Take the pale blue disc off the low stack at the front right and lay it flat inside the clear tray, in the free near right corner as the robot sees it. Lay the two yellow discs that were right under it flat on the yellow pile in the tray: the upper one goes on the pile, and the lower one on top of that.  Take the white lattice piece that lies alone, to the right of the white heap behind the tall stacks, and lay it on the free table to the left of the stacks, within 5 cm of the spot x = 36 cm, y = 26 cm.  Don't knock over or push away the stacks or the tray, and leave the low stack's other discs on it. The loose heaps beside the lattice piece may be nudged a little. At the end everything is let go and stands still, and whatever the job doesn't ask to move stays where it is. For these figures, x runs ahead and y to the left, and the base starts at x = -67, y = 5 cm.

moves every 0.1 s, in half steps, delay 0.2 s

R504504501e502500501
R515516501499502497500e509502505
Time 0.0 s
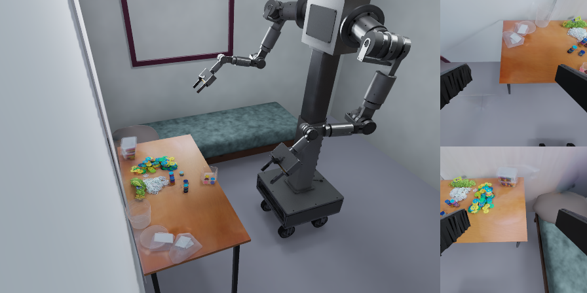C535 R452724765430566473465501594096e578688816 L558742531430568477467498594096e689691573 E500552

R529534502496506492500e517504512
R543550505495508490500e525504520
R556564510494508487500e533506527
R572578513493510483500e540506531
R586586516492514480500e545504535
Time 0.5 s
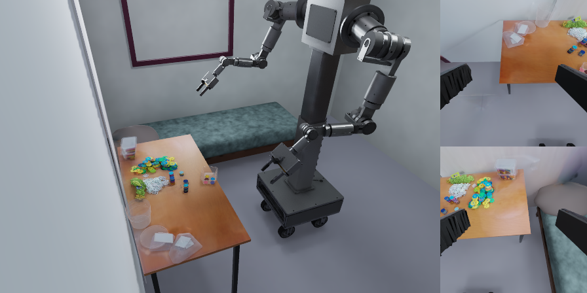C535 R459732766433570474470506595096e583689819 L558742531430568477467498594096e689691573 E500552

R599594521493516478500e553504541
R611600528493518478500e558500545
R624602532494520476500e563498550
R637604539492522474500e564492553
R646600544492522474500e567488556
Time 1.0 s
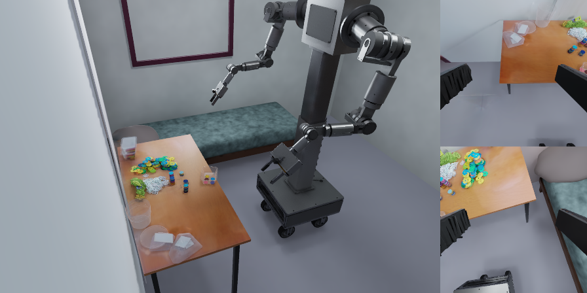C535 R485757772444580478488518598096e597690830 L558742531430568477466498594096e689691573 E500552

R658598551495524473500e569484557
R665592556497526473500e569478557
R669582561497528473500e566474558
R674574565497528473500e566470558
R675564568499528474500e562466557
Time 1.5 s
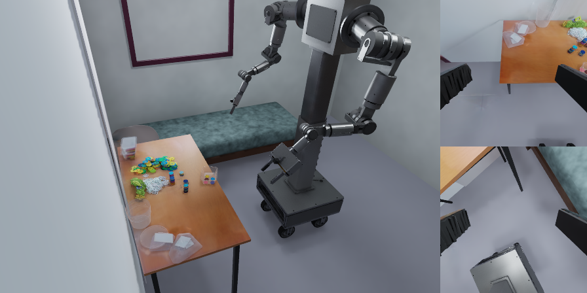C535 R527784785461591485518524595096e615685845 L558742531430568477466498594096e689691573 E500552

R676552572501528475500e559462555
R671542573502528477500e556460552
R666532571502528477500e551458548
R659522571504526478500e546458544
R648514567505524481500e541458540
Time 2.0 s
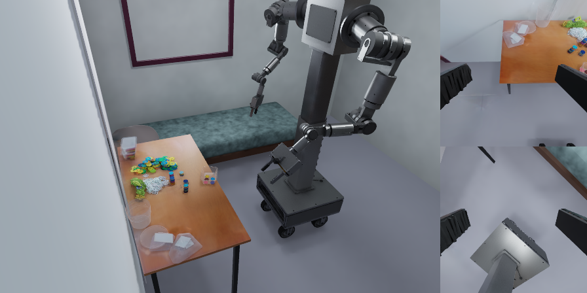C535 R570798802478597492547518587096e630677859 L558742531430568477466498594096e689691573 E500552

R633506561504520482500e536460536
R616500555504518484500e531464532
R600498547504518489500e525468526
R578496537503514491500e518474519
R556496527503508492500e512482513
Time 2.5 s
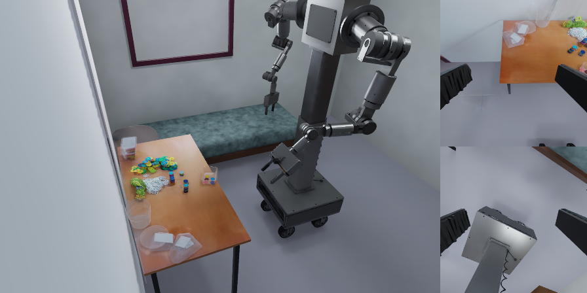C535 R610801820495600498569504573096e640666869 L558742531430568477466498594096e689691573 E500552

R531498515501504496500e506490506
R511498504e503496503
hold
hold
hold
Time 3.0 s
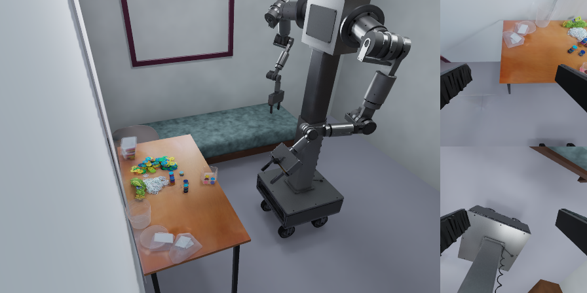C535 R621800825500600500573500569096e643662872 L558742531430568477466498594096e689691573 E500552

hold
B505500504
B510500507
B515500510
B519500512
B521500513
B521500513
B522500513
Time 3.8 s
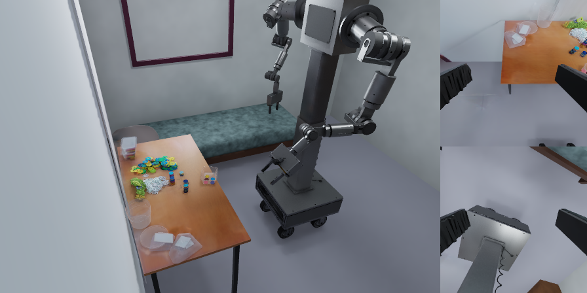C535 R617800824500600500572500569096e640662871 L558742529430568476465498594096e689691573 E500552

B522501513
B522501513
B522501513
B522501513
B522501514
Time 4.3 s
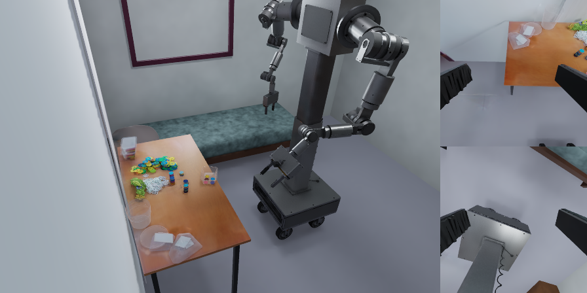C535 R607800820500600500570500572096e628662868 L557742524431568474463498593096e686691571 E500552

B522502514
B521502514
B521502513
B521502513
B522502513
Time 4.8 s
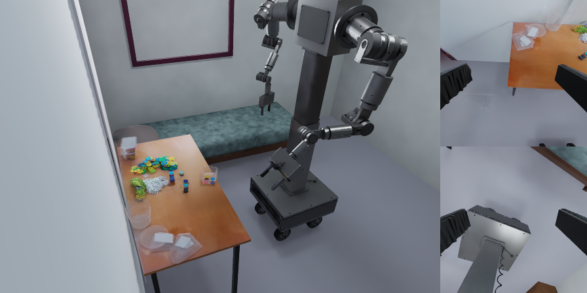C535 R598800816500600500568500574096e617662865 L557742519432568472460498592096e684691570 E500552

B522502513
B522502514
B522502514
B522502514
B522502513
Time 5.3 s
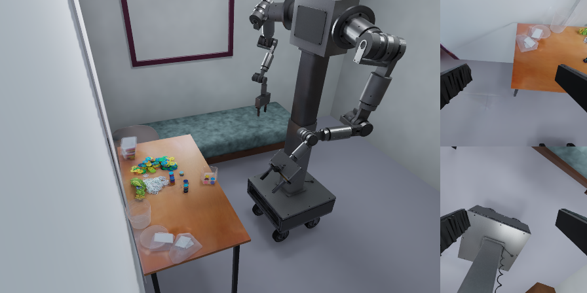C535 R589800812500600500565500576096e607662861 L557742513433568470457498590096e682691568 E500552

B522502513
B522502513
B522502513
B522502514
B522502514
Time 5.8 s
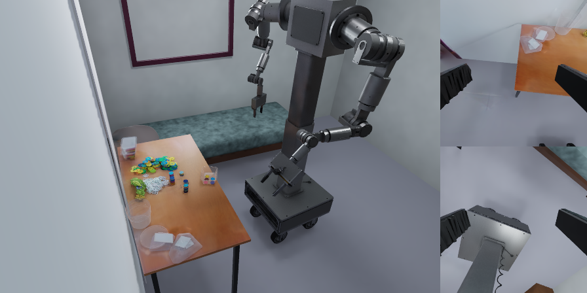C535 R580800808500600500563500578096e597662857 L556742508434568468455498589096e681691567 E500552

B522502514
B522502514
B522502513
B522502513
B522502513
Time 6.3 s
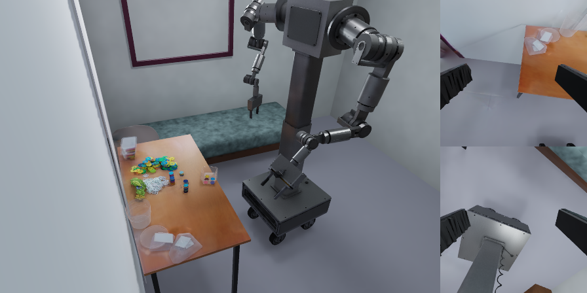C535 R572800803500600500561500579096e586662853 L557742503435568466452498588096e679691565 E500552

B522502513
B522502514
B522502514
B522501514
B522501513
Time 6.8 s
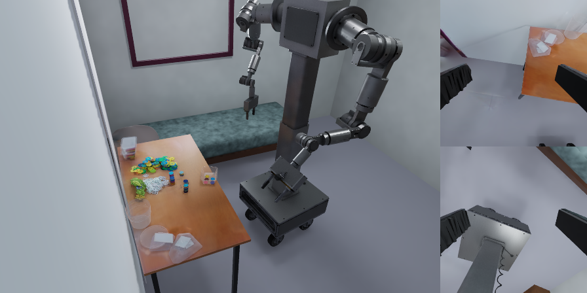C535 R564800798500600500559500581096e577662849 L557742498436568464450498586096e677691563 E500552

B522501513
B522502513
B522502513
B522502514
B522502514
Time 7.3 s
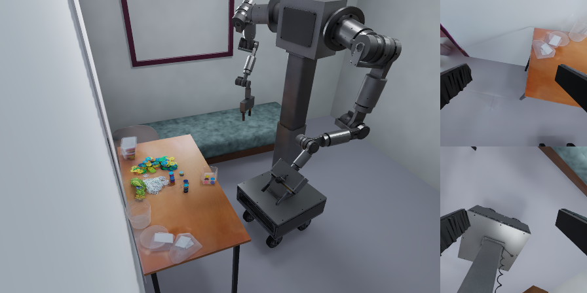C535 R555800793500600500556500583096e567662844 L557742493437568463447498585096e676691562 E500552

B522502514
B522502513
B522502513
B522502513
B522501513
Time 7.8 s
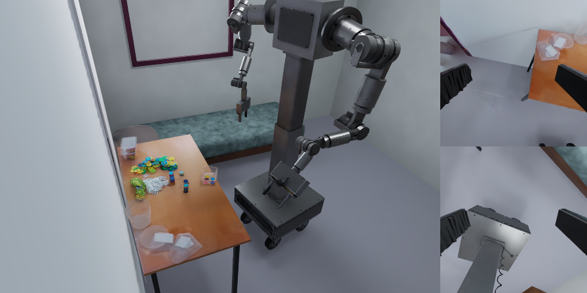C535 R547800788500600500554500584096e558662839 L557742488438568461445498583096e674691560 E500552

B522501514
B522501514
B522502514
B522502513
B522502513
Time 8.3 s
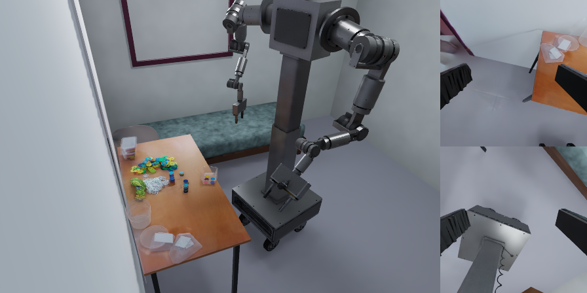C535 R538800782500600500551500586096e547662833 L558742482439568459442498582096e672691558 E500552

B522502513
B522501513
B522501513
B522501514
B523502514
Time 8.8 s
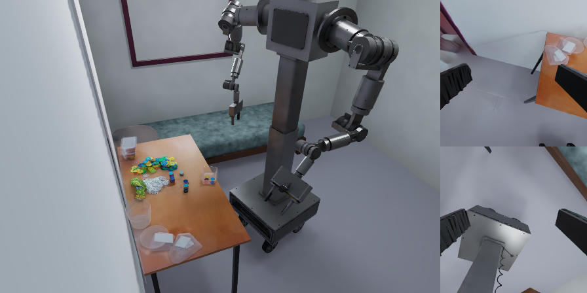C535 R531800776500600500549500587096e539662828 L559742477440568457440498580096e671691556 E500552

B523502514
B523502514
B522501513
B522501513
B522501513
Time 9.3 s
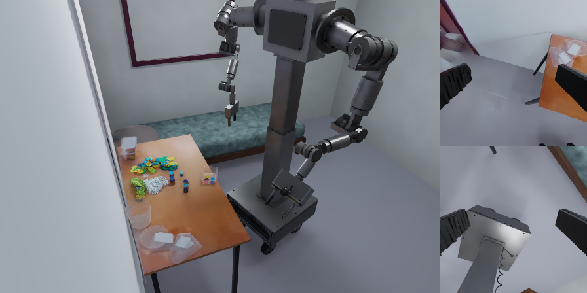C535 R522800770500600500546500589096e528662822 L560742472442568455437498578096e669691554 E500552

B522501514
B522502514
B522502514
B522502514
B522501513
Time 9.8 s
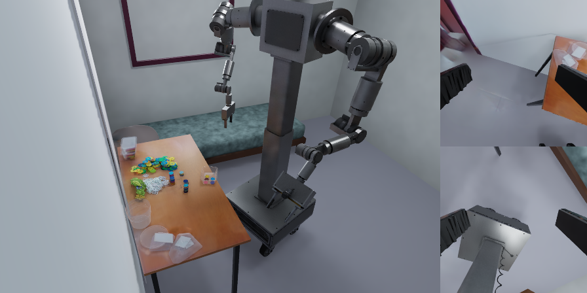C535 R515800763500600500544500590096e519662816 L561742467443568454435498576096e668691552 E500552

B522501513
B523501513
B523501513
B523501514
B522501514
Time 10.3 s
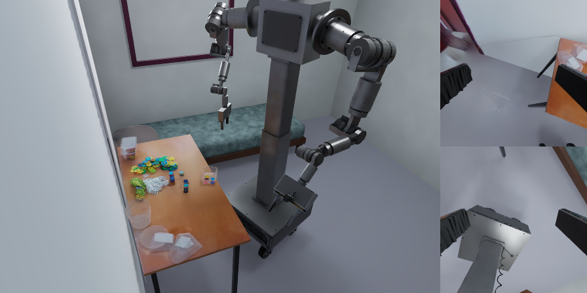C535 R507800757500600500541500591096e510662809 L562742462444568452433498574096e667691550 E500552

B522502514
B522502513
B522502513
B522501513
B522501513
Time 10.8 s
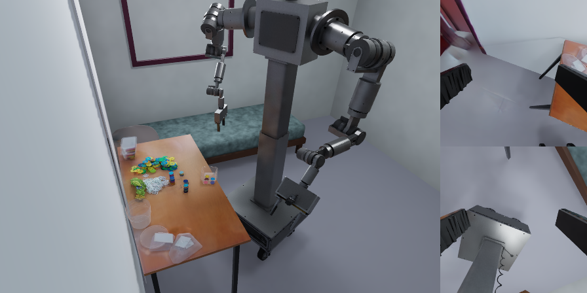C535 R500800750500600500538500592096e501662803 L563742456446568450431498572096e665691548 E500552

B523501514
B523501514
B523501514
B523501513
B522501513
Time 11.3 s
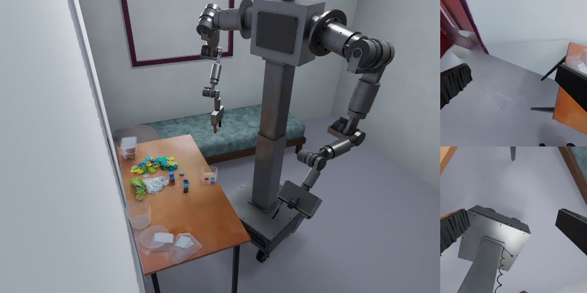C535 R493800743500600500536500593096e493662796 L565742451447568449429498570096e664691546 E500552

B522501513
B522501513
B522501514
B522501514
B522501514
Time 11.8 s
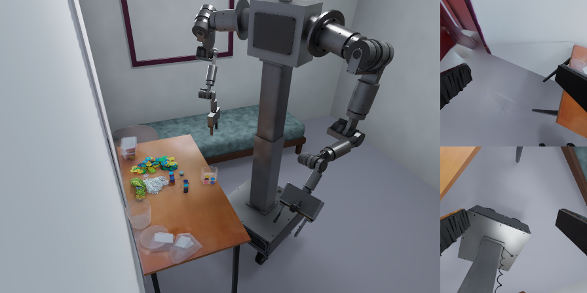C535 R487800737500600500533500594096e485662789 L566742447448568447427498568096e663691544 E500552

B522501513
B522501513
B523501513
B523501513
B523501514
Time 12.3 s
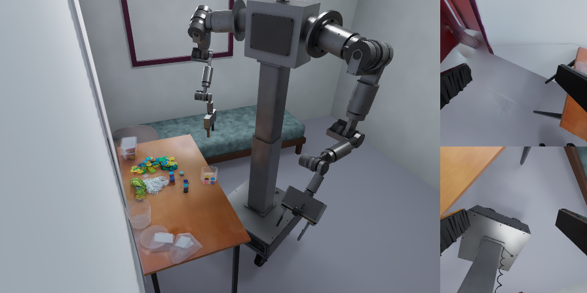C535 R480800730500600500530500595096e477662782 L568742442450568446425498566096e662691542 E500552

B523501514
B522501514
B522501513
B522501513
B522501513
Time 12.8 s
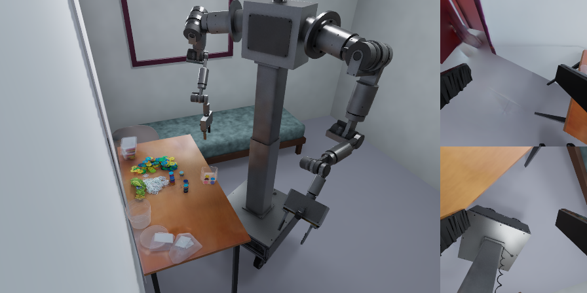C535 R473800721500600500527500596096e468662773 L570742437452568444423498564096e661691540 E500552

B522501513
B522501514
B522501514
B523501514
B523501513
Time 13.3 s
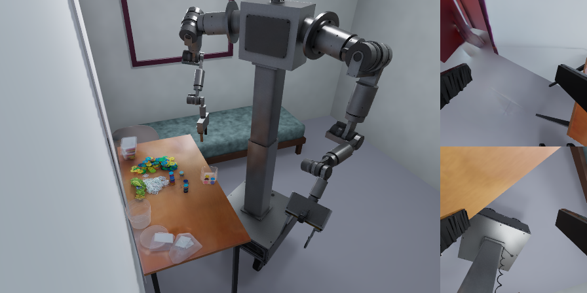C535 R468800714500600500525500597096e461662767 L572742433453568443421498562096e660691538 E500552

B523501513
B523501513
B522501513
B522501514
B522501514
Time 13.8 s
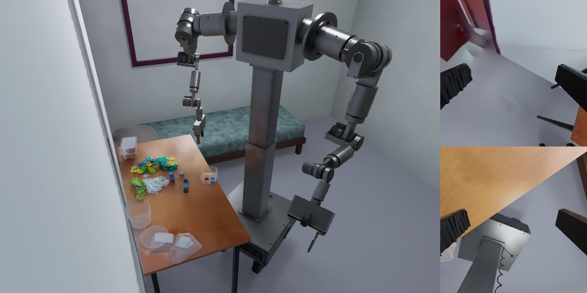C535 R461800706500600500522500598096e453662758 L574742427455568442419498559096e659691536 E500552

B522501514
B522501513
B523501513
B523501513
B523501513
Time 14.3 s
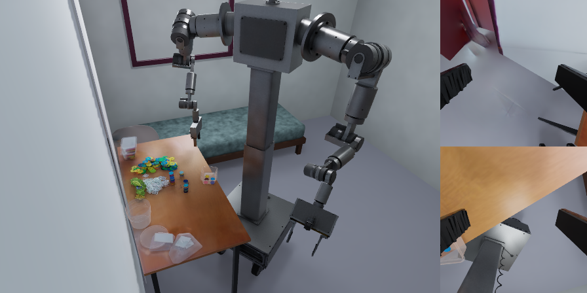C535 R456800698500600500519500598096e447662750 L576742423457568440418498557096e658691534 E500552

B523500514
B522500514
B522500513
B522501513
B522501513
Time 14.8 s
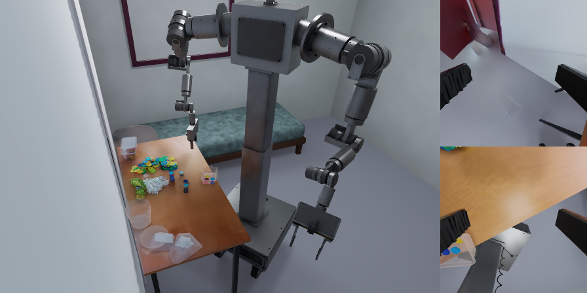C535 R450800689500600500516500599096e439662741 L579742418459568439416498554096e657691531 E500552

B522501513
B523501514
B523501514
B523500514
B523500514
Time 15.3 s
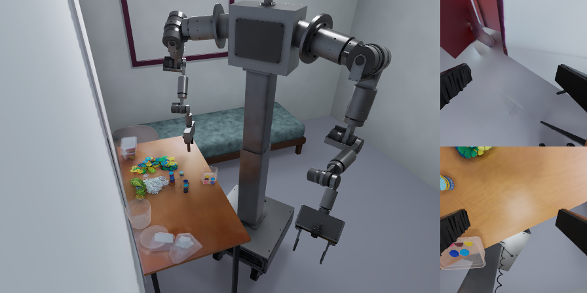C535 R445800681500600500513500599096e432662732 L581742414460568438415498552096e656691529 E500552

B522500513
B522500513
B522501513
B522501513
B522501513
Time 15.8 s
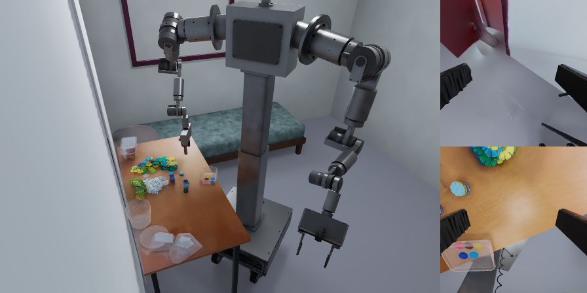C535 R440800674500600500510500599096e426662724 L584742410462568437413498550096e656691527 E500552

B523501513
B523500514
B523500514
B523500514
B522500513
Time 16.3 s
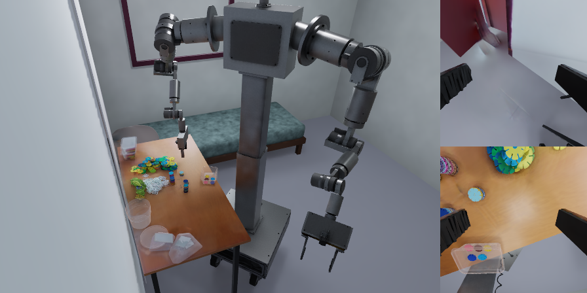C535 R435800664500600500507500600096e420662714 L587742405464568436412498547096e655691524 E500552

B522501513
B522501514
B522501514
B522500514
B523500513
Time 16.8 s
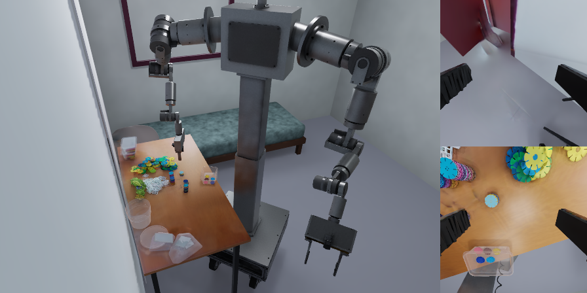C535 R430800655500600500504500600096e413662705 L590742401466568435410498544096e654691522 E500552

B518500510
B513500507
B508500504
hold
hold
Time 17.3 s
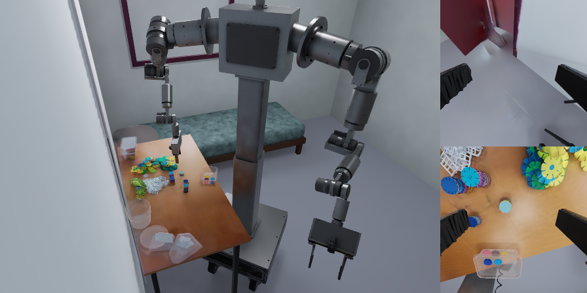C535 R427800648500600500502500600096e409662698 L592742398467568434409498542096e654691520 E500552

hold
hold
R500500500500500500460
R500500500500500500460
R500500500500500500464
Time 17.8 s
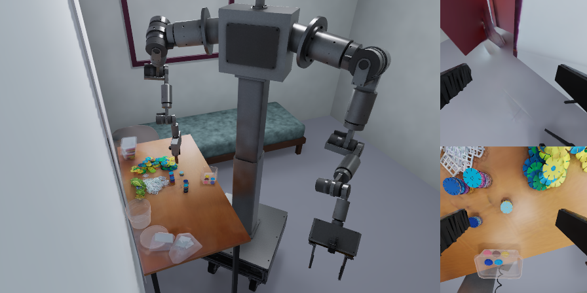C535 R426800647500600500502500600083e408662697 L593742397468568434409498542096e654691520 E500552

R500500500500500500476
R500500500500500500493
hold
hold
hold
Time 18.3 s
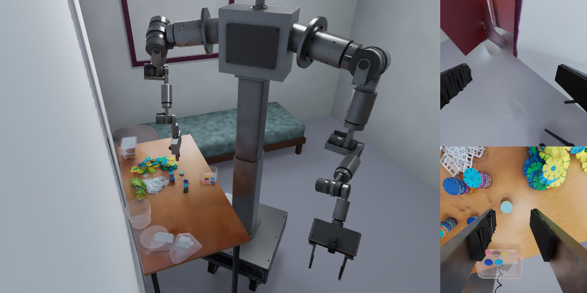C535 R426800647500600500502500600037e408662697 L593742397468568434409498542096e654691520 E500552

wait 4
R506512499e503508492
R520544495501502497500e505530472
R529576491e504550446
R526592486e503560428
R512590479e502560422
R498572477499500503500e500548432
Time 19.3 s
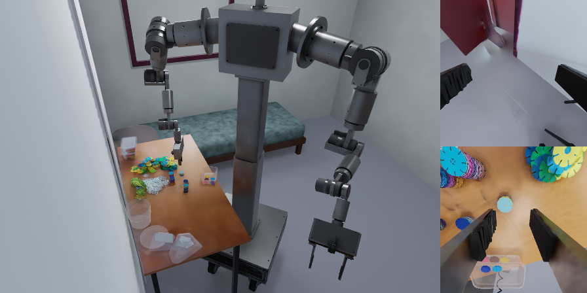C535 R430810647501600501503499600036e409668691 L593742397468568434409498542096e654691520 E500552

R493544485e500528456
R497516493e499510483
hold
hold
hold
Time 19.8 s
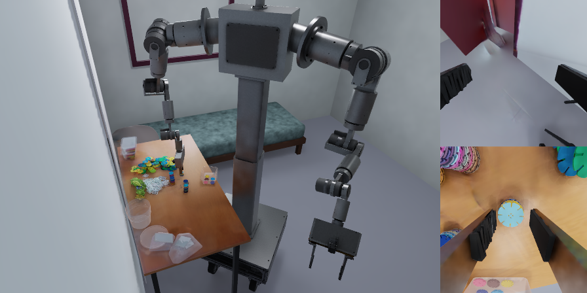C535 R431826644500600500502500600036e409678676 L593742397468568434409498542096e654691520 E500552

hold
R499502498
hold
R501504497
R499504498
R499504498
R501504497
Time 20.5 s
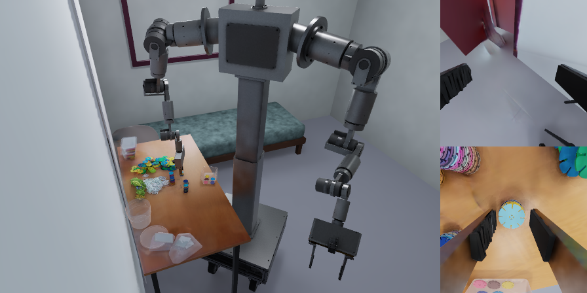C535 R431826643500600500503500600036e409679676 L593742397468568434409498542096e654691520 E500552

R501504497
hold
hold
hold
hold
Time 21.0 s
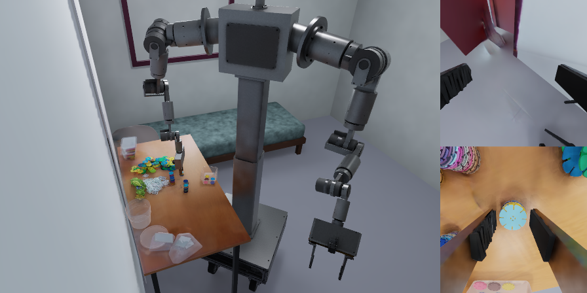C535 R430827643500600500503500600036e409679675 L593742397468568434409498542096e654691520 E500552

hold
R500500500500500500486
R500500500500500500486
R499500498500500500495
R499500498500500500495
R500500500500500500495
R500490500500500500505
R500480500
R521474502
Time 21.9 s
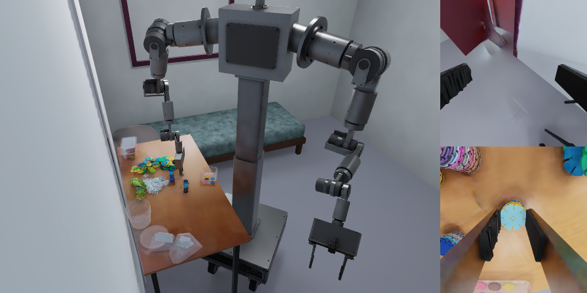C535 R431827643500600500503500600027e409679675 L593742397468568434409498542096e654691520 E500552

R543470503
R553470500
R553470500
R529484502
R507498501
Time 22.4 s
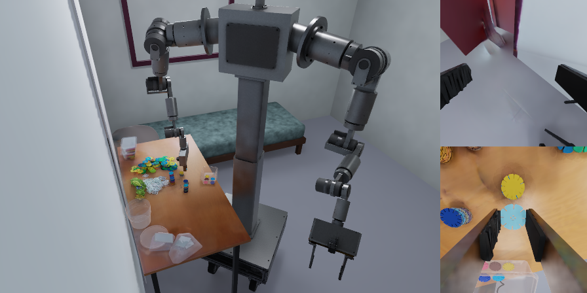C535 R439819643500600500502500600027e413676680 L593742397468568434409498542096e654691520 E500552

hold
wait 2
R513500499
R524500500
R518498501
R520500500
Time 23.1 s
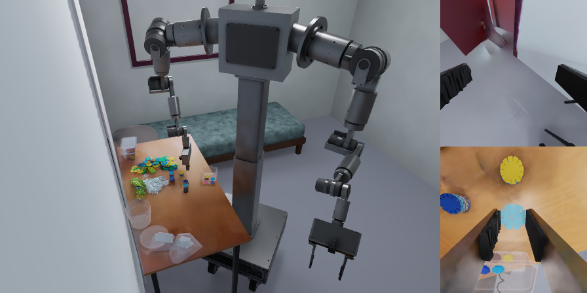C535 R443818643500600500503500600027e416676682 L593742397468568434409498542096e654691520 E500552

R526500499
R519500498
R518500501
R524500500
R520500500
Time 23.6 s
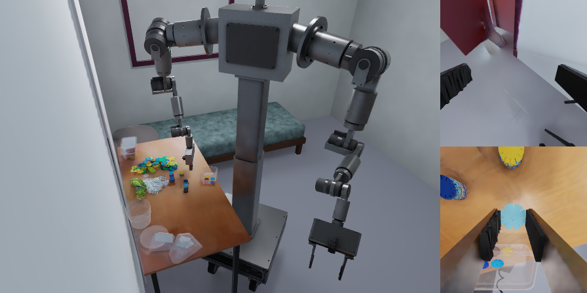C535 R449818643500600500503500600027e421676681 L593742397468568434409498542096e654691520 E500552

R520500500
R524500500
R519500498
R520502500
R524502500
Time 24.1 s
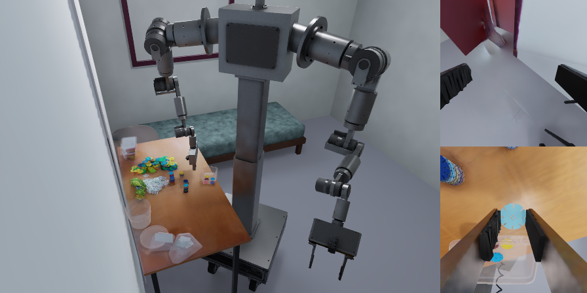C535 R455818643500600500503500600027e425676681 L593742397468568434409498542096e654691520 E500552

R519500498
R520500500
R524502500
R520502500
R520502500
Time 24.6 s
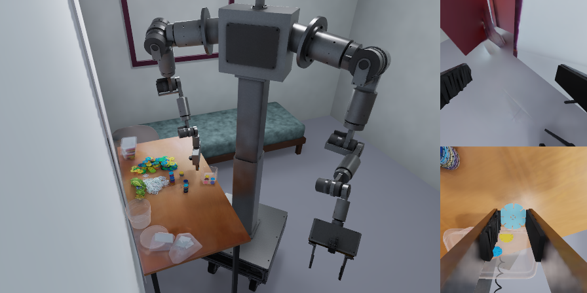C535 R460819643500600500503500600027e429677680 L593742397468568434409498542096e654691520 E500552

R524502500
R519500498
R519502498
R524504500
R520502500
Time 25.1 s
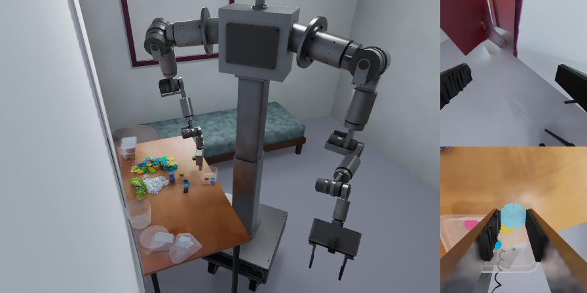C535 R466819643500600500503500600027e433677678 L593742397468568434409498542096e654691520 E500552

R520502500
R524504500
R519502498
R519502498
R524506500
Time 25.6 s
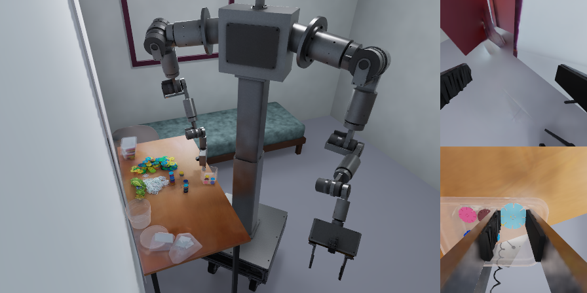C535 R471820643500600500503500600027e438677676 L593742397468568434409498542096e654691520 E500552

R519504498
R519506498
R524508500
R517504499
R515508500
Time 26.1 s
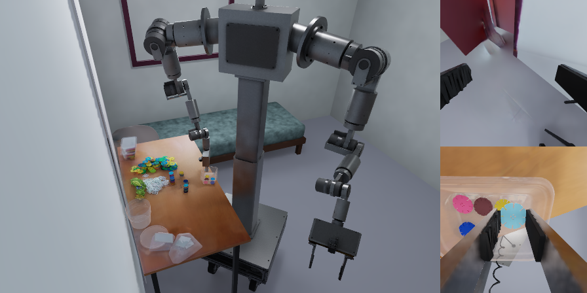C535 R476821643500600500503500600027e442678674 L593742397468568434409498542096e654691520 E500552

R520512500
R519508498
R514510498
R511512500
R510510498
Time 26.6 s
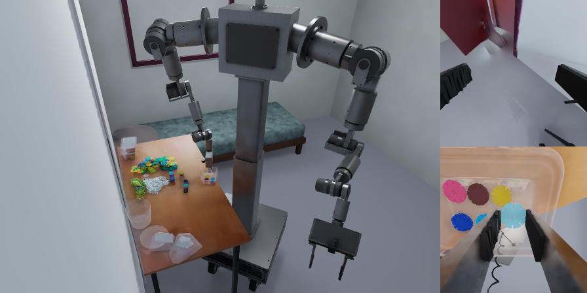C535 R481824643500600500503500600027e446679669 L593742397468568434409498542096e654691520 E500552

R510510498
R508510499
R506510499
R504508500
R504508498
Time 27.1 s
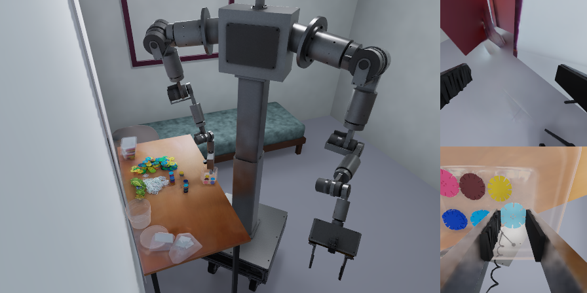C535 R483827643500600500503500600027e448681664 L593742397468568434409498542096e654691520 E500552

R504508498
R504506498
R503506501
R502506499
R502504499
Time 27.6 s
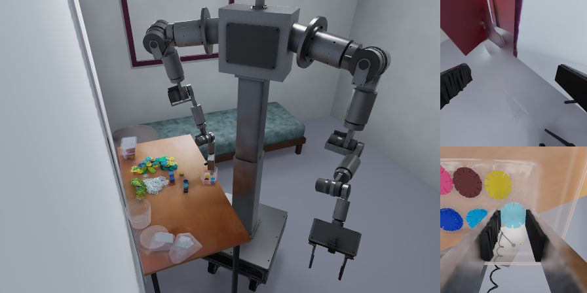C535 R484829643500600500503500600027e449682661 L593742397468568434409498542096e654691520 E500552

R500504500
R500504500
R502504499
R502504499
R500504500
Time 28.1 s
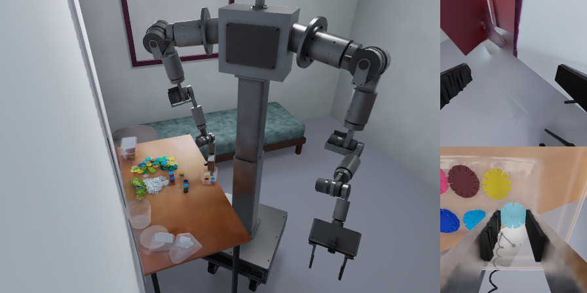C535 R485831643500600500503500600027e450682659 L593742397468568434409498542096e654691520 E500552

R500504500
R502504499
R501506497
R499506498
R500504500
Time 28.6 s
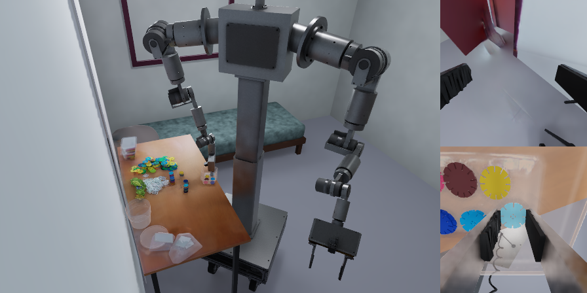C535 R485832643500600500503500600027e450683657 L593742397468568434409498542096e654691520 E500552

R502502499
hold
hold
hold
hold
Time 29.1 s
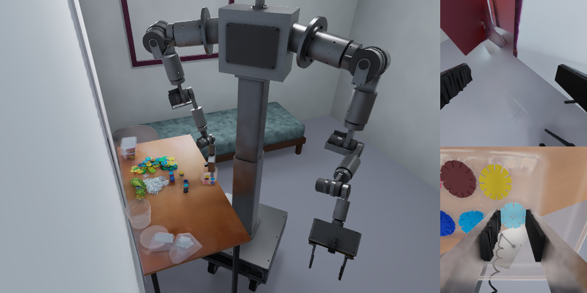C535 R485833643500600500503500600027e451684655 L593742397468568434409498542096e654691520 E500552

R500500500500500500514
R500500500500500500509
hold
hold
hold
hold
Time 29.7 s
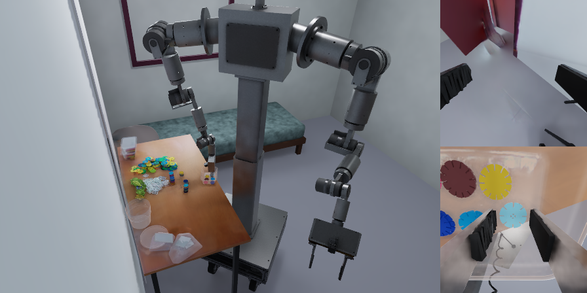C535 R485833643500600500503500600036e451684655 L593742397468568434409498542096e654691520 E500552

hold
R500450500
R500402500
R463422515
R434450514
R424456506
R424458506
R456478505
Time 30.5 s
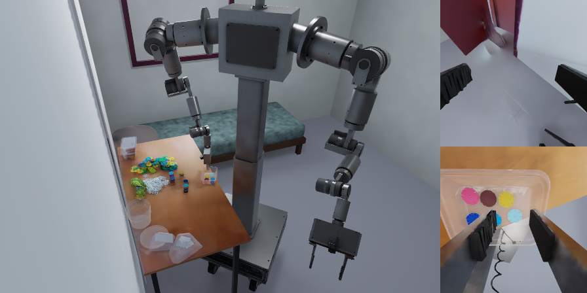C535 R478816642500600500503500600036e443675677 L593742397468568434409498542096e654691520 E500552

R486496504
hold
hold
hold
R487508501e490504498
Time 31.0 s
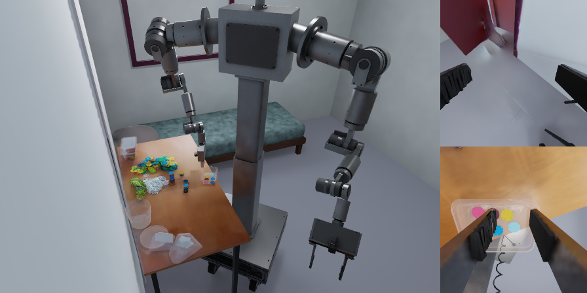C535 R469811643500600500503500600036e434673684 L593742397468568434409498542096e654691520 E500552

R454530505501498497500e459514488
R411552507e425524479
R371560506e404524471
R349554500e399518471
R353540494500500504500e411510474
R398524493e443506482
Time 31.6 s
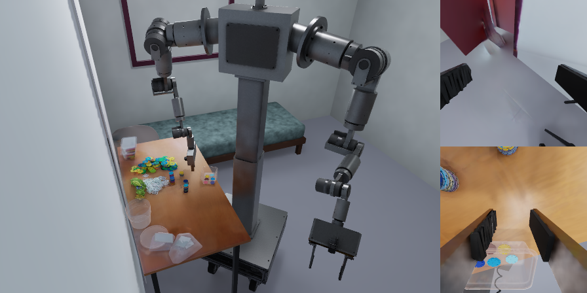C535 R452820644502600501502499600036e421677680 L593742397468568434409498542096e654691520 E500552

R461508496e480502494
R493500499
hold
hold
hold
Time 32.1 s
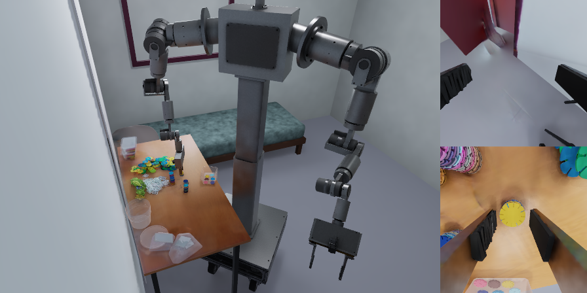C535 R430826643500600501502499600036e409679676 L593742397468568434409498542096e654691520 E500552

R500502500
R500504500
R500504500
R500504500
R499504498
R499506498
R500506500
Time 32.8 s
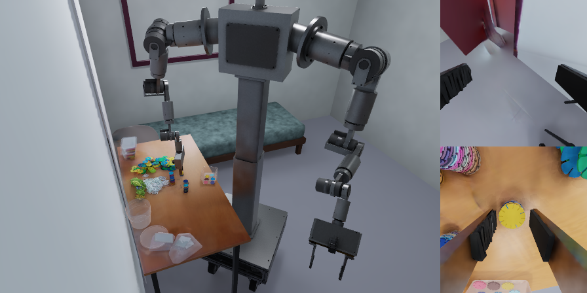C535 R430827643500600501502499600036e409679675 L593742397468568434409498542096e654691520 E500552

hold
hold
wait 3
R500498500
hold
hold
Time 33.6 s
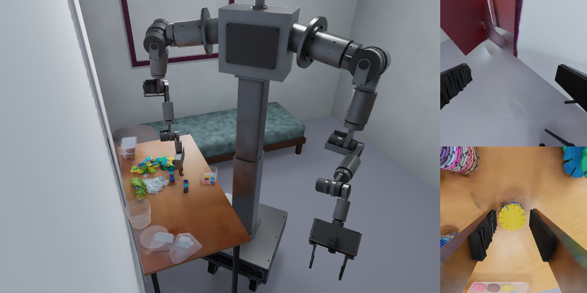C535 R430828643500600501502499600036e409679674 L593742397468568434409498542096e654691520 E500552

hold
hold
R500500500498502501486
R500500500498502501486
R501498502500500500495
R500500500500500500495
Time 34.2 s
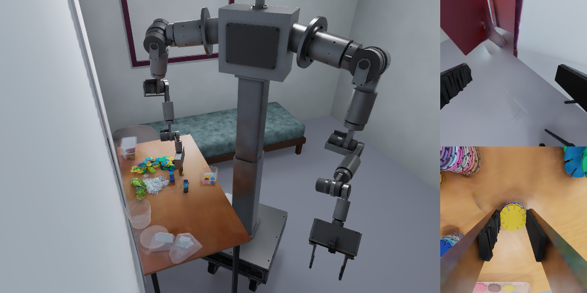C535 R430828643500600500503500600028e409679675 L593742397468568434409498542096e654691520 E500552

R500500500500500500495
R499490498500500500505
R500480500
R522474499
R545470497
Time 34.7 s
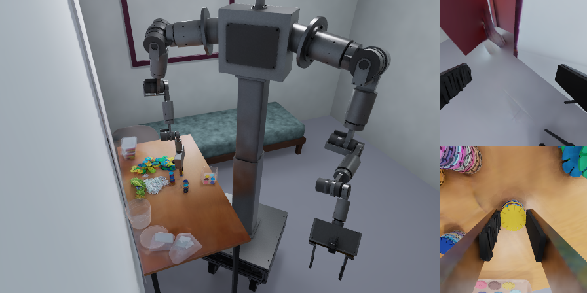C535 R430826643500600500503500600028e410679676 L593742397468568434409498542096e654691520 E500552

R553468496
R551470497
R530484499
R509496500
hold
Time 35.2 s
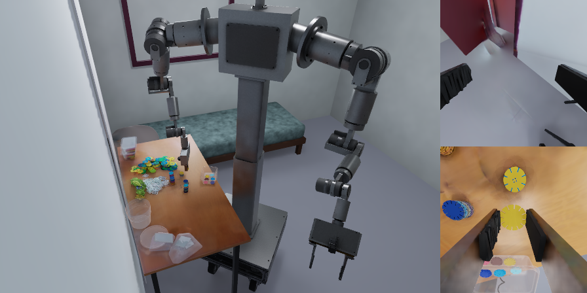C535 R441819642500600500503500600027e415676681 L593742397468568434409498542096e654691520 E500552

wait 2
R511500500
R523500498
R519500498
R521500497
R525500497
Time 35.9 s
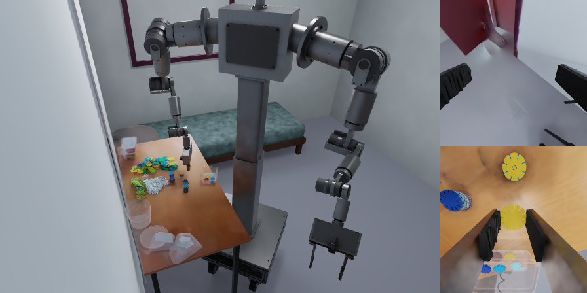C535 R444818642500600500503500600027e418676681 L593742397468568434409498542096e654691520 E500552

R519498498
R519500498
R525500497
R521500497
R521500497
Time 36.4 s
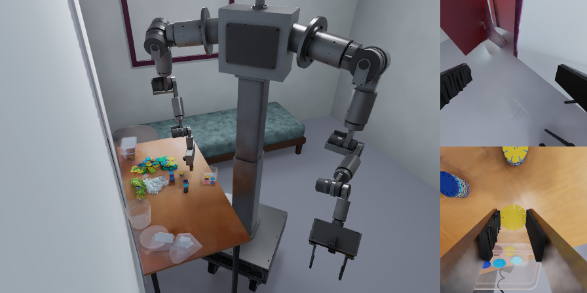C535 R450818642500600500503500600028e422676680 L593742397468568434409498542096e654691520 E500552

R525500497
R519500498
R521500497
R525500497
R521498497
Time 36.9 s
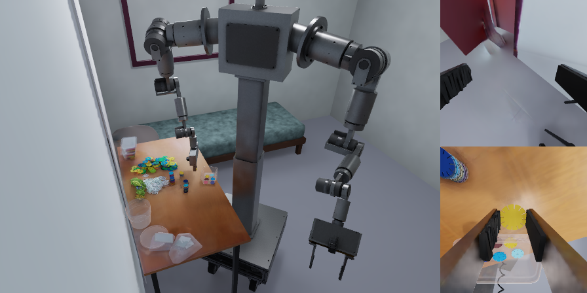C535 R456819641500600500503500600027e426677679 L593742397468568434409498542096e654691520 E500552

R521500497
R525500497
R519500498
R519500498
R524500496
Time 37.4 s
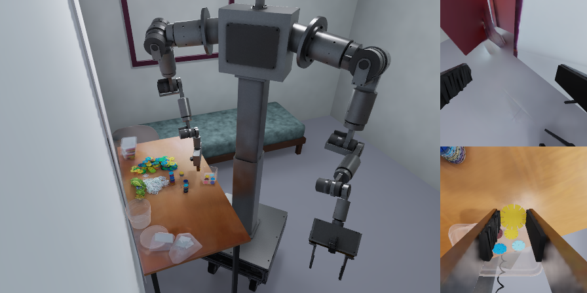C535 R461818641500600500503500600027e431677678 L593742397468568434409498542096e654691520 E500552

R521500497
R521500497
R525502497
R519502498
R521502497
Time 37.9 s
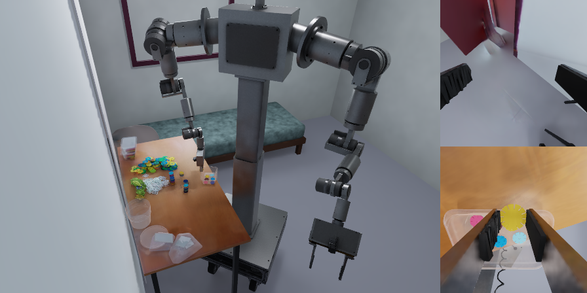C535 R467819640500600500503500600028e435677677 L593742397468568434409498542096e654691520 E500552

R525504497
R521502497
R516508497
R516514497
R514512496
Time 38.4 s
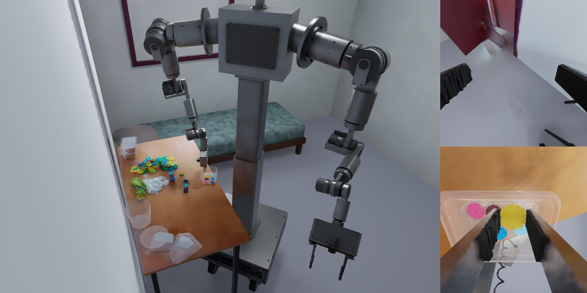C535 R473820640500600500503500600028e439678674 L593742397468568434409498542096e654691520 E500552

R508512499
R504516500
R504516498
R504512498
R502512499
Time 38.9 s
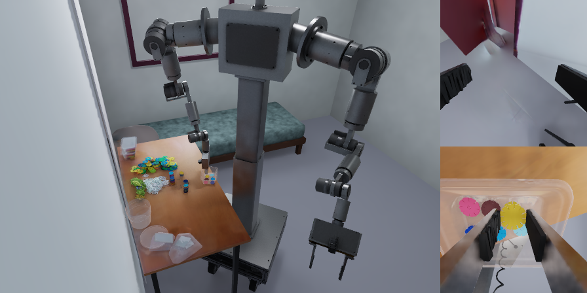C535 R475824639500600500503500600027e442680670 L593742397468568434409498542096e654691520 E500552

R502512499
R501510497
R499508498
R500508500
R502508499
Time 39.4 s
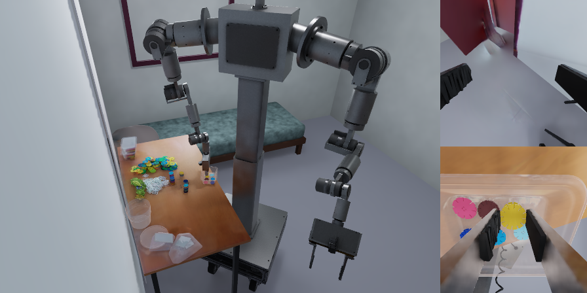C535 R476827639500600500503500600027e443681666 L593742397468568434409498542096e654691520 E500552

R501506497
R500506500
R500506500
R500504500
R500504500
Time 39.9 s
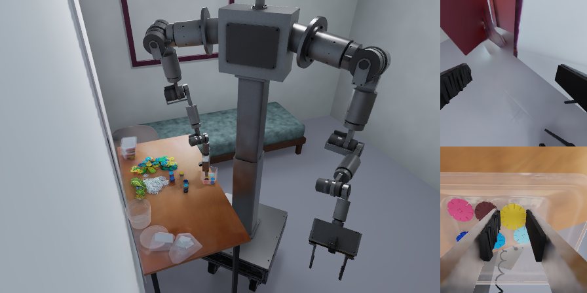C535 R476829639500600500503500600028e443682664 L593742397468568434409498542096e654691520 E500552

R502504499
R501504497
R499504498
R500504500
R500504500
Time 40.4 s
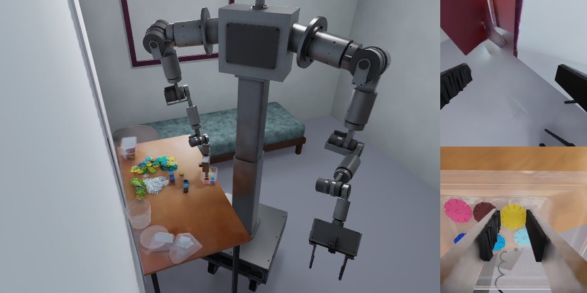C535 R476830639500600500503500600028e444683662 L593742397468568434409498542096e654691520 E500552

R500504500
R502504499
R502504499
R500504500
hold
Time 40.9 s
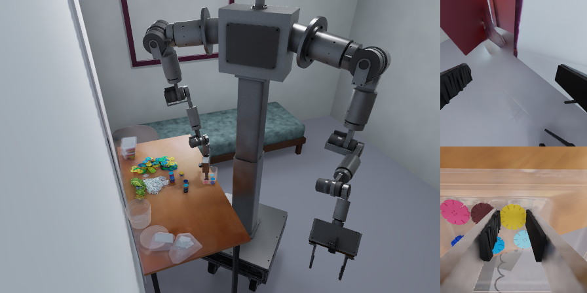C535 R476831639500600500503500600027e444683661 L593742397468568434409498542096e654691520 E500552

hold
hold
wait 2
R500500500500500500514
R500500500500500500508
hold
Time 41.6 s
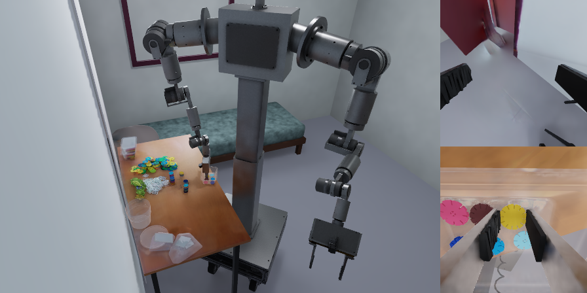C535 R476832639500600500503500600032e444684660 L593742397468568434409498542096e654691520 E500552

hold
hold
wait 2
R500452500
R500402500
R472424510
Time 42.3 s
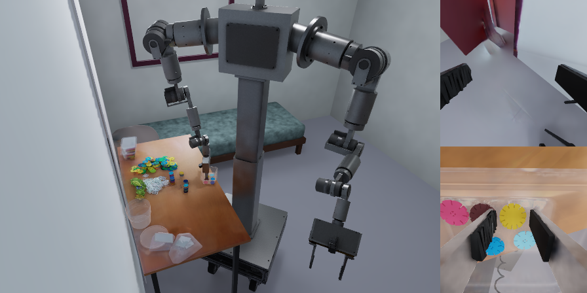C535 R476830639500600500503500600036e443683662 L593742397468568434409498542096e654691520 E500552

R446456516
R436464509
R436464509
R463480506
R490498502
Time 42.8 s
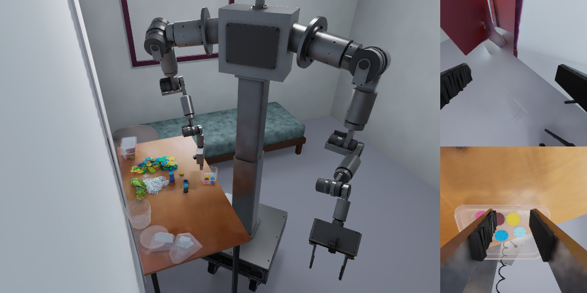C535 R465813640500600500503500600036e434675680 L593742397468568434409498542096e654691520 E500552

hold
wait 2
R486510504e488504497
R450536511501498497500e457512487
R404558517e423520475
R363564513e406520468
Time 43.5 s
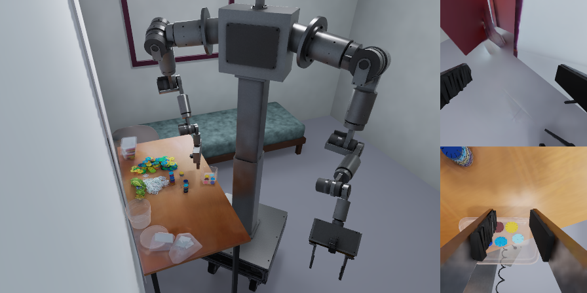C535 R461813641500600500503500600036e430674683 L593742397468568434409498542096e654691520 E500552

R356554506499500503500e413514469
R393532502498502505500e443506480
R456510500e479502492
R493500499
hold
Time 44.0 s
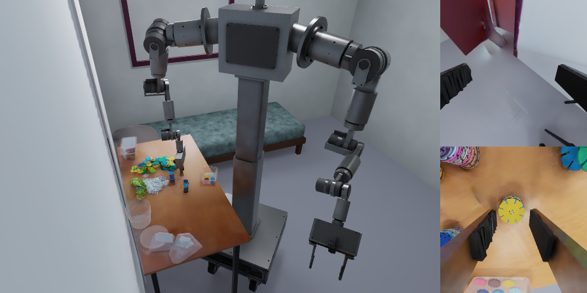C535 R431826643500600500503500600036e410679676 L593742397468568434409498542096e654691520 E500552

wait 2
R498502501
R498504501
R500504500
R500506500
R502506499
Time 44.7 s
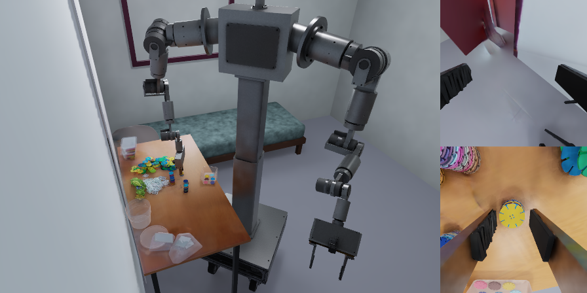C535 R431827643499600500503500600036e409679675 L593742397468568434409498542096e654691520 E500552

R502504499
R500504500
hold
hold
hold
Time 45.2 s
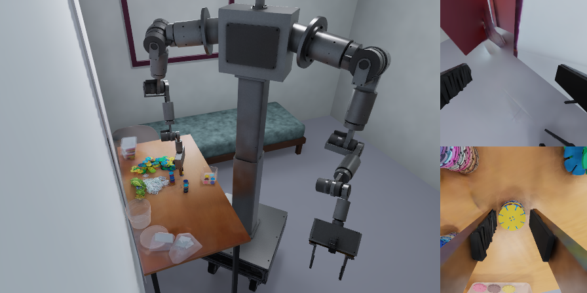C535 R431828643499600500503500600036e410679674 L593742397468568434409498542096e654691520 E500552

hold
R500500500500498500486
R500500500500498500486
R500500500500500500495
R500498500500500500495
R500498500500500500495
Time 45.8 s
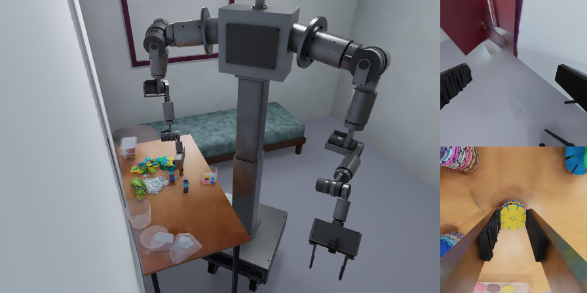C535 R431828643500600500503500600027e409679674 L593742397468568434409498542096e654691520 E500552

R500490500500500500505
R500480500
R522474499
R543470498
R553468496
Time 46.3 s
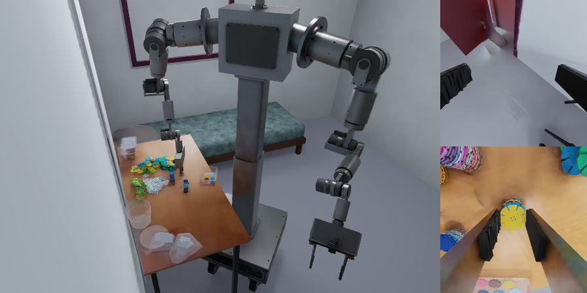C535 R431826643500600500503500600027e409678676 L593742397468568434409498542096e654691520 E500552

R553468496
R530484498
R507496501
hold
hold
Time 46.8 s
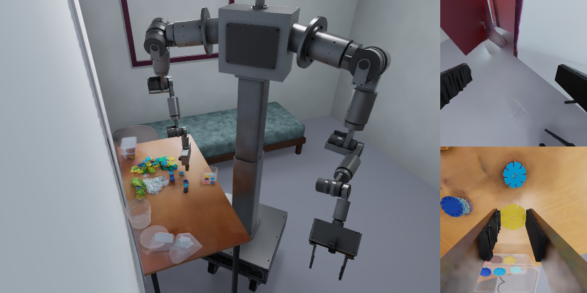C535 R442819642500600500503500600027e416676681 L593742397468568434409498542096e654691520 E500552

R512500497
R524500496
R521500497
R520498500
R525498497
R519500498
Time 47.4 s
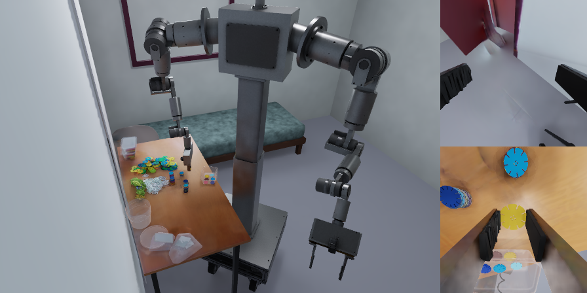C535 R446819642500600500503500600027e418676680 L593742397468568434409498542096e654691520 E500552

R519500498
R525500497
R521498497
R521498497
R525500497
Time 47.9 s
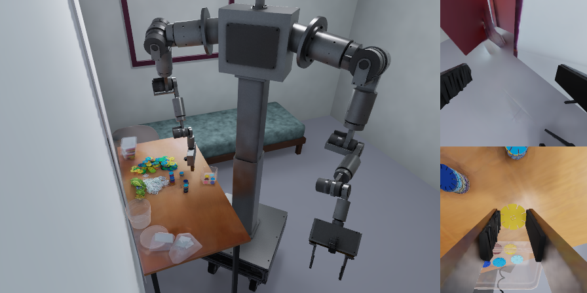C535 R451819642500600500502500600027e423677680 L593742397468568434409498542096e654691520 E500552

R519500498
R519498498
R525500497
R521500497
R521498497
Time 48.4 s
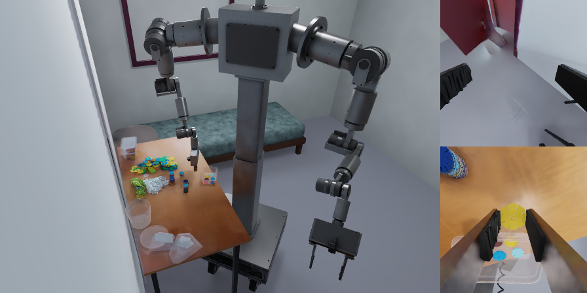C535 R456819641500600500502500600027e427677679 L593742397468568434409498542096e654691520 E500552

R525500497
R519500498
R519500498
R525500497
R520498495
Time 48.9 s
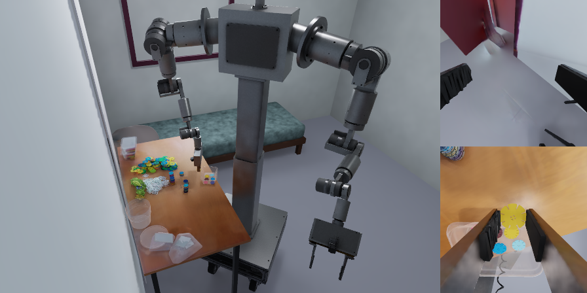C535 R463819640500600500503500600027e431678677 L593742397468568434409498542096e654691520 E500552

R519500498
R525500497
R521500497
R519502498
R525502497
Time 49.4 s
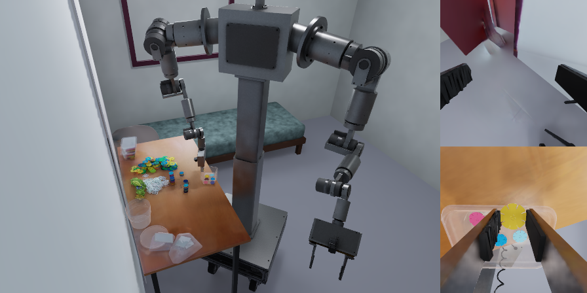C535 R469819640500600500503500600027e436678676 L593742397468568434409498542096e654691520 E500552

R519502498
R516506497
R518510496
R516510497
R510512498
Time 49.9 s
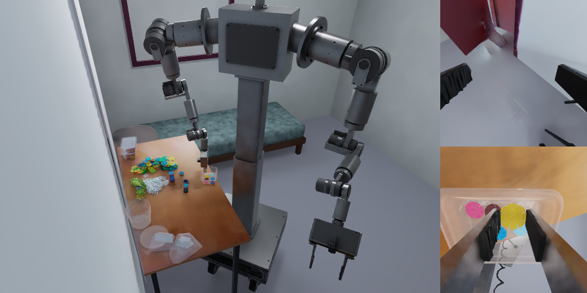C535 R473820640499600500503500600027e439678673 L593742397468568434409498542096e654691520 E500552

R504514498
R504514498
R504512498
R502512499
R502512499
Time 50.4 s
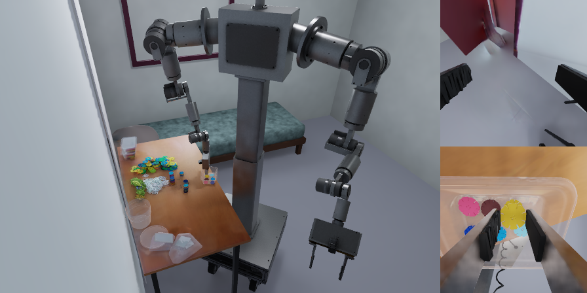C535 R476825639500600500503500600027e442680669 L593742397468568434409498542096e654691520 E500552

R502510499
R502508499
R500508500
R500506500
R501504497
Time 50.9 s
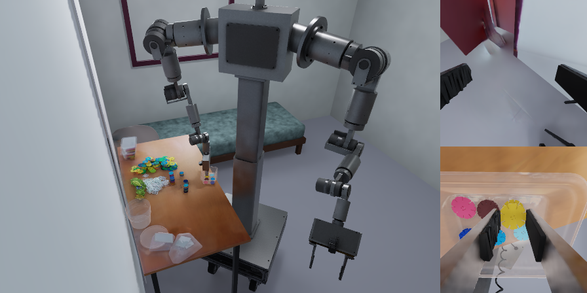C535 R476828639500600500503500600027e443682665 L593742397468568434409498542096e654691520 E500552

R501506497
R500506500
R500504500
R500504500
R502504499
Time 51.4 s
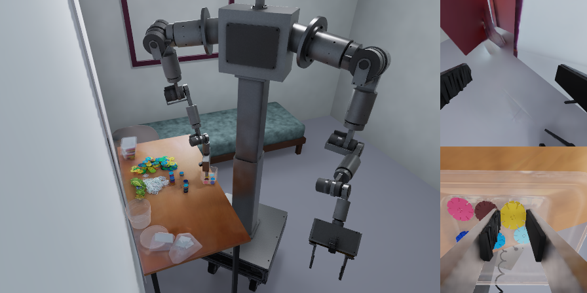C535 R476829639500600500503500600027e443682663 L593742397468568434409498542096e654691520 E500552

R502504499
R500504500
R500504500
R500504500
R501502497
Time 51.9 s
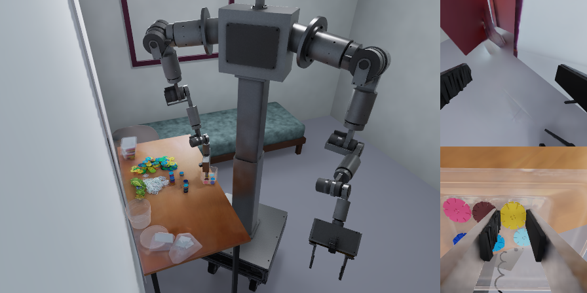C535 R476831639500600500503500600027e444683662 L593742397468568434409498542096e654691520 E500552

R501502497
R500504500
R500504500
hold
hold
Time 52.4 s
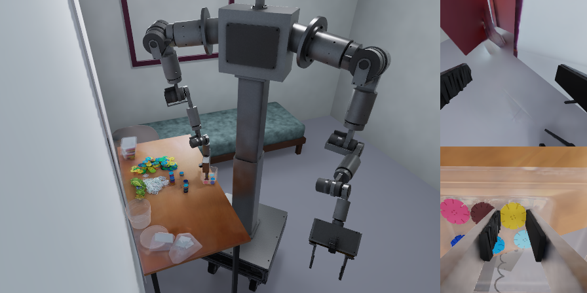C535 R476832639500600500503500600027e444684660 L593742397468568434409498542096e654691520 E500552

hold
hold
R500500500500500500514
R500500500500500500513
hold
hold
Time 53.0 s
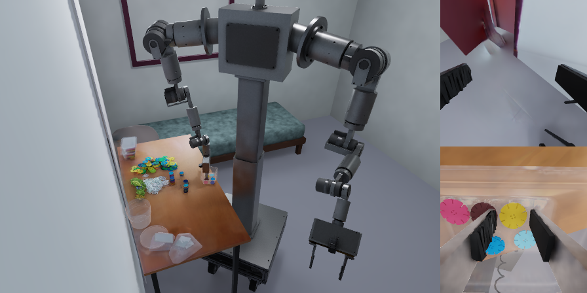C535 R476832639500600500503500600038e444683661 L593742397468568434409498542096e654691520 E500552

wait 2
R500450500
R500402500
R457416511
R416438507
R402444507
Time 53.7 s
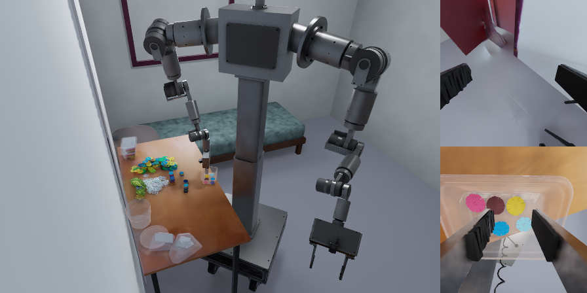C535 R474819638500600500503500600040e440678673 L593742397468568434409498542096e654691521 E500552

R401446505
R398446507
R401444505
R401444505
R401446503
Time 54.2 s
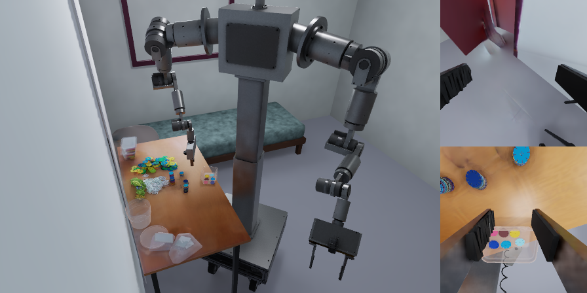C535 R452804639500600500503500600040e421671688 L593742397468568434409498542096e654691520 E500552

R442470502
R484494503
hold
hold
hold
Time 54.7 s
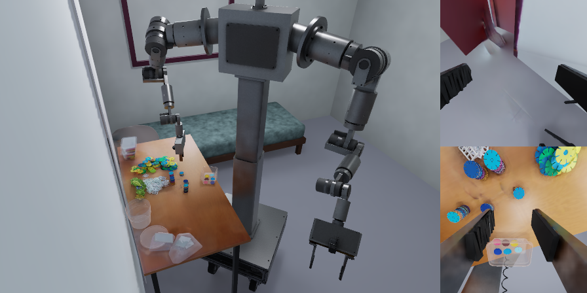C535 R434794640500600500503500600040e406665693 L593742397468568434409498542096e654691520 E500552

R492506501502502499500e498502496
R466526507506504499500e493508490
R432546509508508499500e487514480
R402558507507514497500e480516474
R380562506506518499500e476520467
R361558499504524500500e472522462
R353552494500530500500e471520460
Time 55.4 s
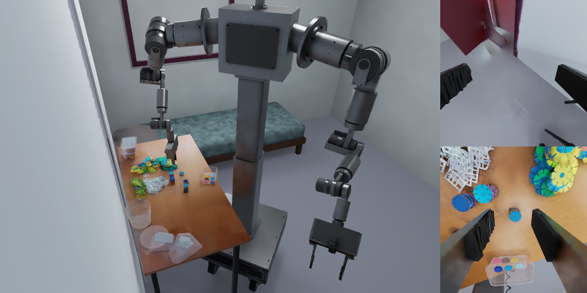C535 R417805642502600506511494599040e402667689 L593742397468568434409498542096e654691520 E500552

R351542490495532502500e471518460
R361530493494530505500e473514464
R378520496494528507500e477512469
R405512499494522505500e482508475
R445506499497512503500e489504485
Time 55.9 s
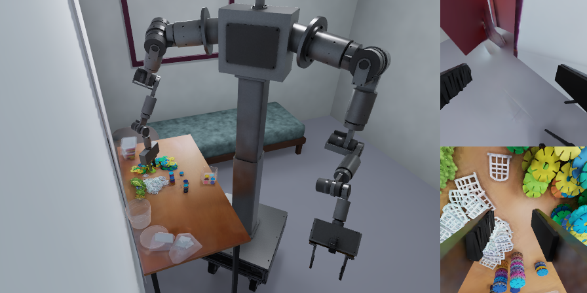C535 R379817641502600502538497592040e395672679 L593742397468568434409498542096e654691520 E500552

R480502500e497502493
hold
hold
hold
hold
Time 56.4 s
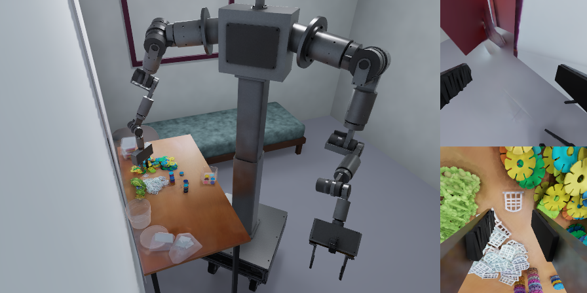C535 R368818641500600500546500589040e393673676 L593742397468568434409498542096e654691520 E500552

R500506500e502504495
R497522499e504514479
R494540496497500499500e505524458
R495548498e507530447
R497546499500498500500e507530442
R499536498e506524449
R500522500e503514468
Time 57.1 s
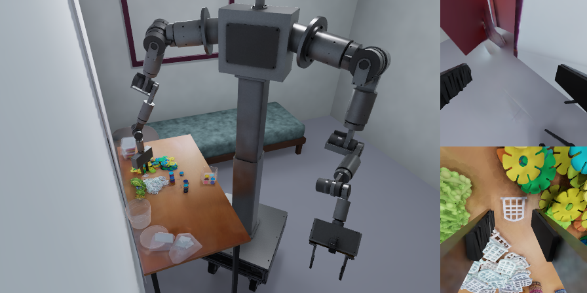C535 R367827641500600500545500589040e394678667 L593742397468568434409498542096e654691520 E500552

R502508499e501506487
hold
hold
hold
hold
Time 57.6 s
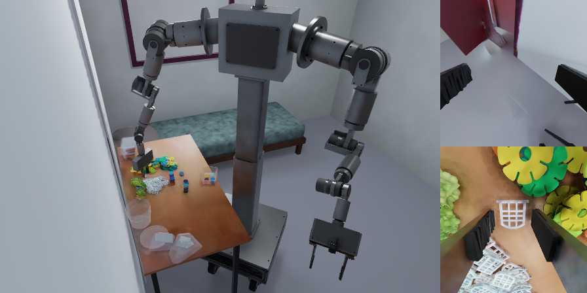C535 R367831641500600500545500589040e395682661 L593742397468568434409498542096e654691520 E500552

R500502500
R498504501
R497504499
R499504498
R500504500
R500506500
R500504500
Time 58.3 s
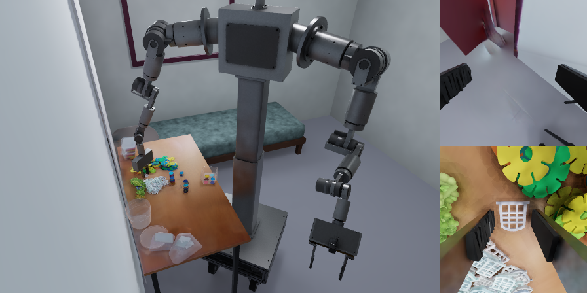C535 R367832641500600500545500589040e395682659 L593742397468568434409498542096e654691520 E500552

hold
hold
hold
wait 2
R500500500500498500485
R500500500500498500485
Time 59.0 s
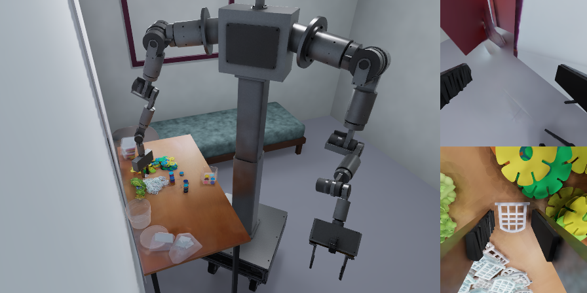C535 R367833641500600500545500589040e395682658 L593742397468568434409498542096e654691520 E500552

R500500500500500500494
R500500500500500500494
R500500500500500500494
R500488500500500500504
R500476500
R497468503
R499462503
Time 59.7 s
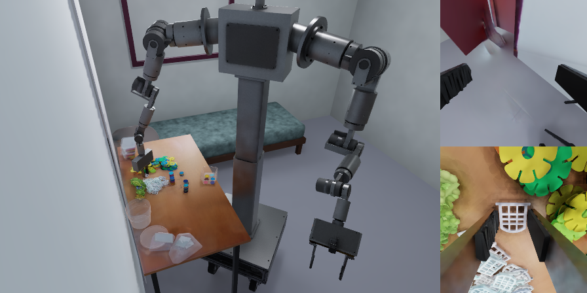C535 R367832641500600500545500589031e395682660 L593742397468568434409498542096e654691520 E500552

R500458504
R498458505
R515464489
R534466467
R521482479
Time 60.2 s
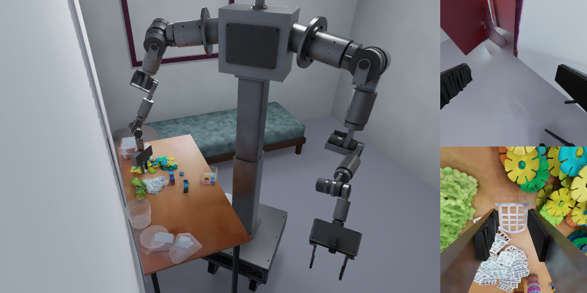C535 R368821640500600500545500589031e393675673 L593742397468568434409498542096e654691520 E500552

R504496498
hold
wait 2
R511504491e506506495
R544510467501500497500e523518483
R582516439e543530470
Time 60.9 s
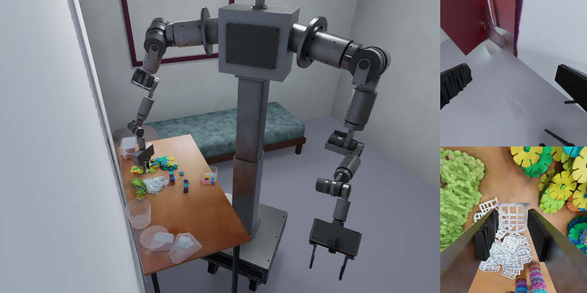C535 R372818637500600500544500590031e395674675 L593742397468568434409498542096e654691520 E500552

R602518415500498496500e560538458
R611512400e568540447
R603506392498502501500e568536447
R587500397497502503500e564530447
R563494417e551520457
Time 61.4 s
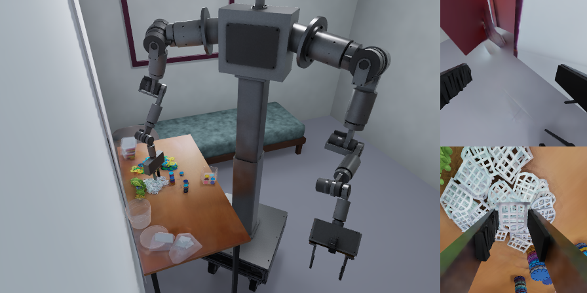C535 R395821617502600501544498590031e407682666 L593742397468568434409498542096e654691520 E500552

R538494448499502503500e532512473
R515496480e511504491
R505500496
hold
hold
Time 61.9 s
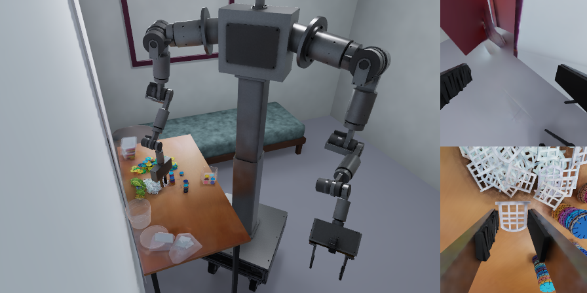C535 R407820602499600500545500589031e417686658 L593742397468568434409498542096e654691520 E500552

hold
R507500492
R517502484
R516502486
R516504486
R519504483
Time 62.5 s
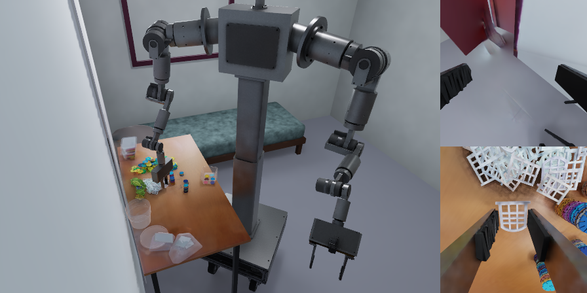C535 R409821601499600500545500590031e418687657 L593742397468568434409498542096e654691520 E500552

R513502485
R514504487
R519504483
R515502484
R515504484
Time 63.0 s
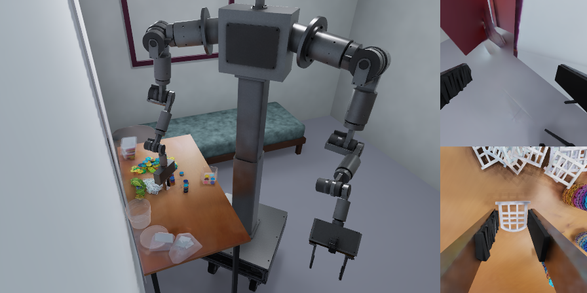C535 R413822597499600500545500590031e420688653 L593742397468568434409498542096e654691520 E500552

R519504483
R514502487
R514504487
R519504483
R515502484
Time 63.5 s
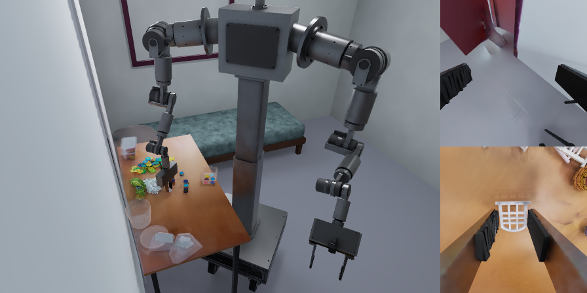C535 R417823593499600500545500590031e423689649 L593742397468568434409498542096e654691520 E500552

R513504485
R519506483
R516502486
R513502485
R517506484
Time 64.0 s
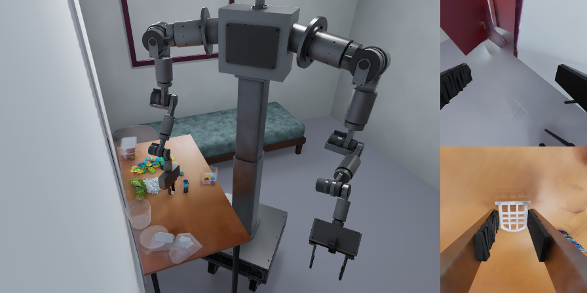C535 R421824589499600500545500590031e425689645 L593742397468568434409498542096e654691520 E500552

R514504487
R515504484
R518506481
R513502485
R514502487
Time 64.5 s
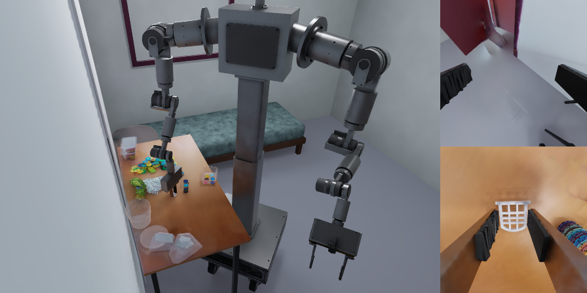C535 R425825585499600500545500589031e427690641 L593742397468568434409498542096e654691520 E500552

R519506483
R515504484
R514504487
R516506486
R513506485
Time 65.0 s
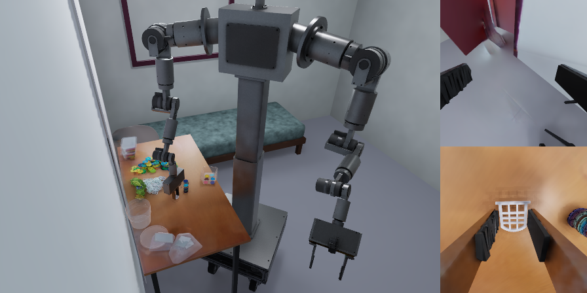C535 R429826581499600500545500589031e429691636 L593742397468568434409498542096e654691520 E500552

R511506486
R512504488
R512504488
R511504491
R509504491
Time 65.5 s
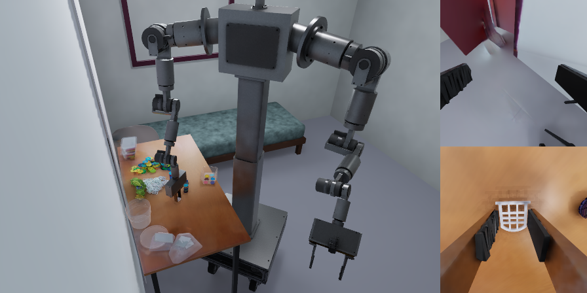C535 R433828577499600500545500589031e430691631 L593742397468568434409498542096e654691520 E500552

R509506491
R507504492
R506504493
R506504493
R506502493
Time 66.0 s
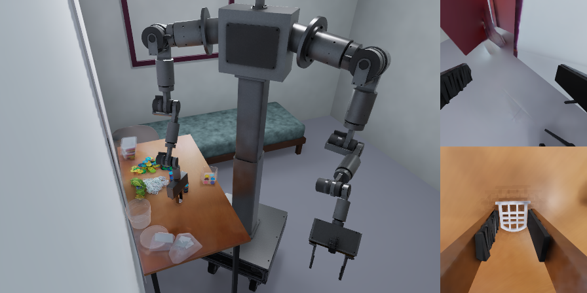C535 R435829575499600500545500589031e431691627 L593742397468568434409498542096e654691520 E500552

R505502496
R504504498
R504504498
R503502497
R503502497
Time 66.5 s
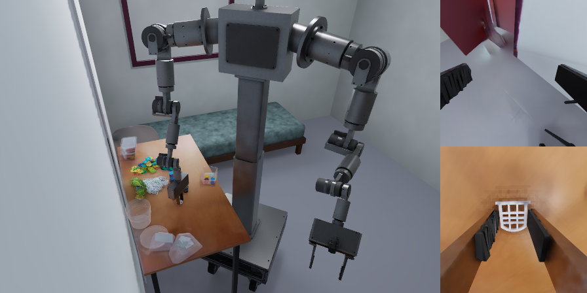C535 R436831574499600500545500589031e431691625 L593742397468568434409498542096e654691520 E500552

R503504497
R503504497
R503504497
R502504499
R502502499
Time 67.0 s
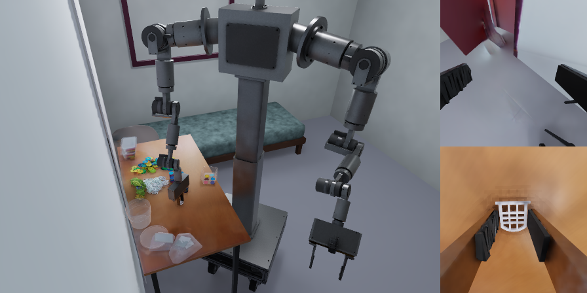C535 R437832573499600500545500589031e431691623 L593742397468568434409498542096e654691520 E500552

R503502497
R503504497
R503504497
hold
hold
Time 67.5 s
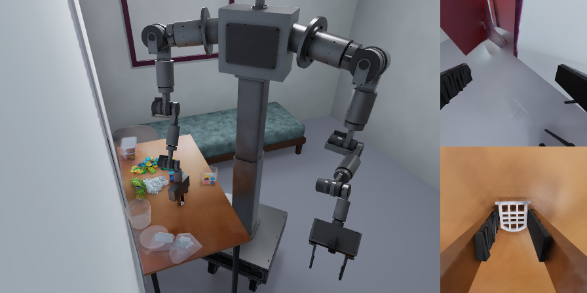C535 R437832573499600500545500589031e431691621 L593742397468568434409498542096e654691520 E500552

hold
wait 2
R500500500500500500514
R500500500500500500510
hold
hold
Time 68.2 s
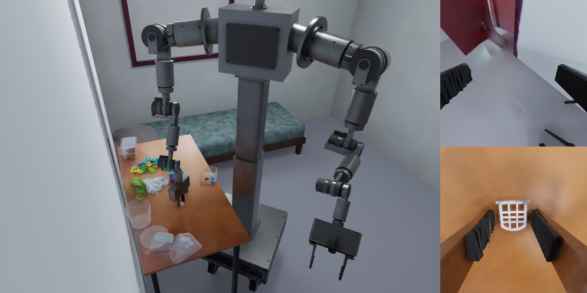C535 R437833573499600500545500589041e431691621 L593742397468568434409498542096e654691520 E500552

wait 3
R500452500
R500402500
R502392505
R503394507
R502440504
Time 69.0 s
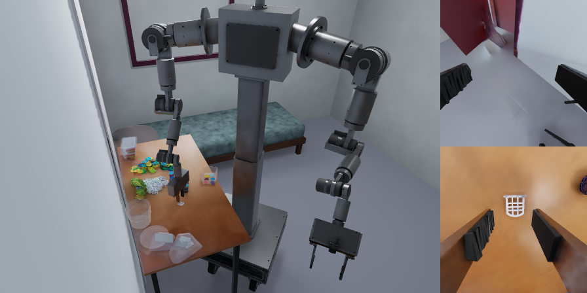C535 R437822572499600501545500590041e434690631 L593742397468568434409498541096e654691521 E500552

R501490502
hold
hold
hold
hold
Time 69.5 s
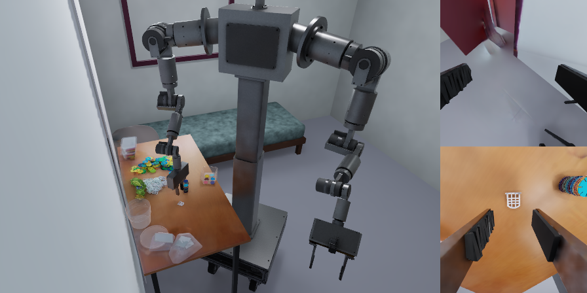C535 R438808573499600500545500589041e437689641 L593742397468568434409498542096e654691520 E500552

hold
hold
hold
hold
hold
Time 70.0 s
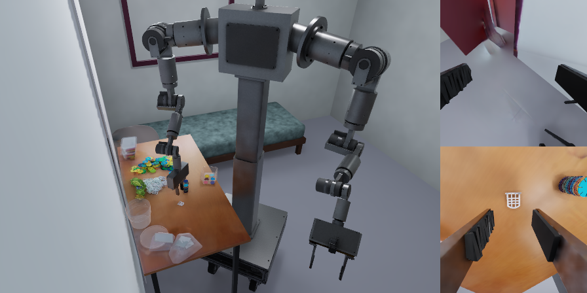C535 R438808573499600500545500590041e437689641 L593742397468568434409498542096e654691520 E500552

hold
hold
hold
hold
hold
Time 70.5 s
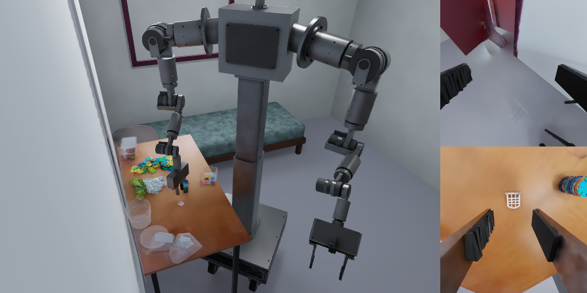C535 R438808573499600500545500590041e437689641 L593742397468568434409498542096e654691520 E500552

done
